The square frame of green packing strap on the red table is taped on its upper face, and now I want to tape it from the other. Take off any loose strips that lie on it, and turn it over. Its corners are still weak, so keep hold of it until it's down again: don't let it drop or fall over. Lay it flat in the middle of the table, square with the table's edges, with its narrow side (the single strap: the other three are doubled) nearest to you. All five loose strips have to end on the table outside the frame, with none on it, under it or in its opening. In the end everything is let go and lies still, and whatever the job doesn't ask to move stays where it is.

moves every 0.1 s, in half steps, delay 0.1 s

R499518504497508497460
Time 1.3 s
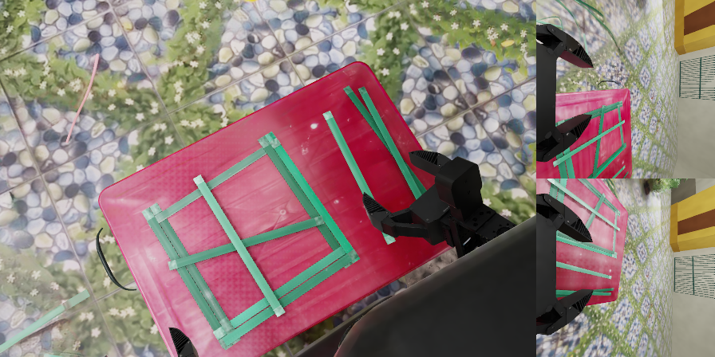C575 R542714309444556561575503566094e622632217 L453719248468560573591499541095e501631139

R499534509494514494460
R492548513489520493460e482528527
R493556517489524491460e480534536
R491558516488520489474
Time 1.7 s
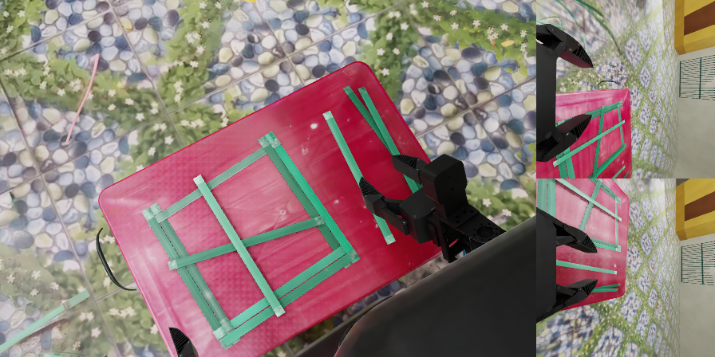C575 R543723312457563564584502554049e618636219 L453719248468560573591499541095e501631139

R489554512489520491484
R491538511494514494494e482524529
R493532504495508497500e503516539
R497530503497504497500
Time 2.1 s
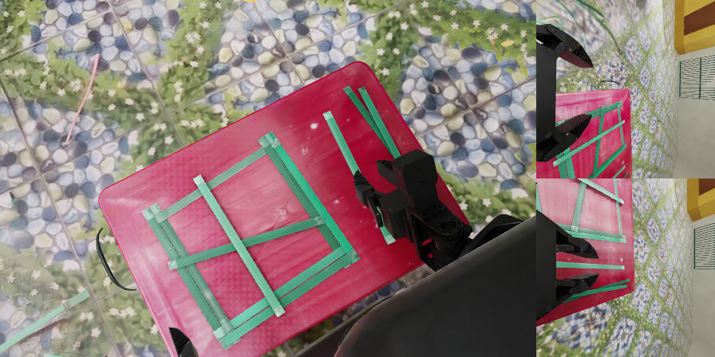C575 R542732314467569565589500545033e613641224 L453719248468560573591499541095e501631139

R496528501
R496522501e508508531
R498518501500502500500e517506539
R498516501499502498500
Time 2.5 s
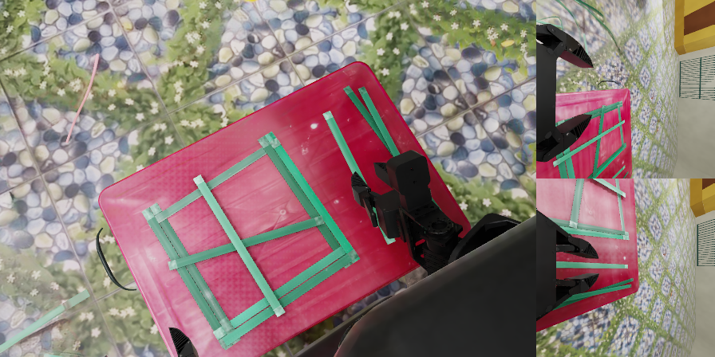C575 R542736314469570565591500543033e614643230 L453719248468560573591499541095e501631139

R496516499
R496516501e505506528
R496514501497502499500e509506533
R498508501
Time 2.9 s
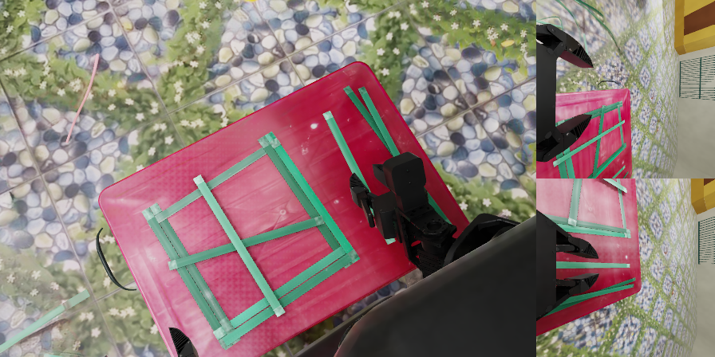C575 R542739315471571565591500541033e614644234 L453719248468560573591499541095e501631139

R496502499
hold
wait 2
R499508498
R499514498500502500500
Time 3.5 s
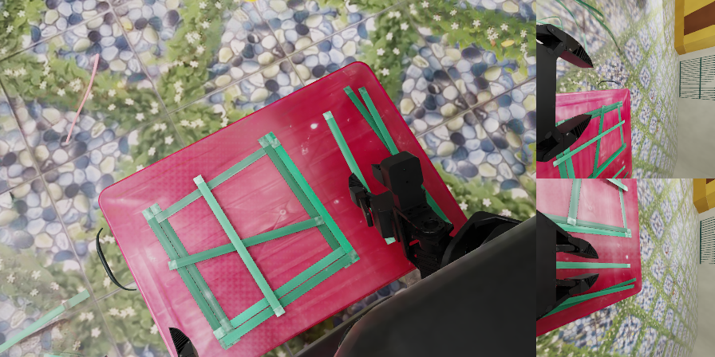C575 R542740314471571564591499541033e615644236 L453719248468560573591499541095e501631139

R497510499
R495508497e505502522
R496508499e507502527
R497508499
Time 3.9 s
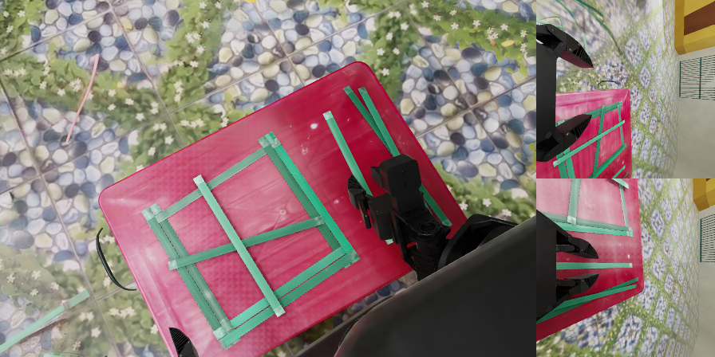C575 R542742314472571565592500540033e614645237 L453719248468560573591499541095e501631139

R497506499
R500506500
R498504501
R496504499e504502520
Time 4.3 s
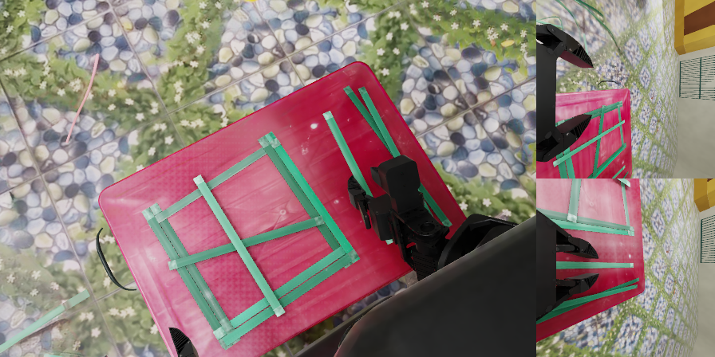C575 R542744314472571565592499540033e615645240 L453719248468560573591499541095e501631139

R496504499e505502522
R498504501
R499506498
R500506500
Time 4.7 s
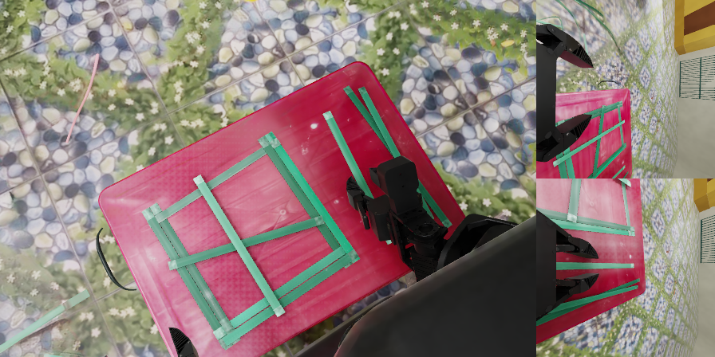C575 R542745314472571565592499540033e615646242 L453719248468560573591499541095e501631139

R498504501
R496504499e501502515
R496504499e501502516
R498504501
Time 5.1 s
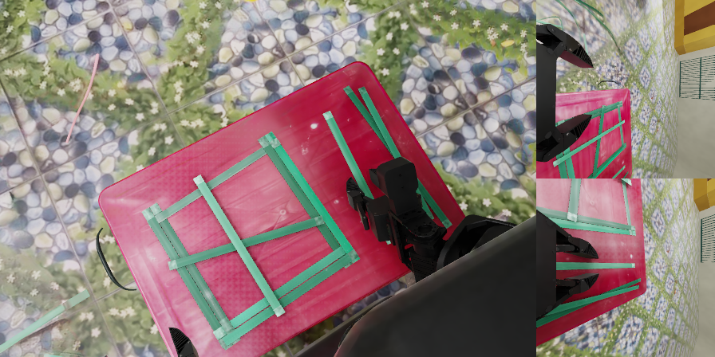C575 R541745314472571565592500540033e615646243 L453719248468560573591499541095e501631139

R499504498
R500504500
R499506498
R500500500
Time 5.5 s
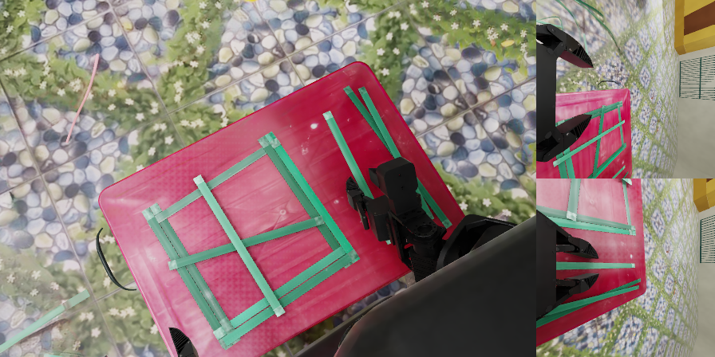C575 R541746315472570565592500540033e615646244 L453719248468560573591499541095e501631139

R500500500
hold
hold
R500500500500500500493
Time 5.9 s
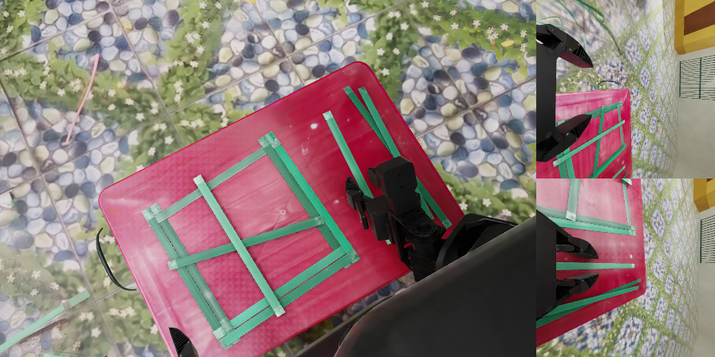C575 R541746315472571565591500540033e615646244 L453719248468560573591499541095e501631139

R500498500500500500493
R502498499500500500469
R502500499500500500472
R502502499500500500482
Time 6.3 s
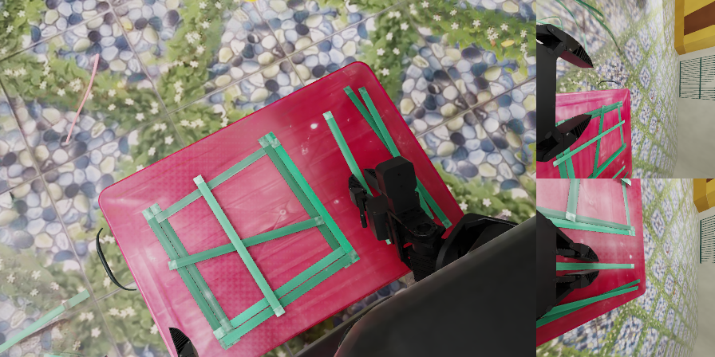C575 R541745315471571565591500540014e615646244 L453719248468560573591499541095e501631139

R502502499500500500488
R502502499500500500487
R502502499500500500487
R502492499
R502484499
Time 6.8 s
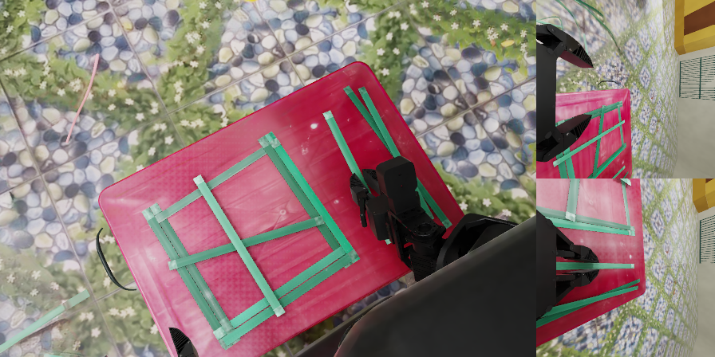C575 R541745315471571565591500541014e616645244 L453719248468560573591499541095e501631139

R500468500
R500460500
R500474500
R500490500
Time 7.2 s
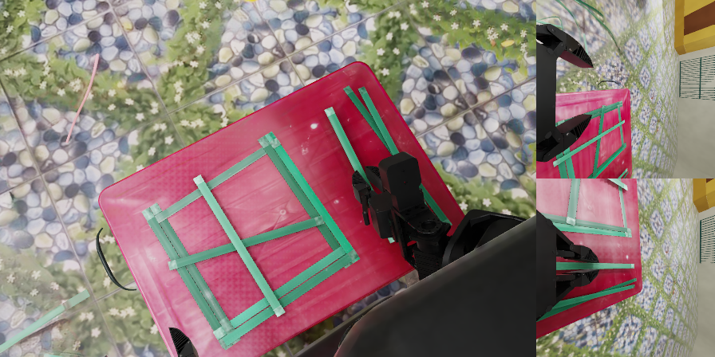C575 R541739315471571565591500541014e619644244 L453719248468560573591499541095e501631139

hold
hold
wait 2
R506500523500496500490
R508500542500492500490
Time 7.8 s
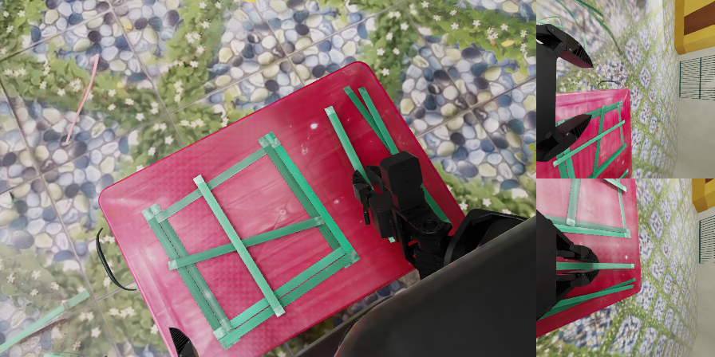C575 R541740315470571564591500542014e619644245 L453719248468560573591499541095e501631139

R510496549502492499490
R505506534
R504516524502496499490
R502516518
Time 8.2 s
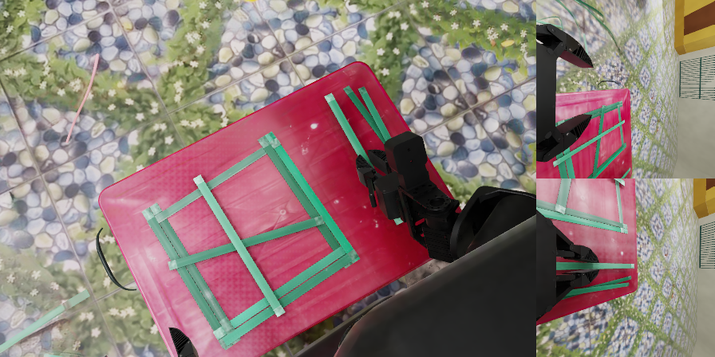C575 R543741323468571563589500546014e620644249 L453719248468560573591499541095e501631139

R503514514500496500490
R499510511
R500510513
R500510513
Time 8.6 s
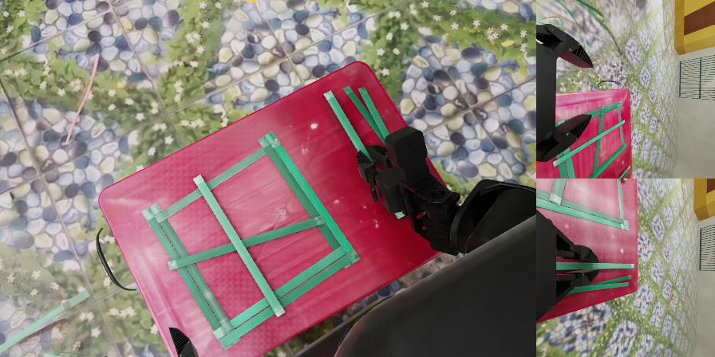C575 R544743325467571563588499547014e619644251 L453719248468560573591499541095e501631139

R499510511500498500490
R498506507
R497502505500498500514
R499500503500498500512
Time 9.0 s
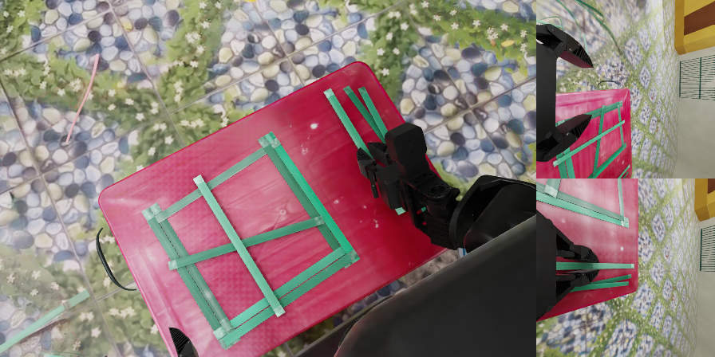C575 R544744327466571562588500548014e618645253 L453719248468560573591499541095e501631139

R498500501500500500510
hold
hold
hold
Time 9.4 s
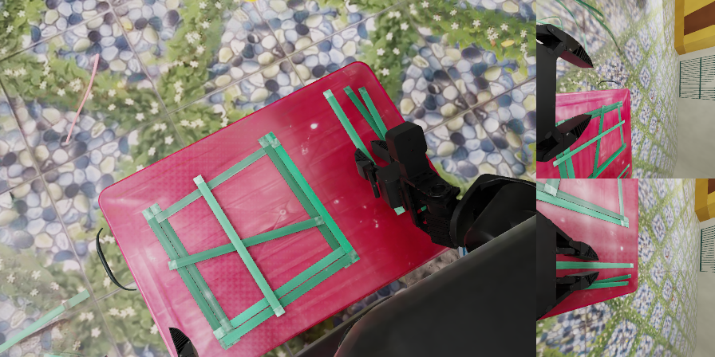C575 R544744327466571562588499548024e618645253 L453719248468560573591499541095e501631139

hold
hold
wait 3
R502474499 L522510516490498495460
R504446499500498500500 L545518534482496489460
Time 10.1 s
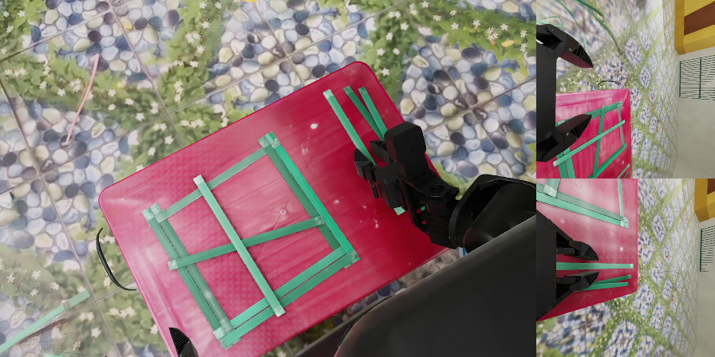C575 R543743326467571562588500548024e620643253 L454721247468563570591500542090e501632140

R515428499503494503500 L559512550483496487460e483528525
R523428494505492503500 L557514551481498487460e470534529
R525444492504492501500 L551512544484502491474
R522460491503492501500 L549510547484498491484
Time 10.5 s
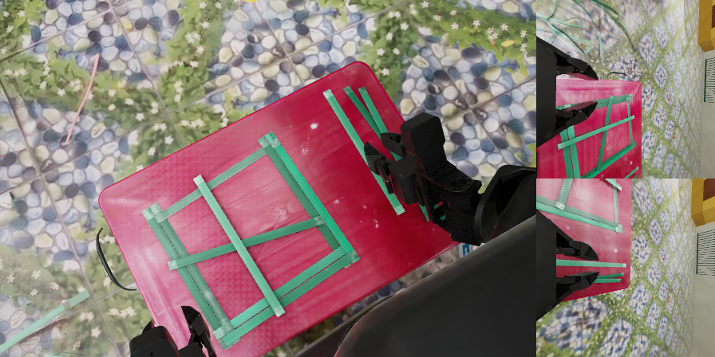C575 R547730326463569562585499552024e629637253 L465724256473575560590498544038e499638146

R525470492503492501500 L552516544481496487494e494540557
R523474492503494501500 L550510549484496489500e483540556
R523474492503492503500 L545512546482498491500
R523474492503492503500 L554518547481498487500
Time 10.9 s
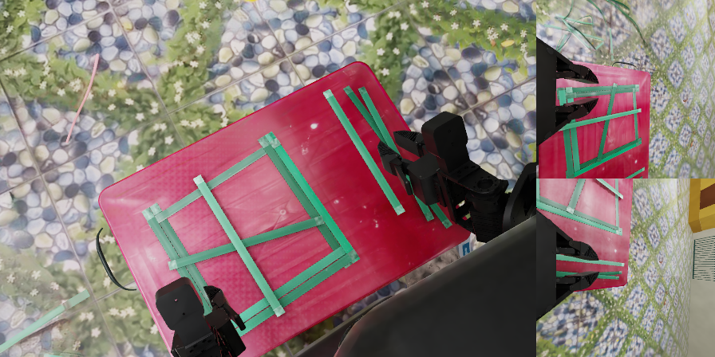C575 R551724324458567561583500557024e636631253 L476728263477585547588498547033e500645158

R525478494503494501500 L551516544483498487500
R521476493503492501500 L548516543484496489500e502526577
R523476492503492501500 L547518541482496489500e482526573
R521478493503494501500 L543516541484498491500
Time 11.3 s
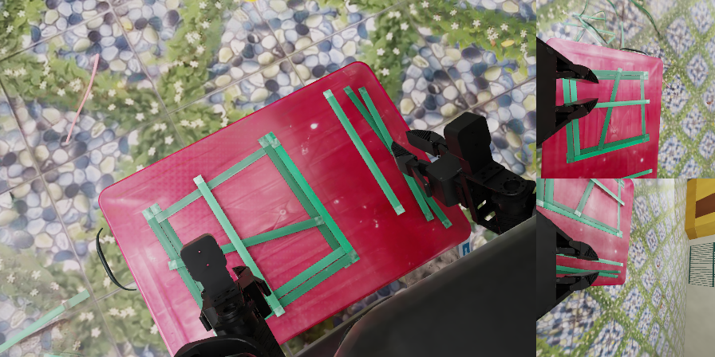C575 R556719323455566560580500561024e642626254 L487733270485593533586496550033e502650172

R513486494 L525510530492500494500
R511488496501496502500 L516516518494500496500
R511486496501494502500 L514524510492500496500e477508527
R512488498 L513524513495500497500
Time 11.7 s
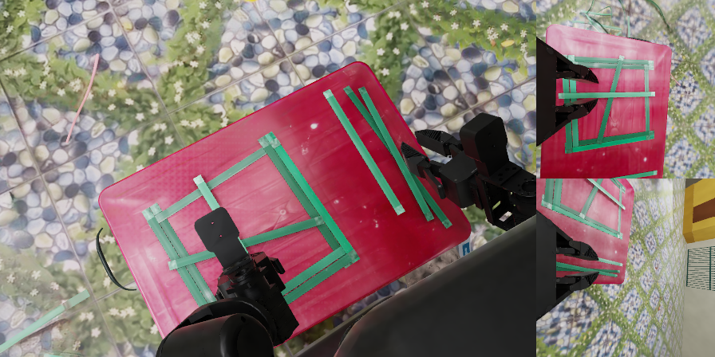C575 R558717321452565559578500563024e645622254 L492736274489595528586495551033e499653181

R508490497e506490494 L506520511496500499500
R506492498503498501500e506492492 L508514506
R506494498 L509510508497500499500e470504510
R506494498 L508510506e463504510
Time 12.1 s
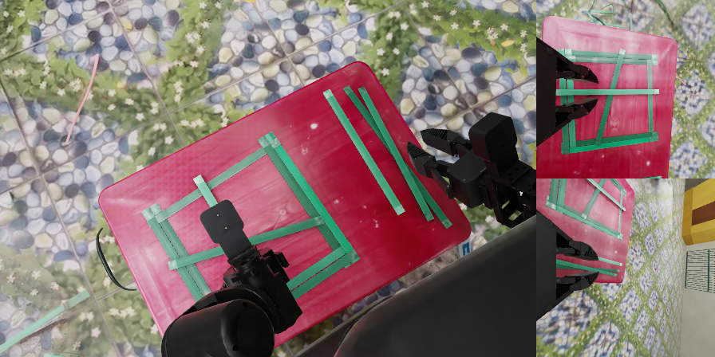C575 R559715321451564559577500564024e646620254 L494739276490596525585495552033e496654184

R506494498500496500500 L499512504498500501500
R504492499 L504510505
R504494501 L506510504497500499500
R502496499 L504504505e476502510
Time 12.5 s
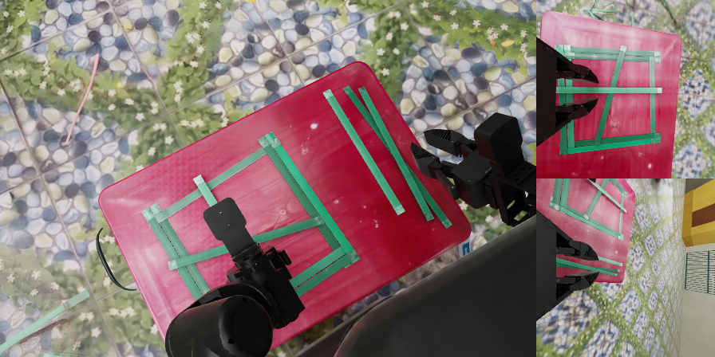C575 R561715321451564558576500565024e647618254 L494742276490597524585496552033e492654186

L503500503e474502504
L494502502
hold
hold
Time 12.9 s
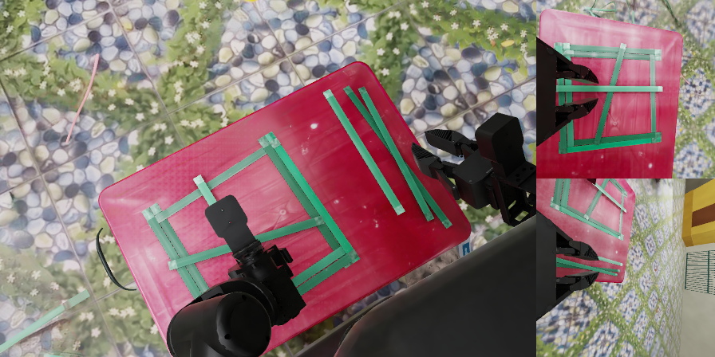C575 R561715321451564558576500565024e647618254 L494742277490597523585496552033e489654186

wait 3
L499504498
L497510497500498500500
L497510497
L497510497500498500500e467500503
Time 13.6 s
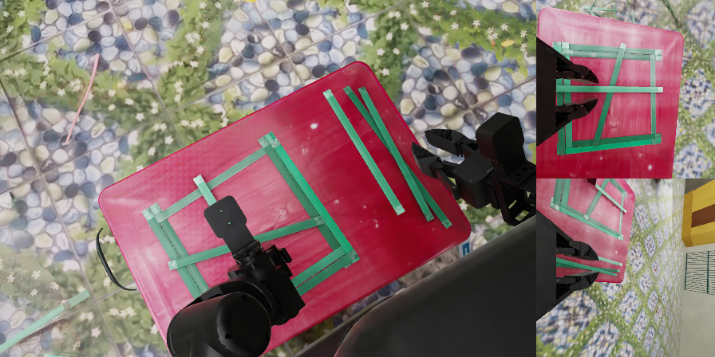C575 R561714321450564558576500565024e647618254 L494743277490597523585496553033e488654187

L497510499e461500503
L493510498
L500506500
L500506500
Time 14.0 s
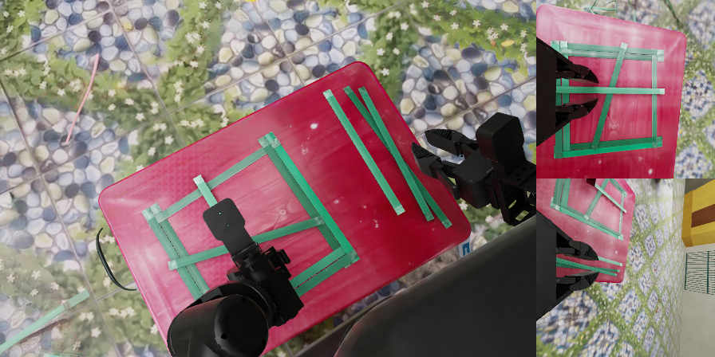C575 R561714321450564558576500565024e647618254 L494745277490597524585496553033e483654187

L500506500e472498505
L500506500e466498507
L496506499
hold
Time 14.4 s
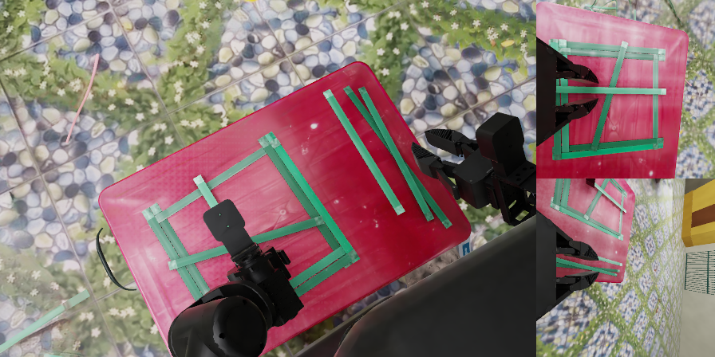C575 R561714321450564558576500565024e647618254 L494746277490597524585496553033e480654188

L500504500
L500504500e479498507
L500504500e475498506
L496504499
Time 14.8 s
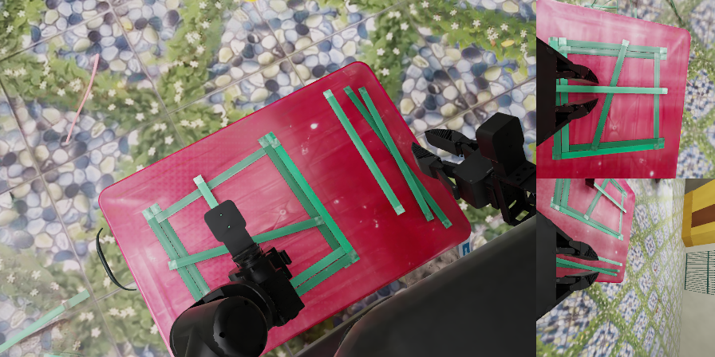C575 R561714321450564558576500565024e647618254 L494746277490597524584495553033e478654188

L500500500
hold
hold
hold
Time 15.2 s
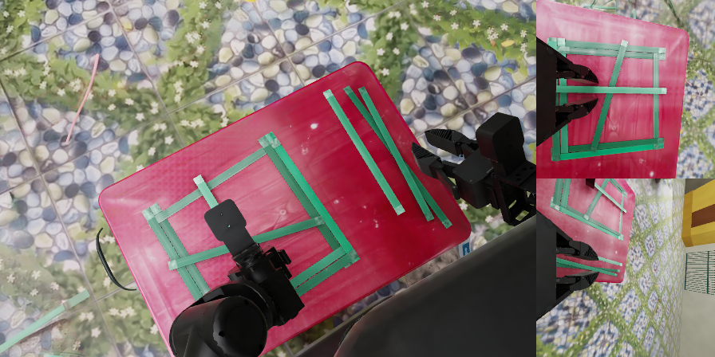C575 R561714321450564558576500565024e647618254 L494746277490597524585496553033e477654189

L500500500500500500493
L500498500500500500493
L501498502500500500469
L502500499500500500472
L502498499501500497482
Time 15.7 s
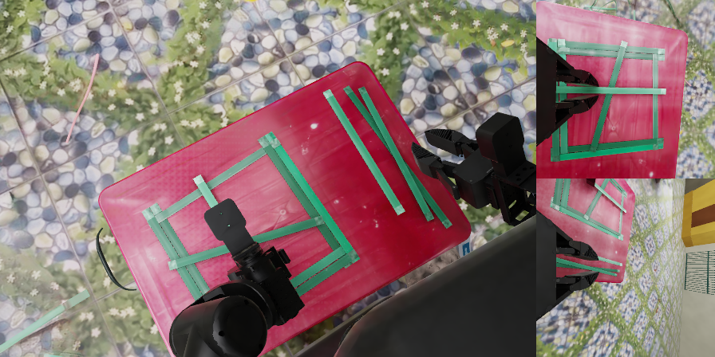C575 R561714321450564558576500565024e647618254 L494746277489597524585496553014e477654189

L501498497499500498487
L499500498500500500487
L500500500500500500487
L500490500
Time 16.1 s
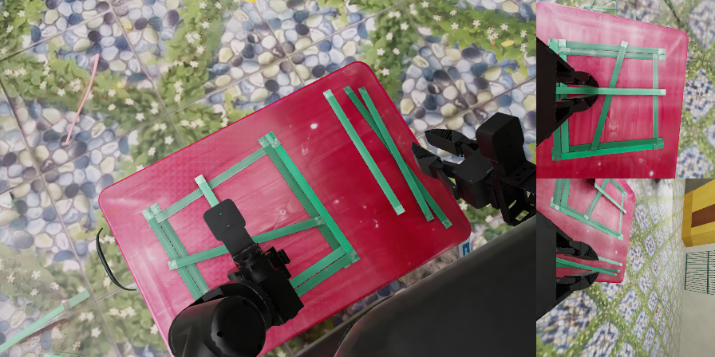C575 R561714321450564558576500565024e647618254 L494746277490597524585496553014e476654188

L502482499
L498470501e479496494
L499462498e475496494
L497474503
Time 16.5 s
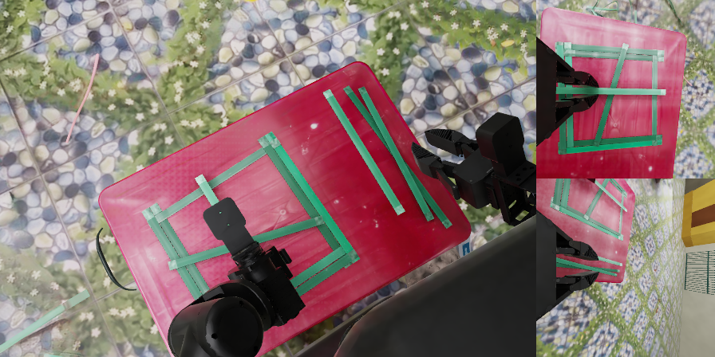C575 R561714321450564558576500565024e647618254 L494740276490597523584496553014e475654188

L500490506
hold
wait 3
L474500492
L450500483500502500490
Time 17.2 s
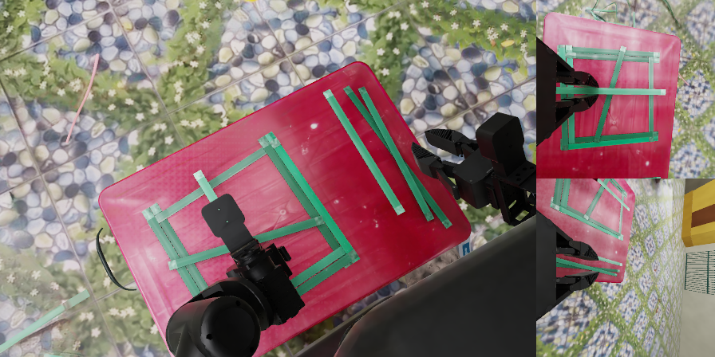C575 R561714321450564558576500565024e647618254 L493739276491597523585495553014e472653187

L430500479501502502490
L430498481501504502490
L444498485
L442498485
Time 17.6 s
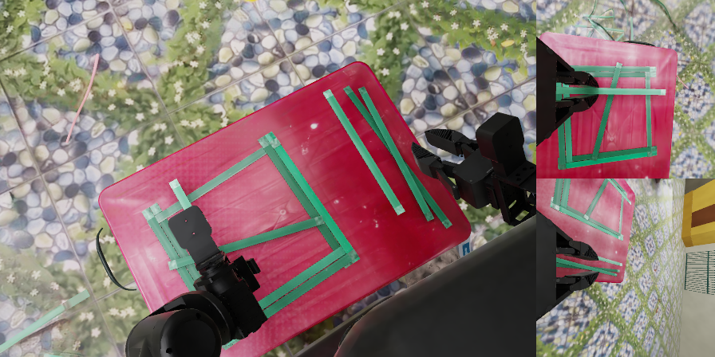C575 R561714321450564558576500565024e647618254 L479740272490597523586497551014e464650183

L437498483502504499490
L437498483
L441498486
L447500486500502500490
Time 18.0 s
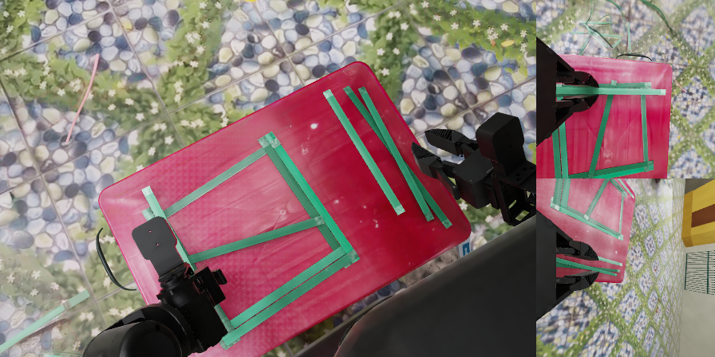C575 R561714321450564558576500565024e647618254 L468740268491597524587496549014e457647179

L445500487
L463500491
L475508494500502500490
L481516494
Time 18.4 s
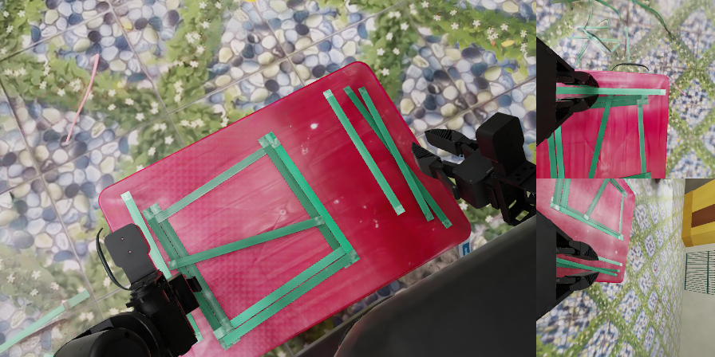C575 R561714321450564558576500565024e647618254 L460740266491597524587496548014e453645178

L481516494
L488514496
L489510497
L491510497
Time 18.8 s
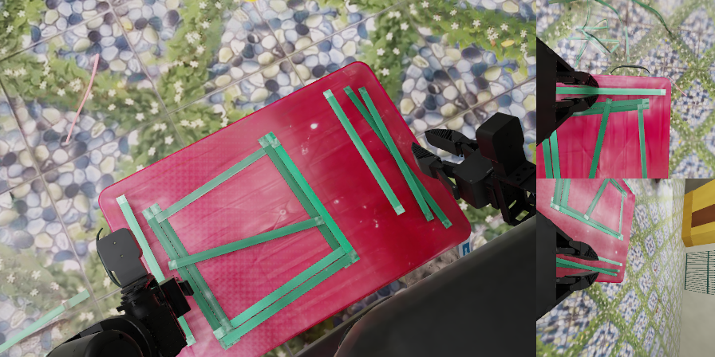C575 R561714321450564558576500565024e647618254 L457743265491597524588496548014e452645178

L489508497
L491508497
L489508497
L495506497
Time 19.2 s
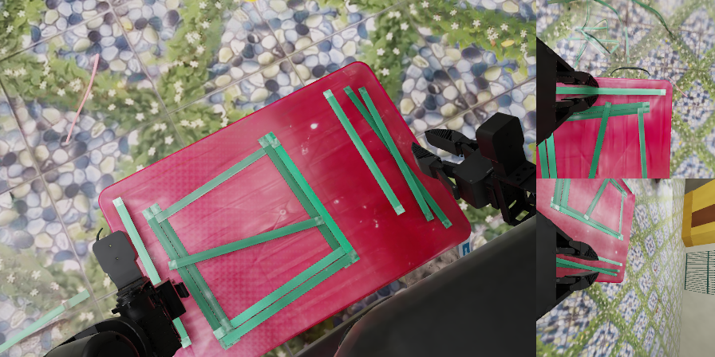C575 R561714321450564558576500565024e647618254 L455745264491597524588496548014e451644178

L498502501500502500514
L501500502502502499512
L498500501502500499509
hold
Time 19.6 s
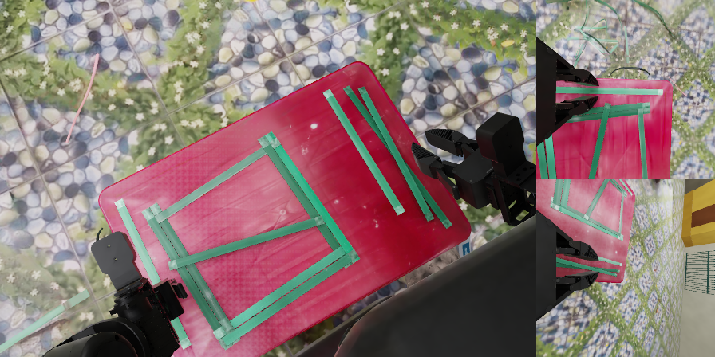C575 R561714321450564558576500565024e647618254 L455745264491597524588496548024e451644178

hold
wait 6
R475506489500488500507 L500470500
R450514477501476497507 L499440498501500502500
R463512485501482497506 L496454501
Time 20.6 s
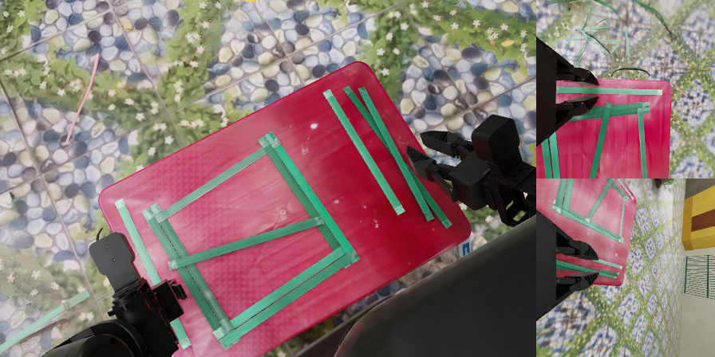C575 R556716318446564554570499571029e646619256 L455739264491597524588496548024e450643175

R460512482499482498500 L499458490511502507500
R449518475499474498500 L498444475518504511500
R453514478499478498500 L501452472515504508500
R453516480499478498500 L504474480510502505500
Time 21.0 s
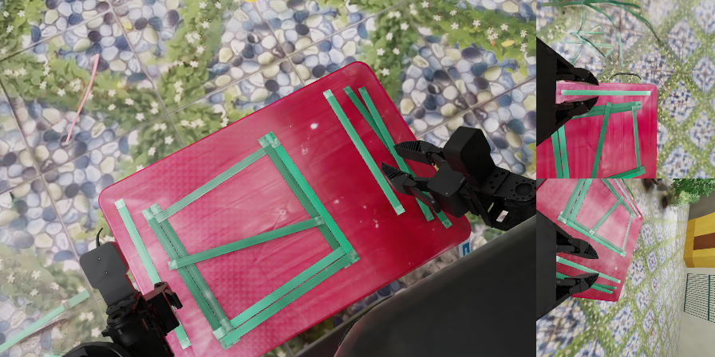C575 R547718314439565545559499581031e644623260 L454730261486593534589496546024e448639167

R441518473499472498500 L501486485511500507500
R451514480501476497500 L502490487508500506500
R449514479499476498500 L503492484508502504500
R442520471499472498500 L499488485510502505500
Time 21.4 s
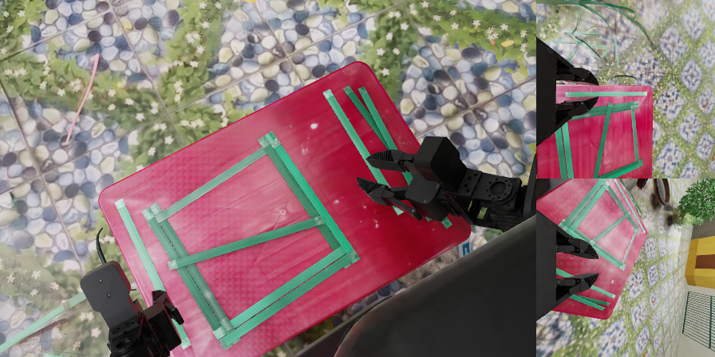C575 R537721308433567532542498591031e640627264 L454727259482590541589497545024e447635160

R449514479500478500500 L501492485508502504500
R450514477499478498500 L503492484508502504500
R441518473501472496500 L499488485508500506500
R446512478499478498500 L501492485506500504500
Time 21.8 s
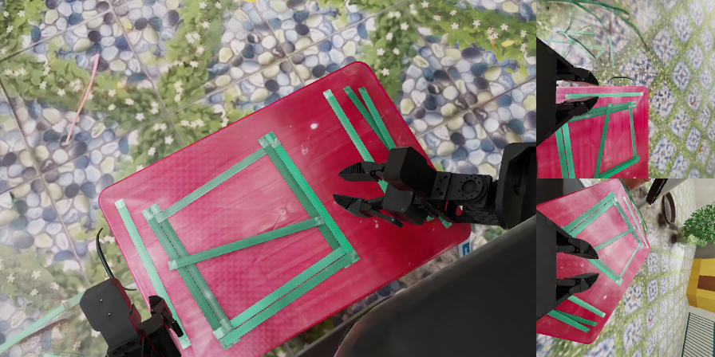C575 R526725303429568519524498597031e634631268 L453724256479586547589498545024e446632155

R447514480500478500500 L502492487508502504500
R442520473499472498500 L499490485510502505500
R448514477499476498500 L503492484508502504500
R447514480501476497500 L505492484508502504500
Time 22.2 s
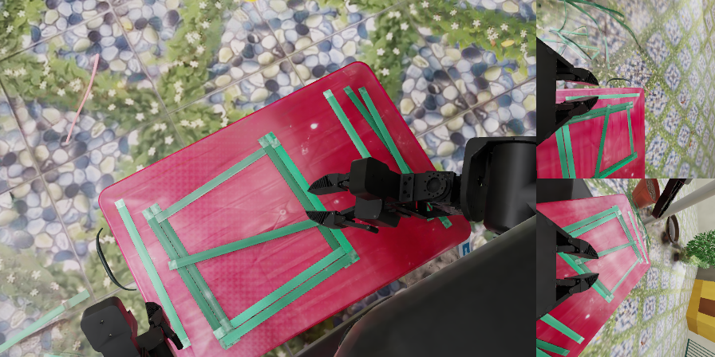C575 R515727298428569506507499600031e626637272 L453722254477582552590498544024e446628151

R441518473499472498500 L501490483510500505500
R446512478500478500500 L503494482506500504500
R449514481502478499500e451524510 L503494484506502504500
R447518473499474498500 L500490487508502506500
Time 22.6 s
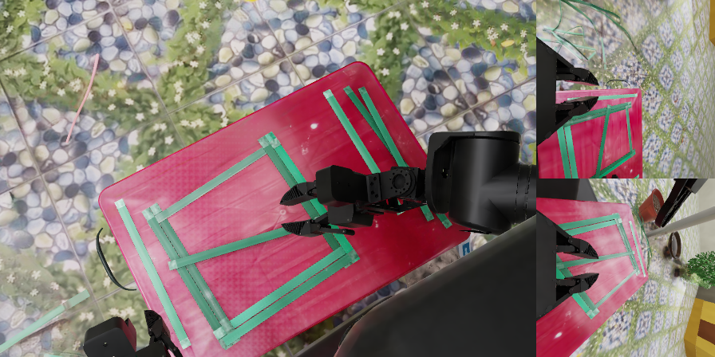C575 R505731292429570493488499599031e618641276 L452719252474577558590499543024e447625147

R446514478499478498500 L503494484508502504500e511490482
R470508493502488499500 L503500489e511496488
R481514494500492500500 L499500492503498501500
R485524492499492498500 L499496496
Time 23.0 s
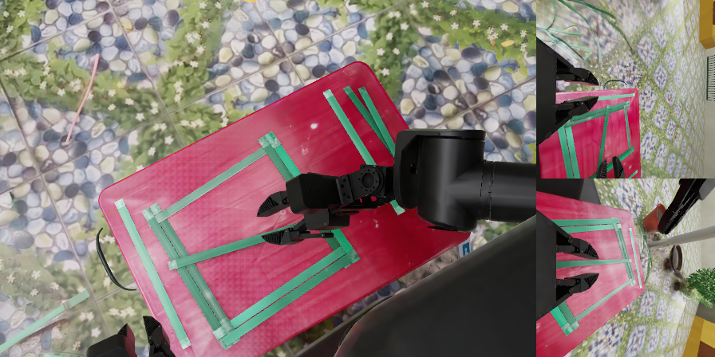C575 R498734289431570484477499597031e610644278 L452718250472574561591499542024e448624145

R480522492499494498500 L502498493503500501500
R484518495500494500500 L498496494
R488516496 L500498494503500501500
R491514497502496499500 L499498496
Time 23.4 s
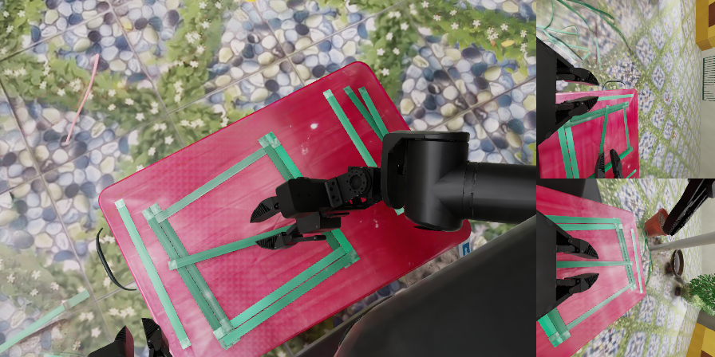C575 R495737288431570481473499596031e605645278 L452717249472572563591499542024e448623144

R490512495 L501502496
R488508496500496500500 L501500496501500502500
R491510497 L499500496
R491510497500496500500 L500500494503500501500
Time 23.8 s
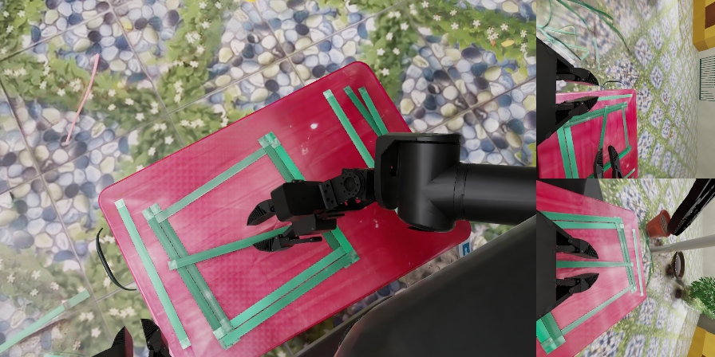C575 R494739287432571480471499596031e603646278 L452717249471572564591499542024e448623143

R494506496 L499500496
R496502499 L501504496
hold
hold
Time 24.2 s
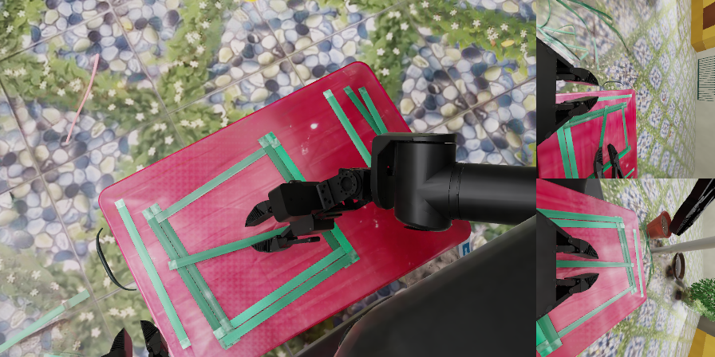C575 R494740287433571479470499595031e602647279 L452717248471571564591499542024e448622143

hold
hold
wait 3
R499506498
R501510497
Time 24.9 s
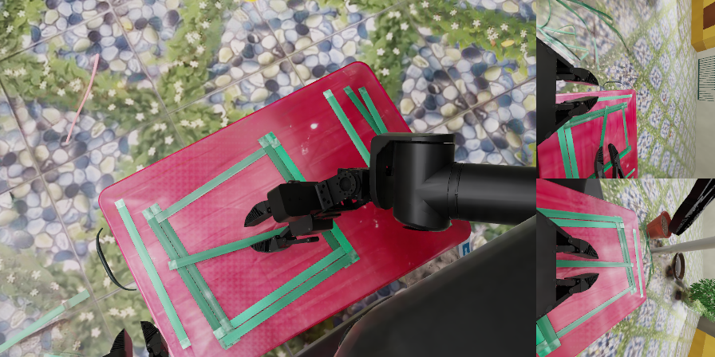C575 R493741287432571479469499595031e601647279 L452717248471571564591499542024e448622143

R503512497500498500500
R501512497
R499512498
R500510500
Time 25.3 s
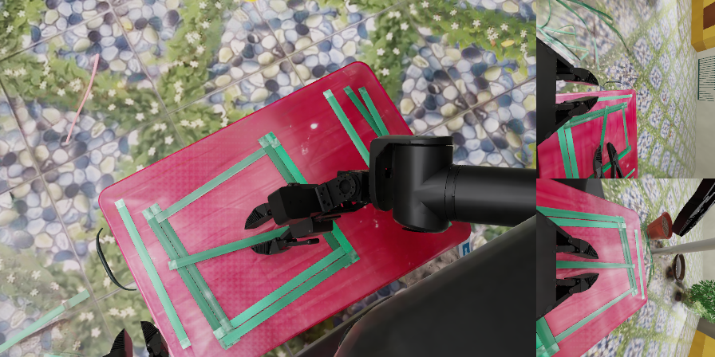C575 R493743286433570478468499595031e600647278 L452717248471571564591499542024e448622143

R501508502
R501508502
R500506500
R500506500
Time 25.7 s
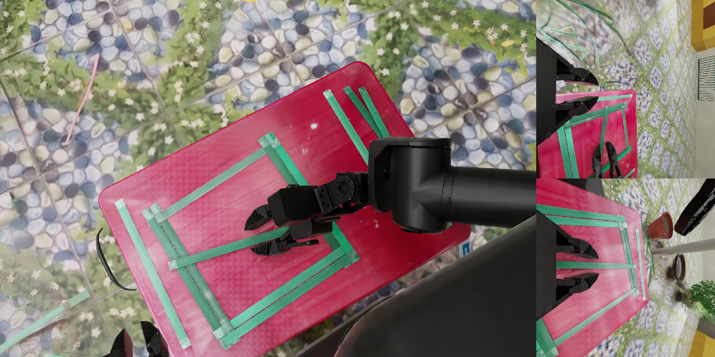C575 R493744286433571478468499595031e599647278 L452717248471571564591499542024e448622143

R500506500
R501506502
R501506502
R501506502
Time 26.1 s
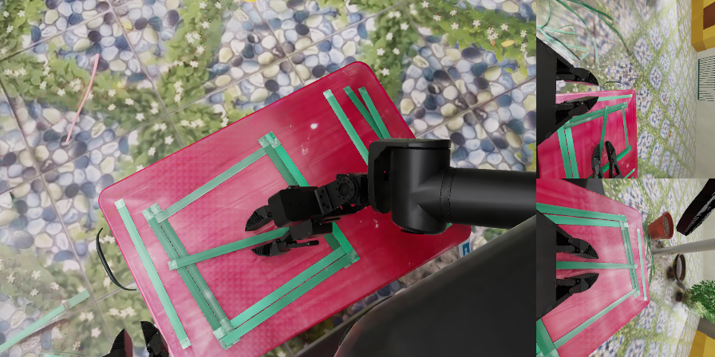C575 R493745286432570478468499595031e598648278 L452717248471571564591499542024e448622143

R500508500
R503510501
R504512501
R500500500500500500500
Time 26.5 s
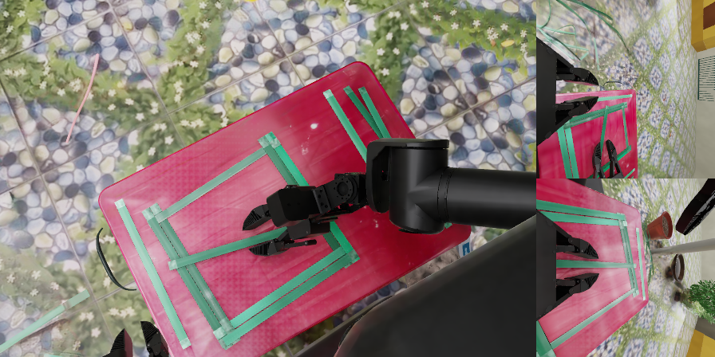C575 R492745286431569478468499595033e597648278 L452717248471571564591499542024e448622143

R500500500
hold
hold
R503500501500500500494
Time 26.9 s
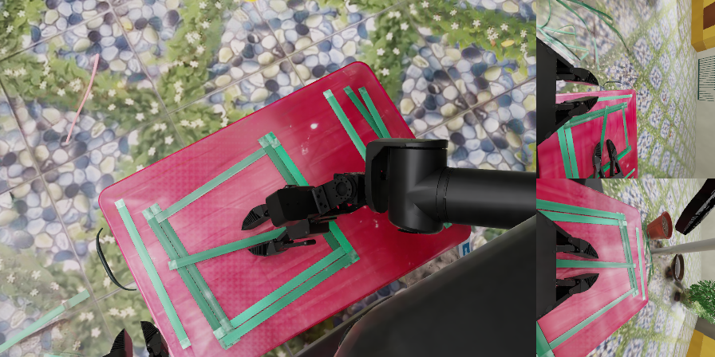C575 R492745286432570478468499595033e596648278 L452717248471571564591499542024e448622143

R502500499500500500494
R503500501500500500469
R503500501500500500471
R503502501500500500482
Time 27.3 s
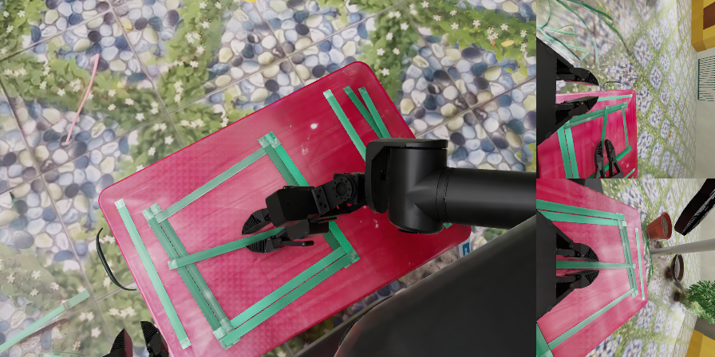C575 R492745286431569478468499595014e596648278 L452717248471571564591499542024e448622143

R503502501500500500487
R503502503500500500487
R503502503499502498487
R503492501
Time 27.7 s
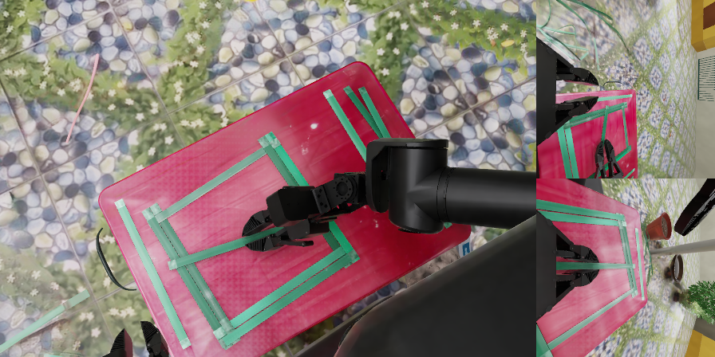C575 R492745286431569477468499595014e597648278 L452717248471571564591499542024e448622143

R503484501
R503470503
R503462501
R500474500
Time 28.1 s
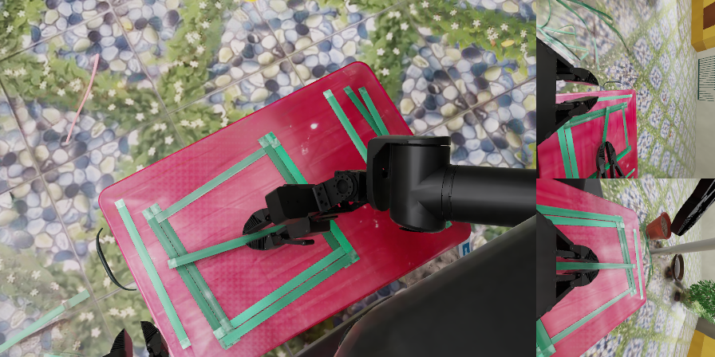C575 R492740286432570478469499595014e600647279 L452717248471571564591499542024e448622143

R500490500
hold
R503500501
hold
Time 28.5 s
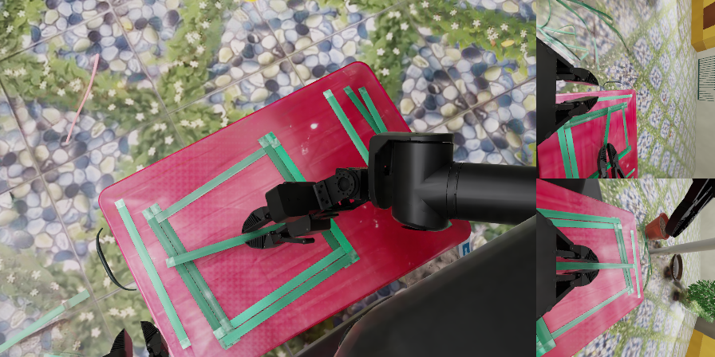C575 R492739286432570478469499595014e602646278 L452717248471571564591499542024e448622143

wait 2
R527502516500514500490
R549502534500528500490
R566508539499532498490
R561504539500532500490
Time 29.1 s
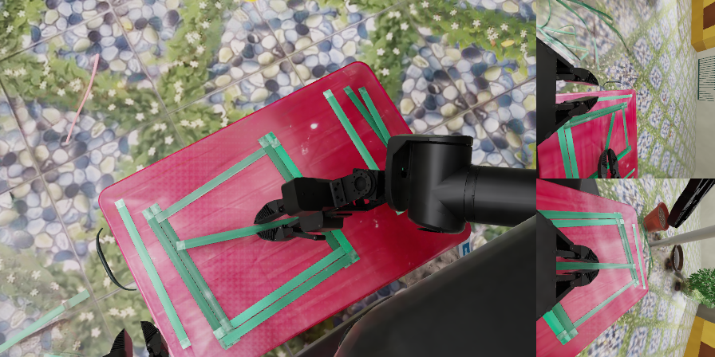C575 R500739292429570489484499599014e608645276 L452717248471571564591499542024e448622143

R540502525500522500490
R541502522500522500490
R549500534500530500490
R547506527499522498490
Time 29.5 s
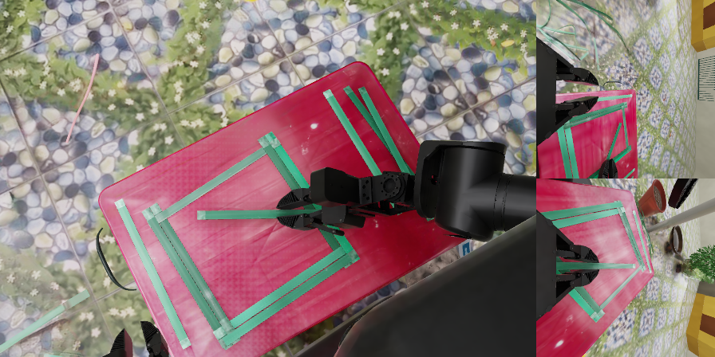C575 R510740299428570504504499600014e615644272 L452717248471571564591499542024e448622143

R544502525500522500490
R551500538501530502490
R547504527499524498490
R545502527499524498490
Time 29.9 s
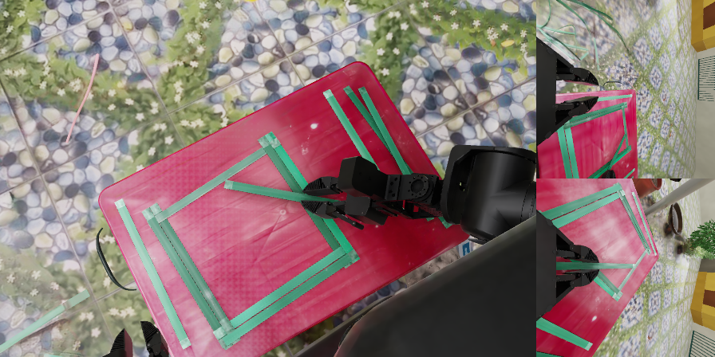C575 R519741304430570516521499598014e621642267 L452717248471571564591499542024e448622143

R552500535501530502490
R545504527500522500490
R547506527497522499490
R555502539500530500490
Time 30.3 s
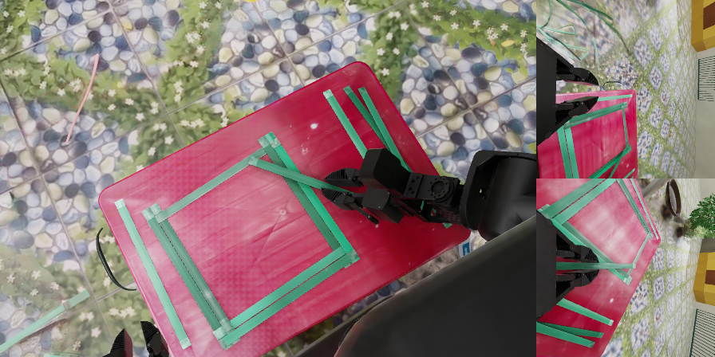C575 R528741311434570528539500592014e624640263 L452717248471571564591499542024e448622143

R545504527500524500490e509498470
R544504523500524500490e506500466
R554502535500532500490
R543502528500524500490
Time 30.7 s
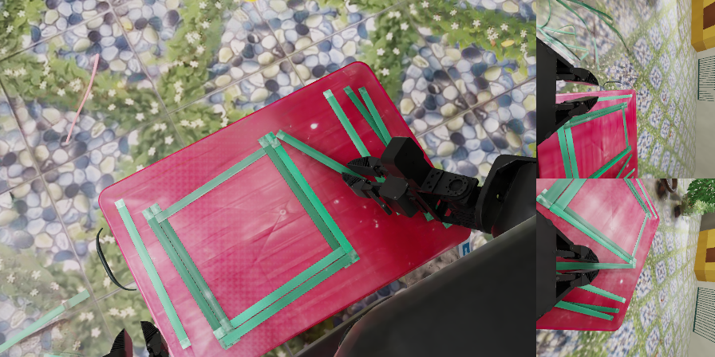C575 R539741318442570541557500582014e626640258 L452717248471571564591499542024e448622143

R540502527500524500490
R552502535500530500490
R544504525498522501490
R542504526500522500490
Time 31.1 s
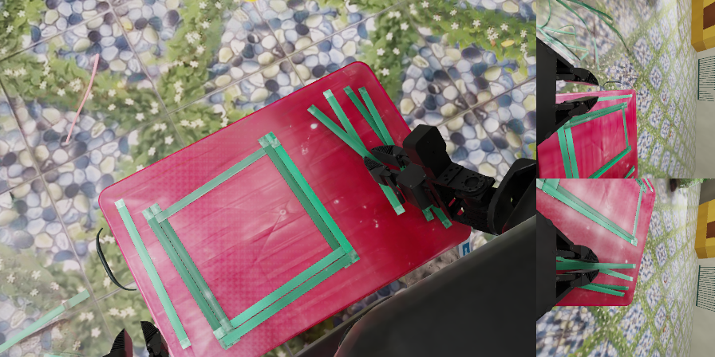C575 R548742324449570550570500572014e627639254 L452717248471571564591499542024e448622143

R544504530500526500490
R542504526498524501490
R524502515500514500490
R521502512500512500490
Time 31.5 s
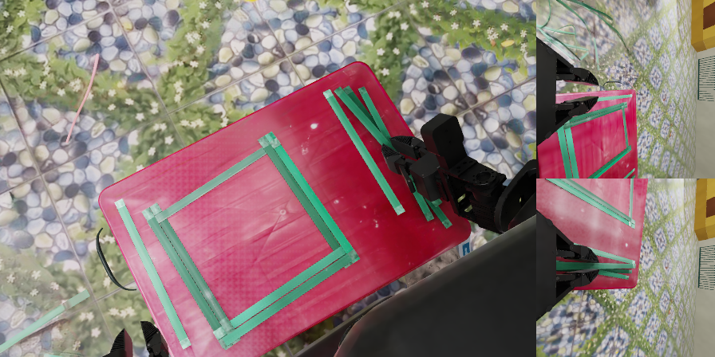C575 R555742329457570557580500560014e627640252 L452717248471571564591499542024e448622143

R523502511500512500490
R523502513500512500490
R518502511500510500490
R515502508500510500490
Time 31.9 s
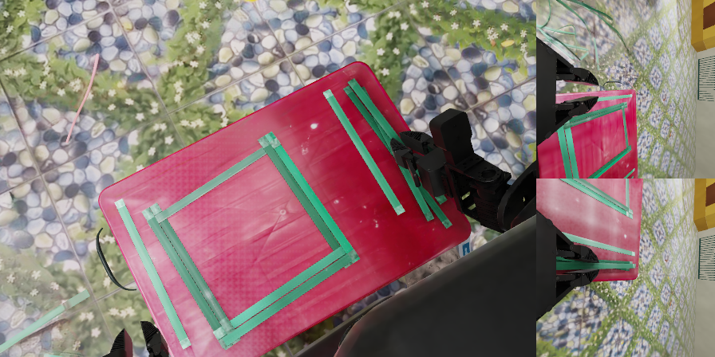C575 R559742331461570560584500554014e626640251 L452717248471571564591499542024e448622143

R513502508500508500490
R513502506500508500490
R513502508500508500490
R510502505500506500490
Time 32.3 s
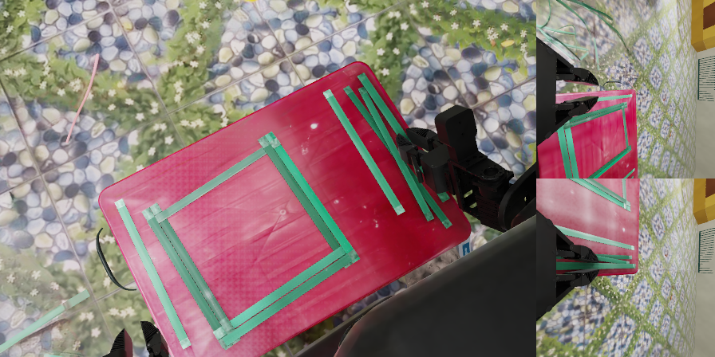C575 R561742333465570562587500549014e626640250 L452717248471571564591499542024e448622143

R508502504500504500514
R503502501500502500512
R500502500500500500510
hold
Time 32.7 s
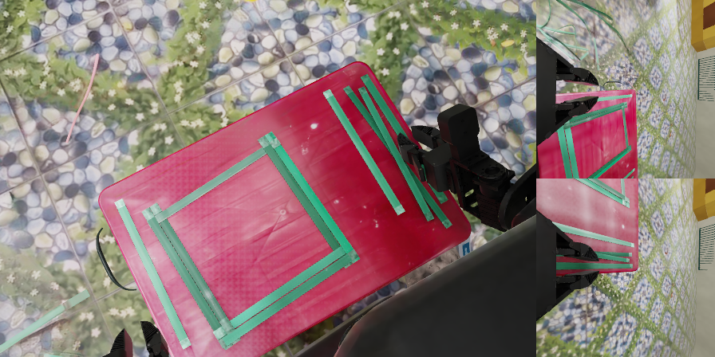C575 R563742334466570562588500548024e626640250 L452717248471571564591499542024e448622143

hold
hold
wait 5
R499470498 L508514525495496497524
R501442496 L517528551488494496524
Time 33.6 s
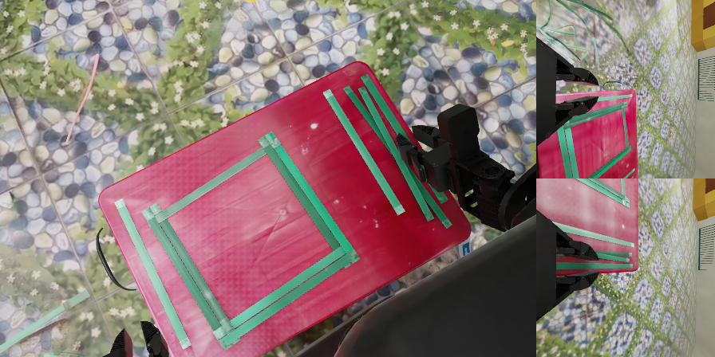C575 R562741333466571562588500548025e627639249 L453719249471573562590499543030e450625145

R502446499 L513518551492494496518
R499458492503494501500 L509516552494494496507
R500458481503490501500 L514530554489492493500
R501456478503490501500 L516530566489492493500
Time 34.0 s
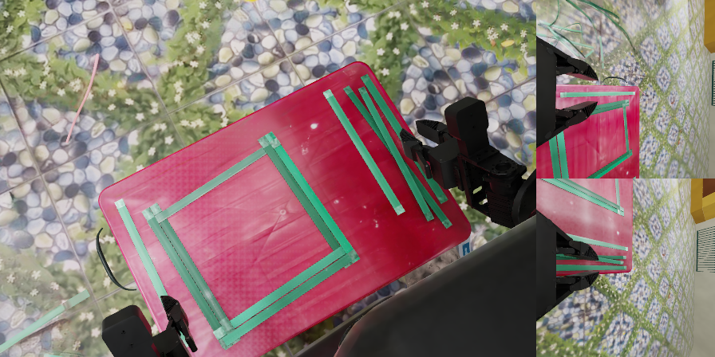C575 R562731331463569562586500551025e633635248 L456724260471578555588499547048e454635152

R500470487 L507516546493496498500
R501472485503494501500 L508518544493496498500
R499464479503490503500 L515530550490492495500
R501464477503488501500 L518530559489492493500
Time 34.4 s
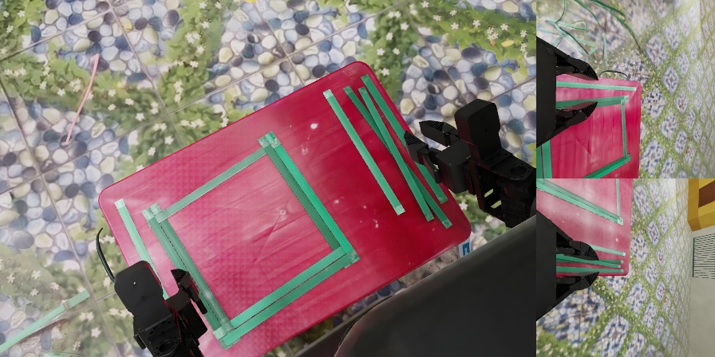C575 R561724328458568561583501556025e638630247 L459730270472583549586499551048e459643163

R501472485503492501500 L508520544492494496500
R499476485503494501500 L502522531
R499478484503492501500 L504530518496498499500
R499480485503492501500 L506530513
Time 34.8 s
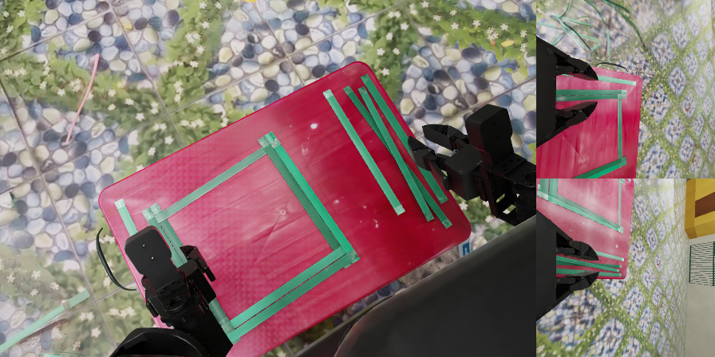C575 R561719324454566559579501561025e642625247 L461735277472585544584500554048e463648173

R501484489503494501500 L503522514497498499500
R499488490 L503518509
R500490494502496499500 L503514508497498499500
R501490496 L502514506
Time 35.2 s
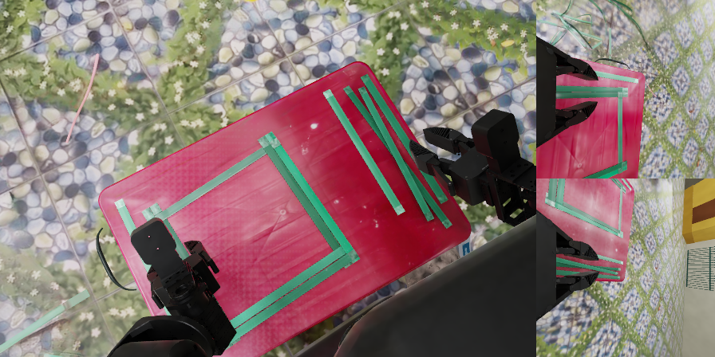C575 R561716322452565559577500563025e644623247 L462739279472586542584500555048e465650177

R501490496 L500512506
R500492494502496499500 L500510506
R501492496 L502510506499500498500
R501494496 L502508506
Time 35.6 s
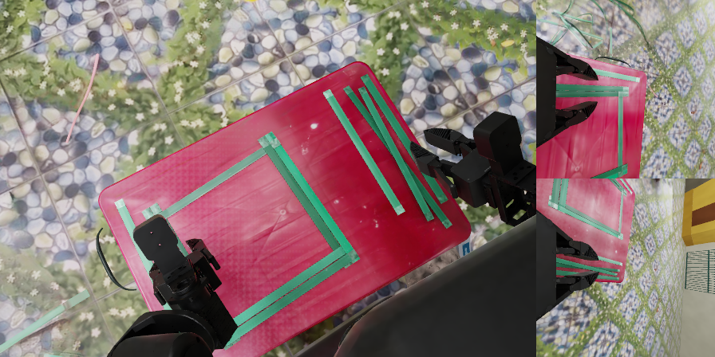C575 R560715321451564558576500565025e645621247 L462741280473587542583500555048e466651179

R501496497 L501504502
hold
hold
hold
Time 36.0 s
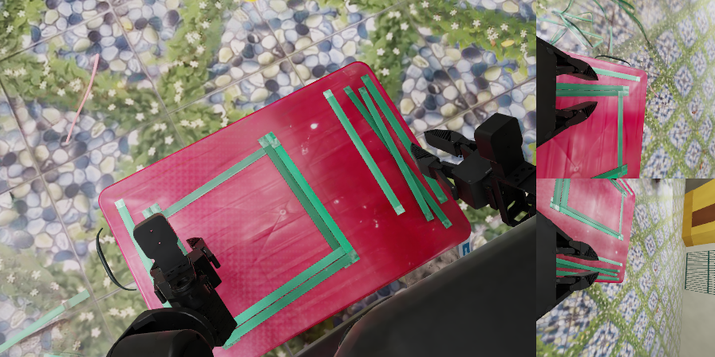C575 R561714321451564558576499565025e645621247 L462741281473587542583500555048e466651180

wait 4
L500506500
L501510497
L501512497
L499512498
L499512498
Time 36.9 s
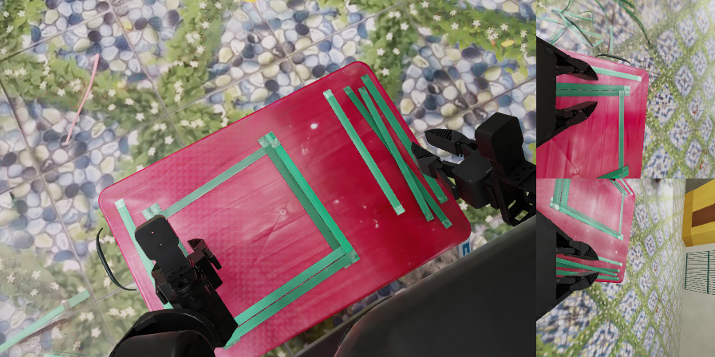C575 R561714321451564558576499565025e645621247 L462744280473587542583499555048e467651180

L498510501
L500508500
L500506500
L500506500
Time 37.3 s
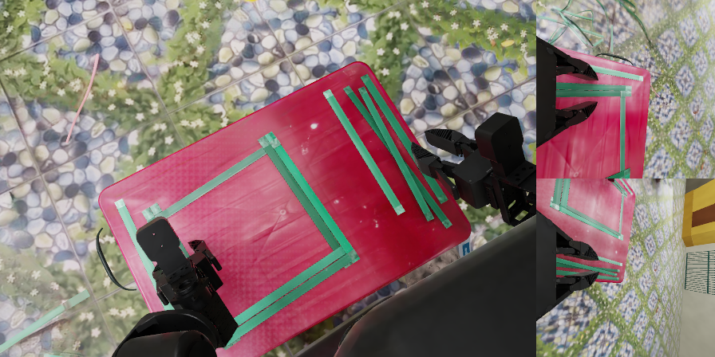C575 R561714321451564558576499565025e645621247 L462745280473587542583500555048e467651180

L498506501
L498506501
L498506501
L500506500
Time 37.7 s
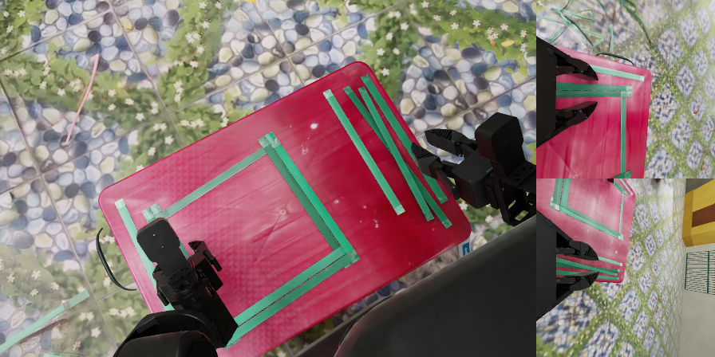C575 R561714321451564558576499565025e645621247 L462747280473587542583499555048e467651181

L500506500
L500500500
L500500500
hold
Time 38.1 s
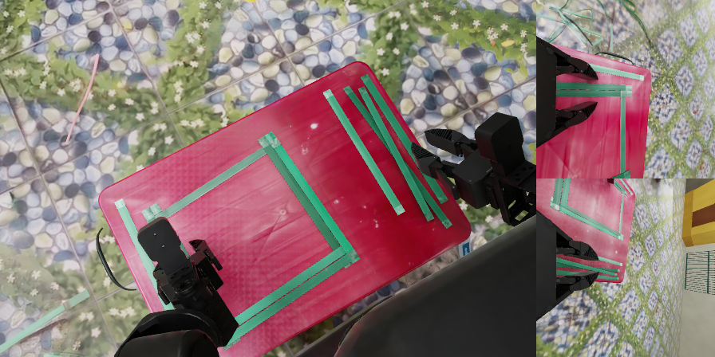C575 R561714321451564558576499565025e645621247 L462747281473587542583499555049e467651181

hold
L497498499500500500493
L497496499500500500493
L497498499500500500460
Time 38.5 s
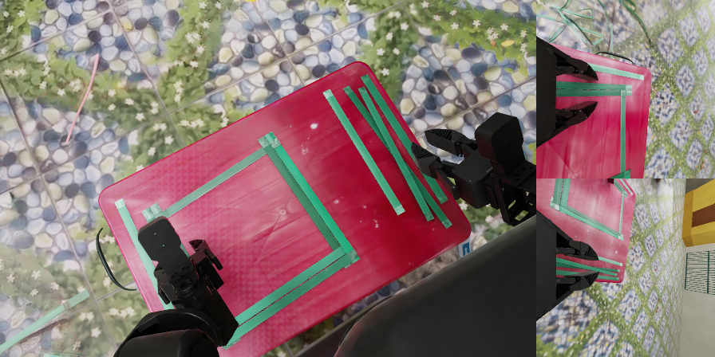C575 R561714321451564558576499565025e645621247 L463746281473587542584499555044e467651181

L497500497501500502460
L497502497500500500466
L499502496500500500471
L499502496498500501471
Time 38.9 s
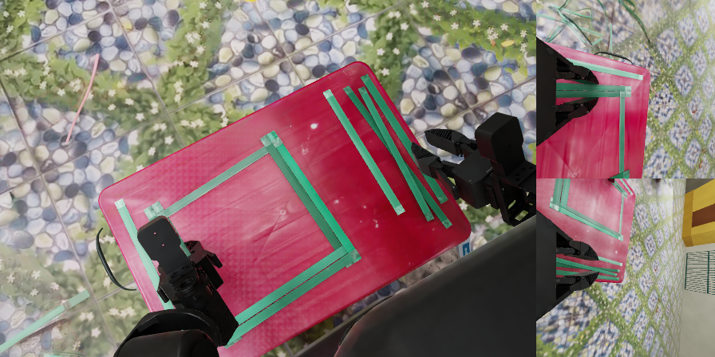C575 R561714321451564558576499565025e645621247 L462746281473586543584499555030e467651181

L499502496498500501471
L499502496
L499502496
L499502496
L499502496
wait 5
R485496494487494504533 L499476498502500499490
R471492489475490506533 L500448500506502500490
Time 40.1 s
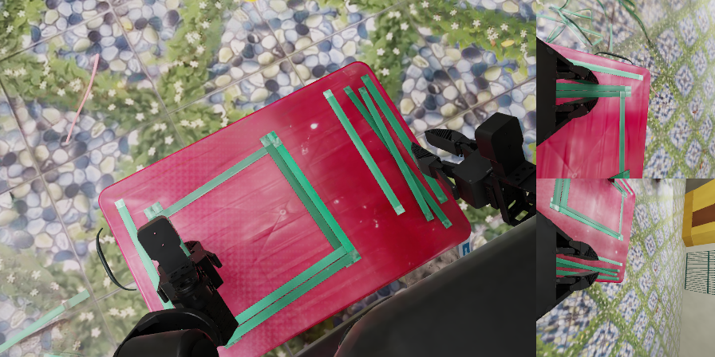C575 R560715319449567554575504566032e646620249 L462745280473587542584500555030e466651179

R462484494473488507525 L499430515521506499490
R458482493471486508509 L501430521532508500490
R458482495470486506500 L501436516536510501490
R458482495470486506500 L506442517537512498490
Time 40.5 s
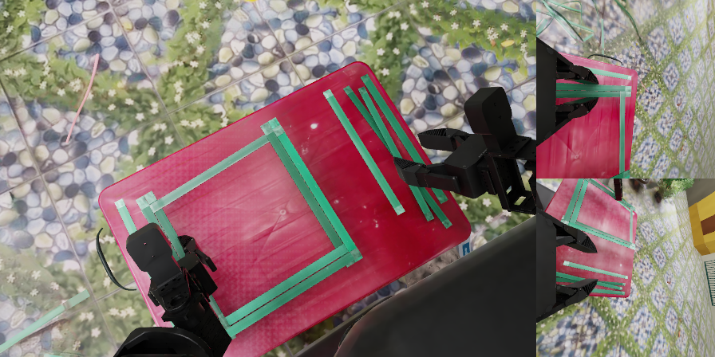C575 R552713316442575533568523569057e646619258 L461731283475577559586490550030e463648171

R458482493469486508500 L505444515535512499490
R458484495469486508500 L503442516536512501490
R461486498470486506500 L505442515536512501490
R460486494468486506500 L504446513536512501490
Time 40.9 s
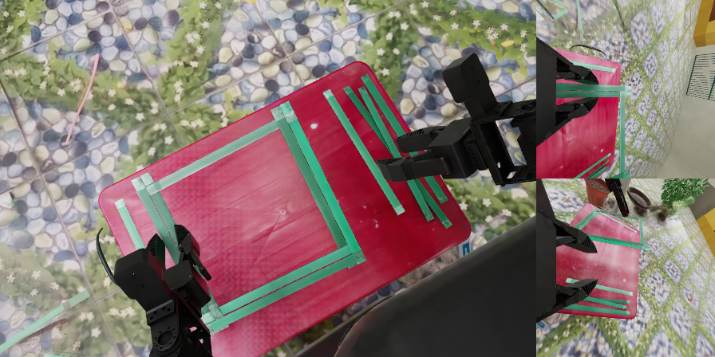C575 R544710313436577507559543568057e643620269 L462720286481558579590479538030e461644163

R460486494468488506500 L503446514535512499490
R461488496468488506500 L502446512535510499490
R458488495468486506500 L498444513536510501490e520504491
R456488494468488506500 L501446515536510501490e523508499
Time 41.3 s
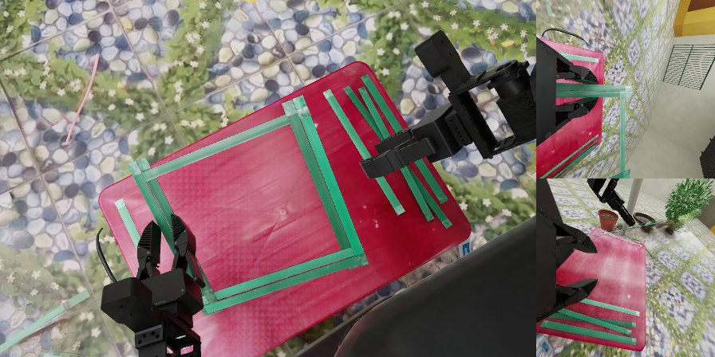C575 R536707310433572482550561561057e635624281 L462708289489536593593471523030e462643160

R455486492468488506500 L499444515536510501490
R457488491466488507500 L499444515536510501490
R456486494466488507500 L496440518536510501490
R457488491466488507500 L497440518536510501490
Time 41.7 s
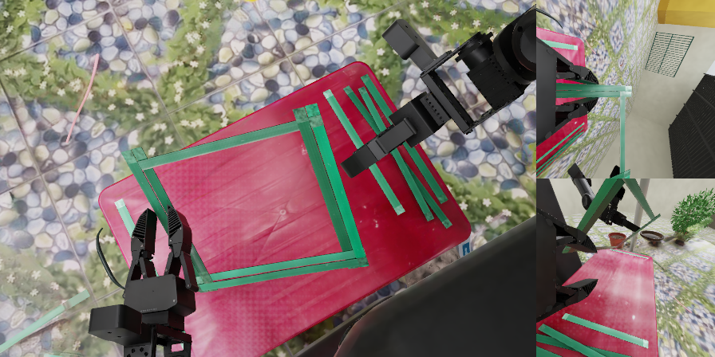C575 R528704307433562458542577547057e623629291 L462697291496511599594467507030e466646163

R455488492468486506500 L496440518538510500490
R457490491468486504500 L497440518538510500490
R456486489466486505500 L496446518534508501490
R458488489466488505500 L497452516530508503490
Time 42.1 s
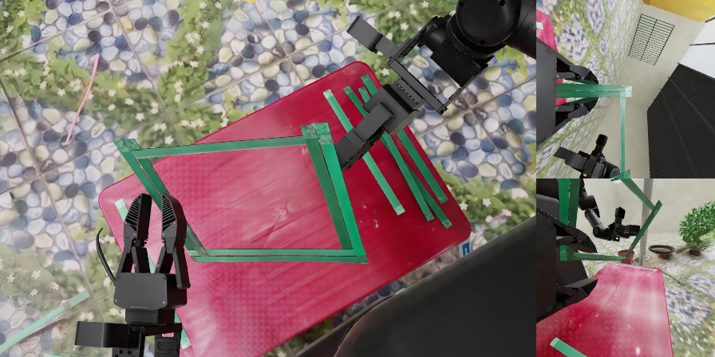C575 R520701304436545438534589530057e606631301 L462686294504486599594467492030e469649170

R460490486468488504500 L497454516528508501490
R461492484468486504500e399484540 L496454514528508501490
R465494478470486504500e398486528 L498452513528506501490
R475502477475486502500 L498458513523506501490
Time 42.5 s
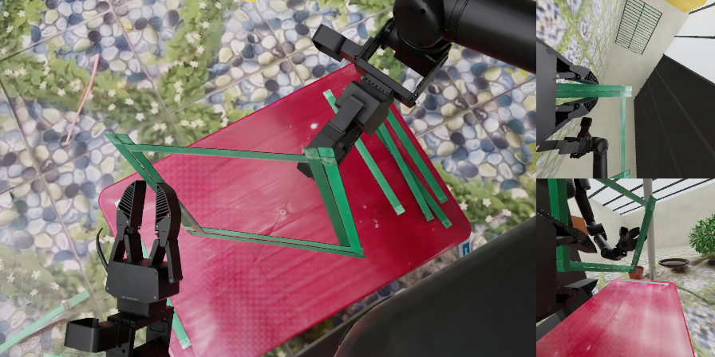C575 R512698300440524424527596510057e588630307 L462678296509467594593470480030e472652179

R483502480482490502500 L499468511517504501490
R488504483487494500500 L498474507513502502490
R492502484489496499500 L500478506513504502490
R494502481492496501500 L500480506511502501490
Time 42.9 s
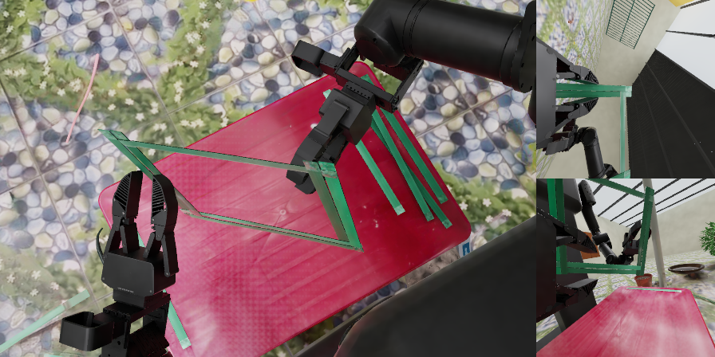C575 R509698296444514418525597499057e576629308 L462674297512458590592472474030e474653185

R493500485494496502500 L500482506509502501490
R494500489494496500500 L501484504509502501490
R494500489492496501500 L499482504509502501490
R494500487494496502500 L501482504509502501490e488498515
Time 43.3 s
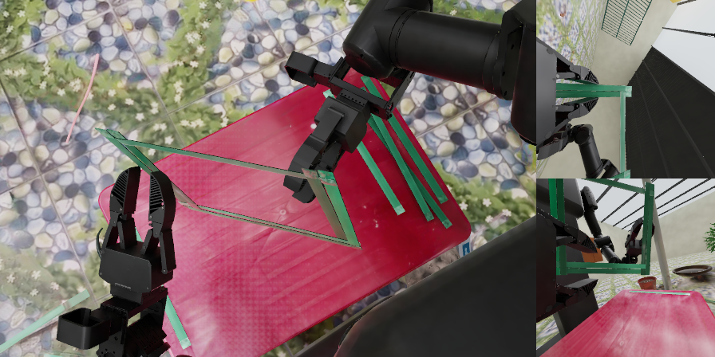C575 R509698293446509416524597494057e571630306 L462672298514454588592473472030e474653188

R494502487494496502500 L499484504507500502490e486498515
R496500493 L508490504
R497502497 L503492503
L501494502
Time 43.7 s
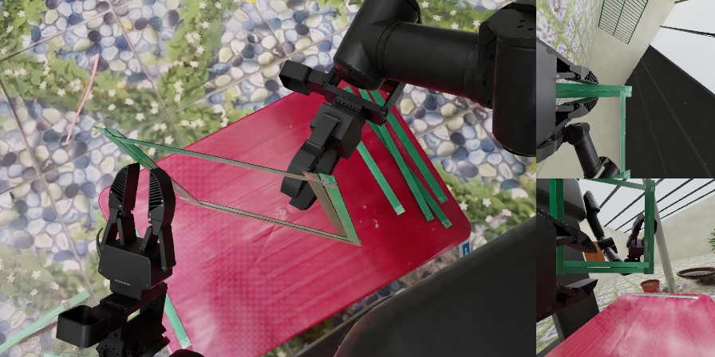C575 R508698291447506415524597492057e567631304 L462671298514452587592474471030e473653190

L500494500
L502492499
L503492501
L503494501
L503494501
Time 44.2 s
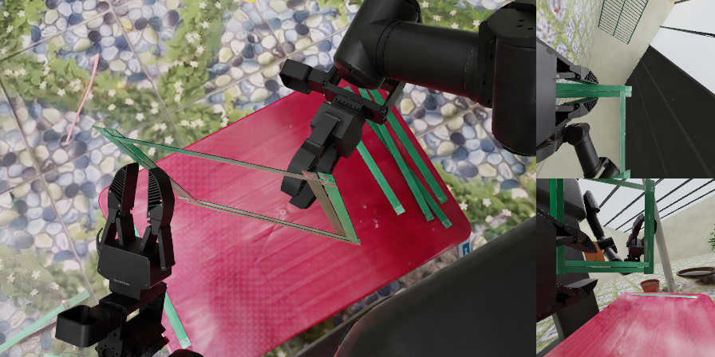C575 R508698292447506415524597492057e566631304 L461671298513452587592474472030e473653190

L503492501
L503492501
L503492501
L503492501
L503492501
L503492501
L503494501
L502496499
hold
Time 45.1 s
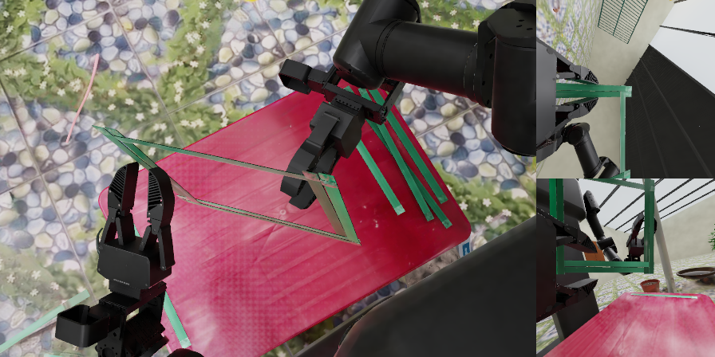C575 R508698292447506415524597492057e567631304 L462670298514452587592474471030e473653190

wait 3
R494502487
R491504478
R494500481
R497500484
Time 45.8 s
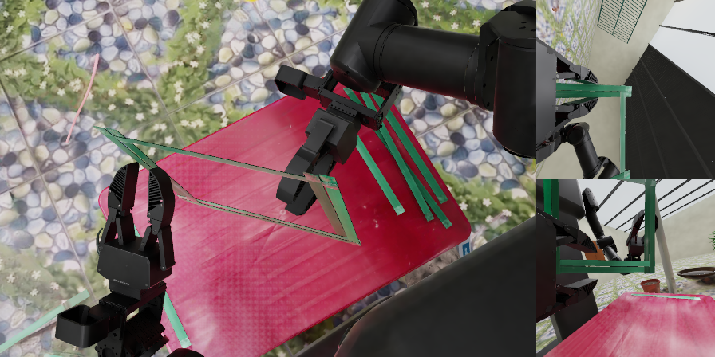C575 R506698288448506415524597493057e568631304 L462670298514452586592475471030e473653190

R495500485
R495500485
R496500487
R498500488
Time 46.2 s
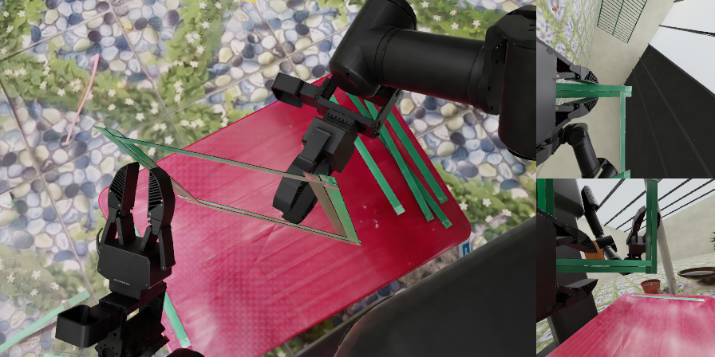C575 R505699285448506415524597493057e569632304 L462670298514452586592475471030e473653190

R498500488e506496506
R499500490e504494507
R505504496501498497460
R502500499500500500460
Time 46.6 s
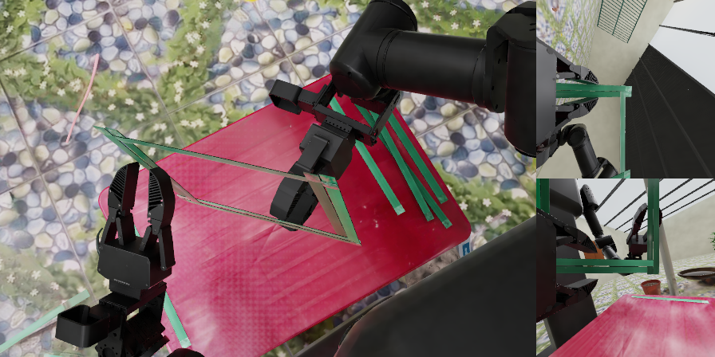C575 R504699283448506415524597492049e570632304 L462670298514452586592475471030e473653190

R501500502500500500460
R501500502500500500470
R500500500500500500470
R500500500500500500470
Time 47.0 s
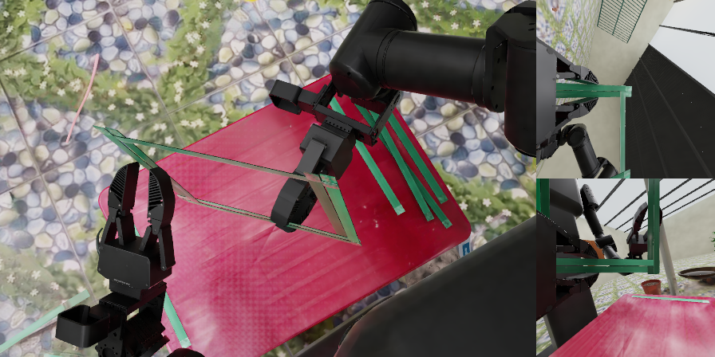C575 R504699283448506415524597492031e570632304 L462670298514451586592475471030e473653190

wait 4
L500500500500500500527
L500500500500500500527
L500500500500500500524
L500500500500500500510
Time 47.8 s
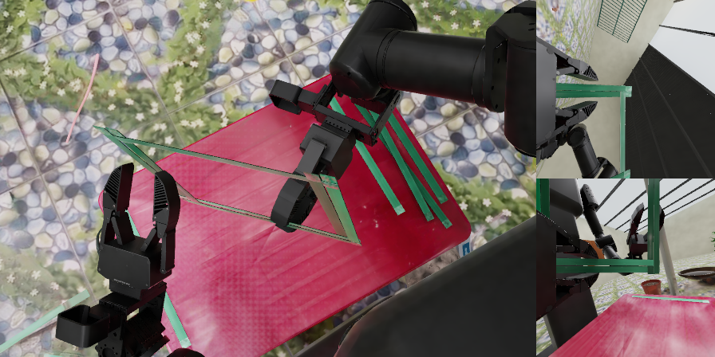C575 R504699283448506415524597492031e570632304 L462670298514451586592475471053e473653190

hold
hold
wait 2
L491500472497500499500
L483500442494498500500
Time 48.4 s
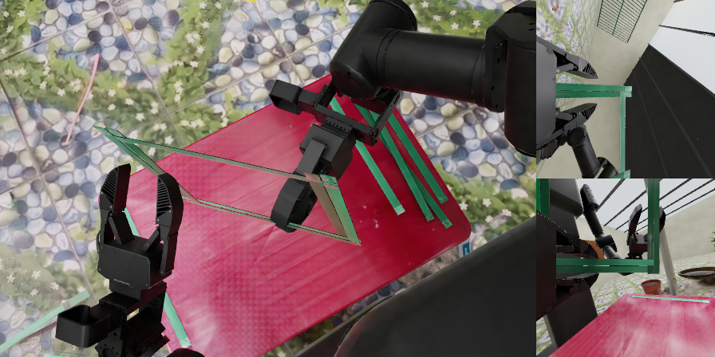C575 R504699283448506415524597492031e570632304 L461669297514451586592474471055e472653187

L486506452
R500504506504498501490 L491502453492498501500
R499510511511494503490 L485498442488496502500
R498510513514494504490 L482506426482496502500
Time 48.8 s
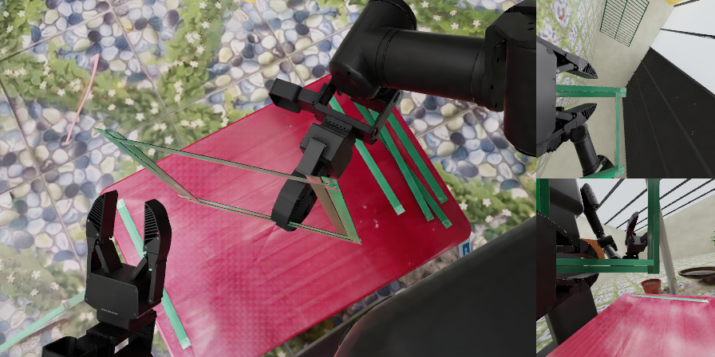C575 R504700284449509414523597497031e569631305 L457670286512458590593474476055e467649174

R497514518518490504490 L484508427477492501500
R497520522523488505490 L484510427473490503500
R494514519518490504490 L491510442480494503500
R497518522523488505490 L496514451475494502500
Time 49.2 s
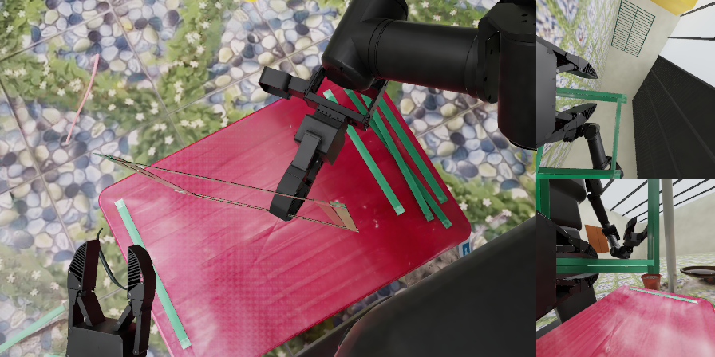C575 R504703288455519413519597512031e567629306 L453671272507473596595472486055e460640156

R497526530530486507490 L496522455467490503500
R494526534532484508490 L500526456465488503500
R496526533532484506490 L505526465465488503500
R494526532532482508490 L506526468465490503500
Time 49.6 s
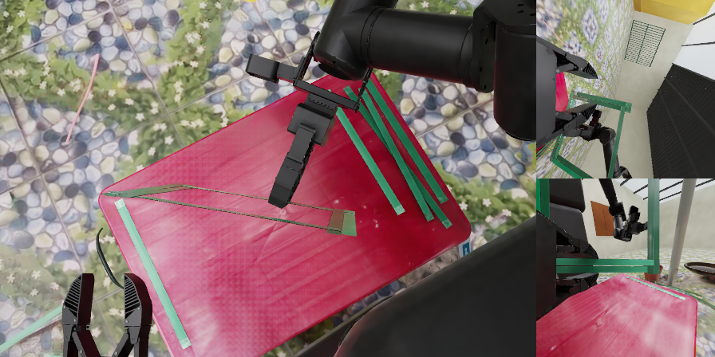C575 R503709295463537415512593535031e566627308 L452677265497497600596473502055e453628146

R494526532532482508490 L504526469468490504500
R496526531532484506490 L506528468468488504500e477448474
R496526533532484506490 L506528468465488503500
R499526534532484508490 L505518477475492502500
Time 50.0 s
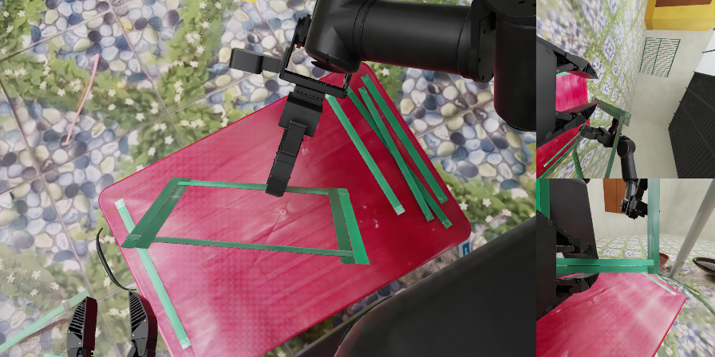C575 R502715302471555422502582557031e566625309 L452683258487522597596479518055e448618140

R496526533532482508490 L506508485485496501500
R499526534532482508490 L504510488485496501500
R496524533530484509490 L503510489485496501500
R499526534530484507490 L503510489488496502500
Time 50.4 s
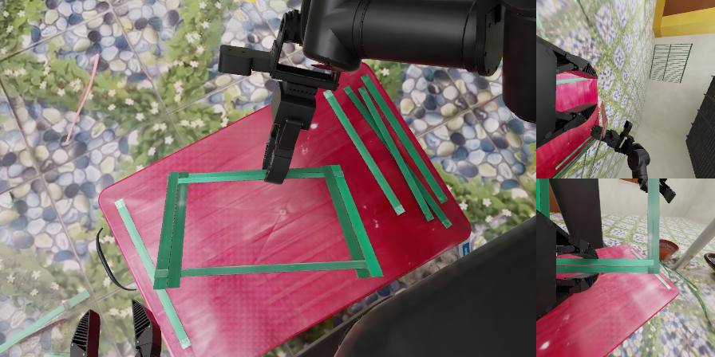C575 R501721309476571434489566575031e568624311 L452685256484532593596482523055e444613139

R496526533532484506490 L502512487488496502500
R496526531532484508490 L502512487485496501500
R498526532532482508490 L503510489485496501500
R498528532532482506490 L503508489488496502500
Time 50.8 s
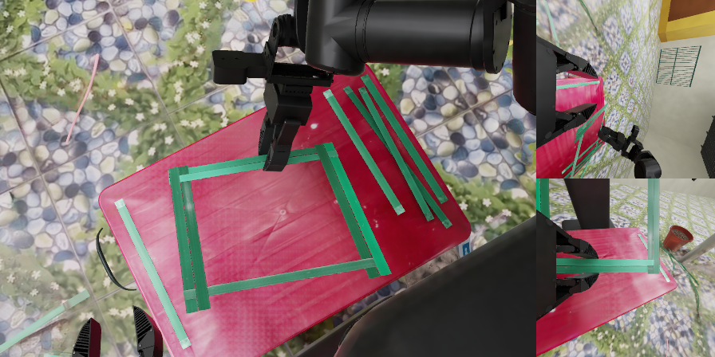C575 R500727316479584450475545586031e570623312 L452688254480541589595485528055e441610140

R497526530532484506490 L503510489488496502500
R497526530532484506490 L503512489487496500500
R497526530530482507490 L503510489487496500500
R499528528530482507490 L500510487486494503500
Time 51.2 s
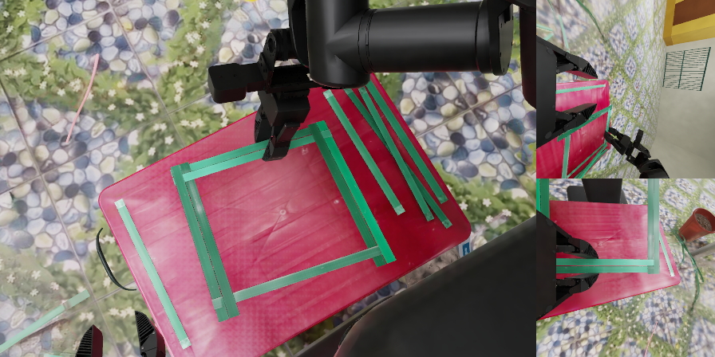C575 R498732324479593469462522590031e572624312 L452690251477549584594489532055e440608140

R501528529530486507490 L501508489488496502500
R503520514518492503490 L504504494494498500500
R504520505509494501490 L503504495494498502500
R500522506507496502490 L501504496
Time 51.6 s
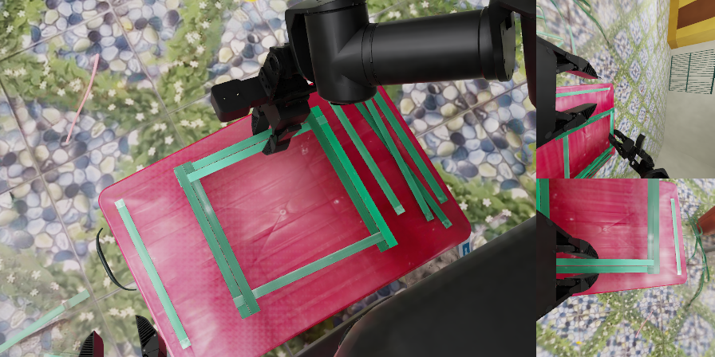C575 R498736328478596482455506589032e572625311 L452692250474554580593493536055e439607140

R503524503506496500490 L501502497496498499500
R503522503504498501490 L501504496
R501518502504498501490
R503516503 L499502498498500501500
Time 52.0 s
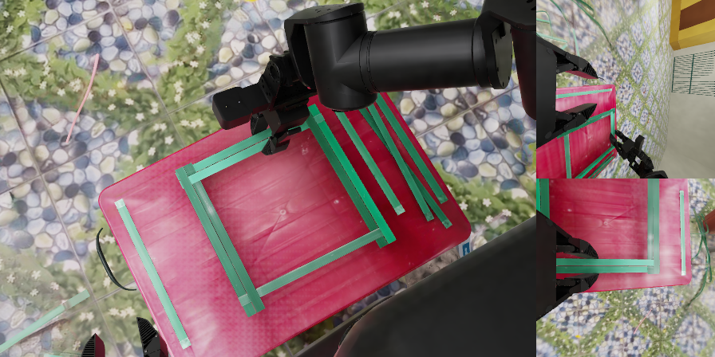C575 R498740330478596485453503588032e571626310 L452692249473555579593493537055e439607141

R500514500503498501490 L501502496
R503514503504498501490 L499502498496500501500
R503514501504498501490 L499502498
R500508500
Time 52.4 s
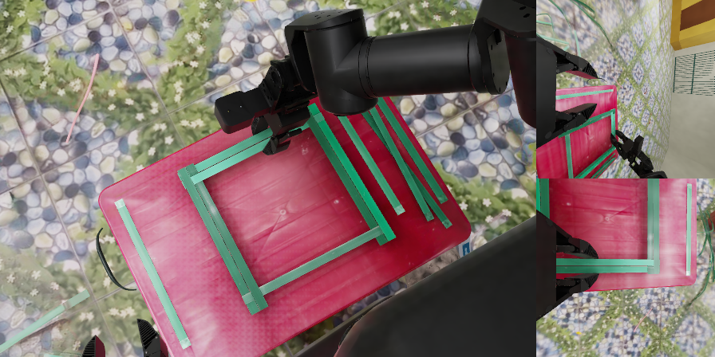C575 R498742330477597488452500588032e570627309 L452693249473557578593494537055e438607141

R501504497
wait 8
R502504499
R501508497503500501490
R501510497
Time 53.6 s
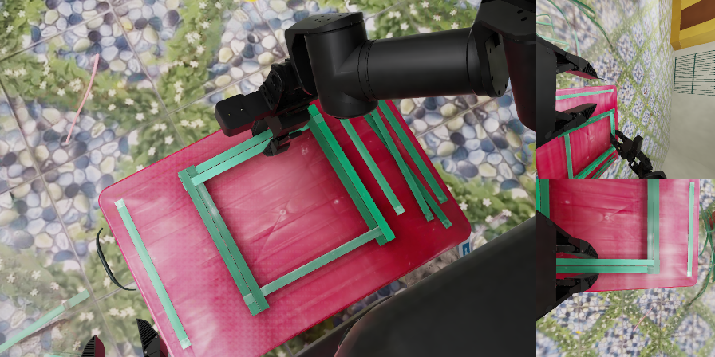C575 R498743330477597489452498588032e570628308 L452693249473557578593494537055e438607141

R503508495502502499490
R502506499
R499504498
R497502499
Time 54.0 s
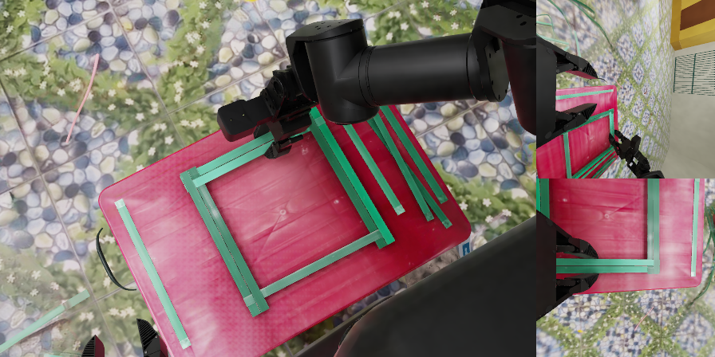C575 R498745330477597490452498588032e570628308 L452693249473557578593494537055e438607141

R498504501
R498504501
R501504502
R501504502
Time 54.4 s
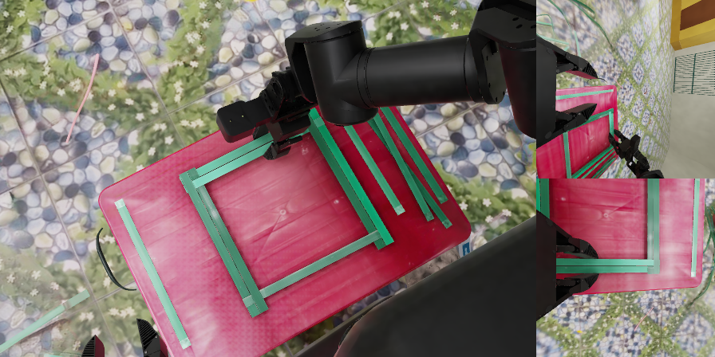C575 R498746330477597490453498588032e569629307 L452693249473557578593494537055e438607141

R500504500
R498504501
R498504501
R500504500
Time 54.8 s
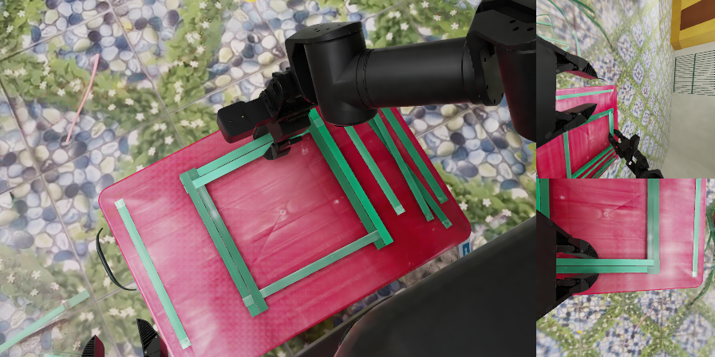C575 R498746330477597490453498588032e569629307 L452693249473557578593494537055e438607141

R500504500
R501506502
R500500500
hold
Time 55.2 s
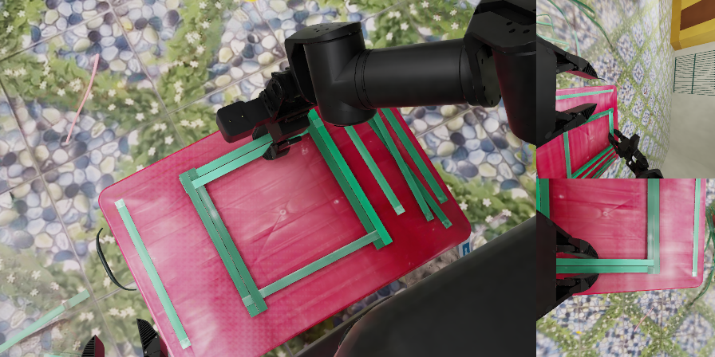C575 R498747330477597490453498588031e568629306 L452693249473557578593494537055e438607141

R502498499
R503500503
R503500503
R501500504500500500518
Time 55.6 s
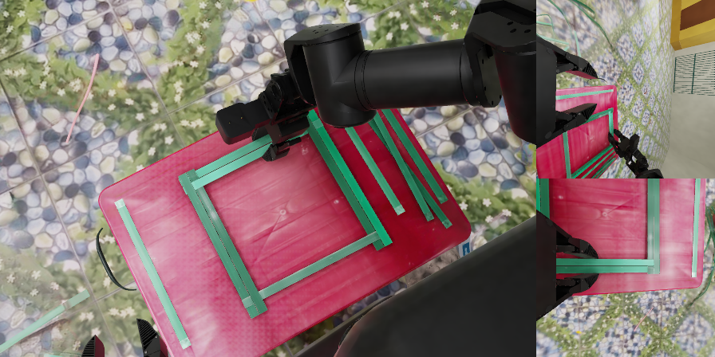C575 R498747329477597490452498588031e569629306 L452693249473557578593494537055e438607141

R501500504500500500518
R501500504500500500515
R501498502500500500507
hold
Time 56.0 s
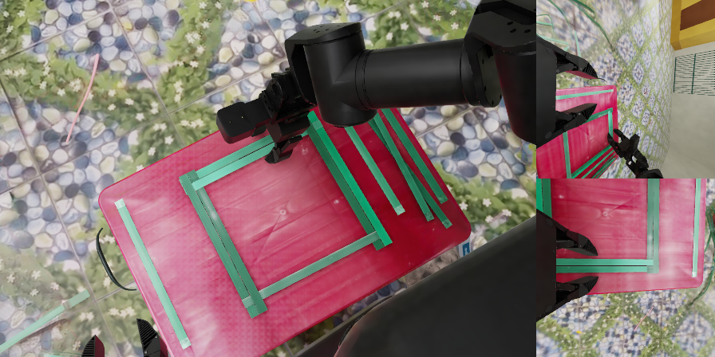C575 R498747329477597490452498588047e569629306 L452693249473557578593494537055e438607141

hold
R503500503
R503500503
R503470503
R505442503
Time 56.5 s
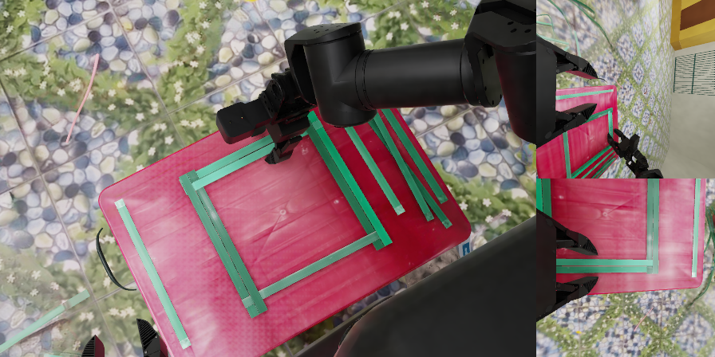C575 R499745329477597490453498588048e573628308 L452693249473557578593494537055e438607141

R521422499500510506500
R539416491500518513500
R563426487501522515500
R569436479501524515500
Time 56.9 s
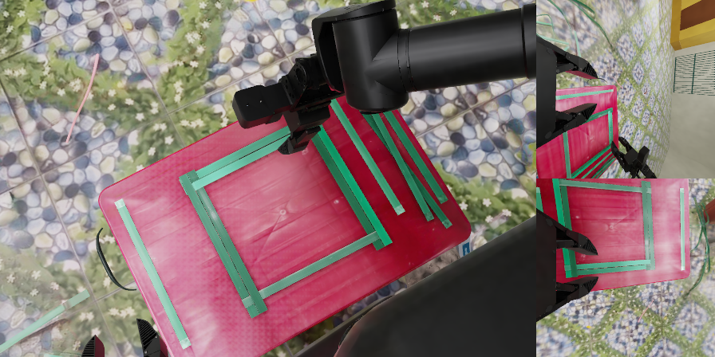C575 R507729330470595494464494593048e588622313 L452693249473557578593494537055e438607141

R543466484501514508500
R509488491
R494496496
hold
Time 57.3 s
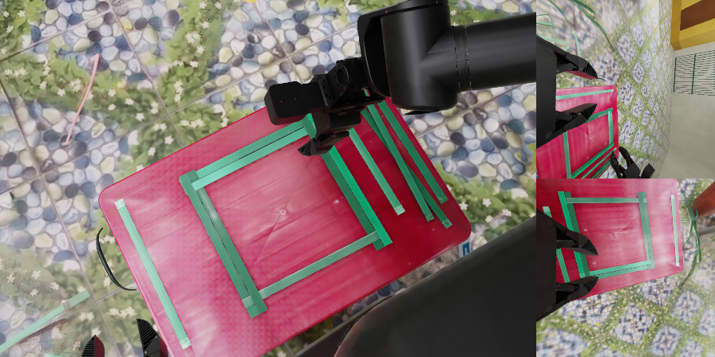C575 R513725327467594497470493595048e600620313 L452693249473557578593494537055e438607141

hold
hold
hold
hold
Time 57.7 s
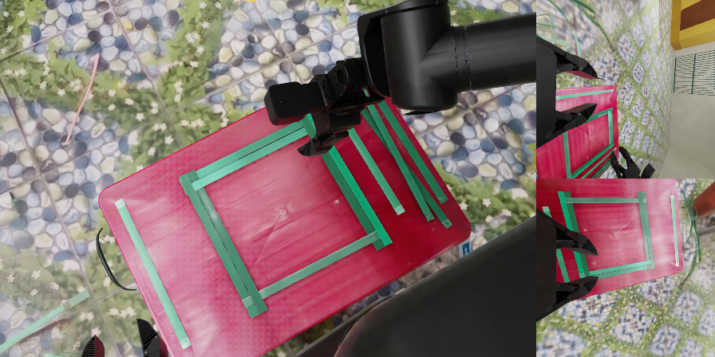C575 R513725327466594497470493595048e600620313 L452693249473557578593494537055e438607141

hold
hold
hold
hold
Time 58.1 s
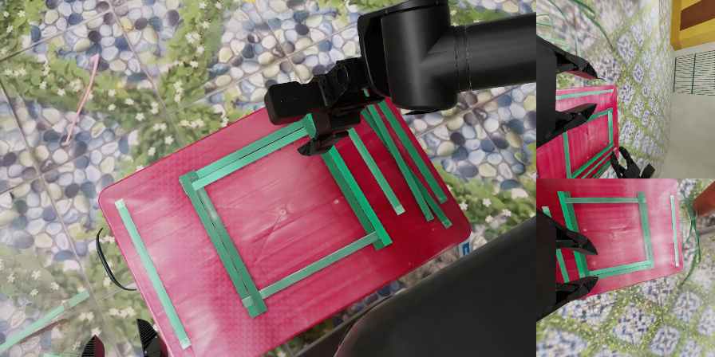C575 R513725327466594497470493595048e600620313 L452693249473557578593494537055e438607141

hold
hold
hold
hold
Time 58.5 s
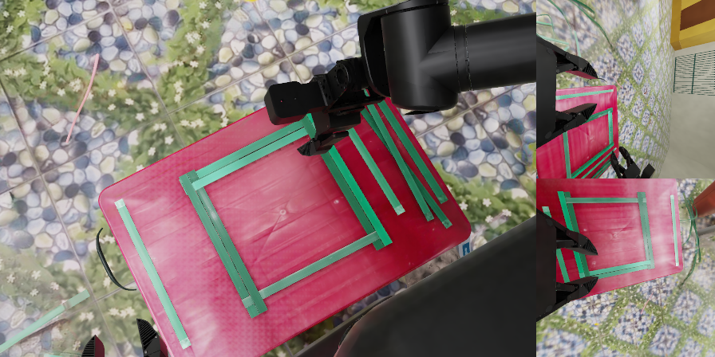C575 R513725327466594497470493595048e600620313 L452693249473557578593494537055e438607141

done
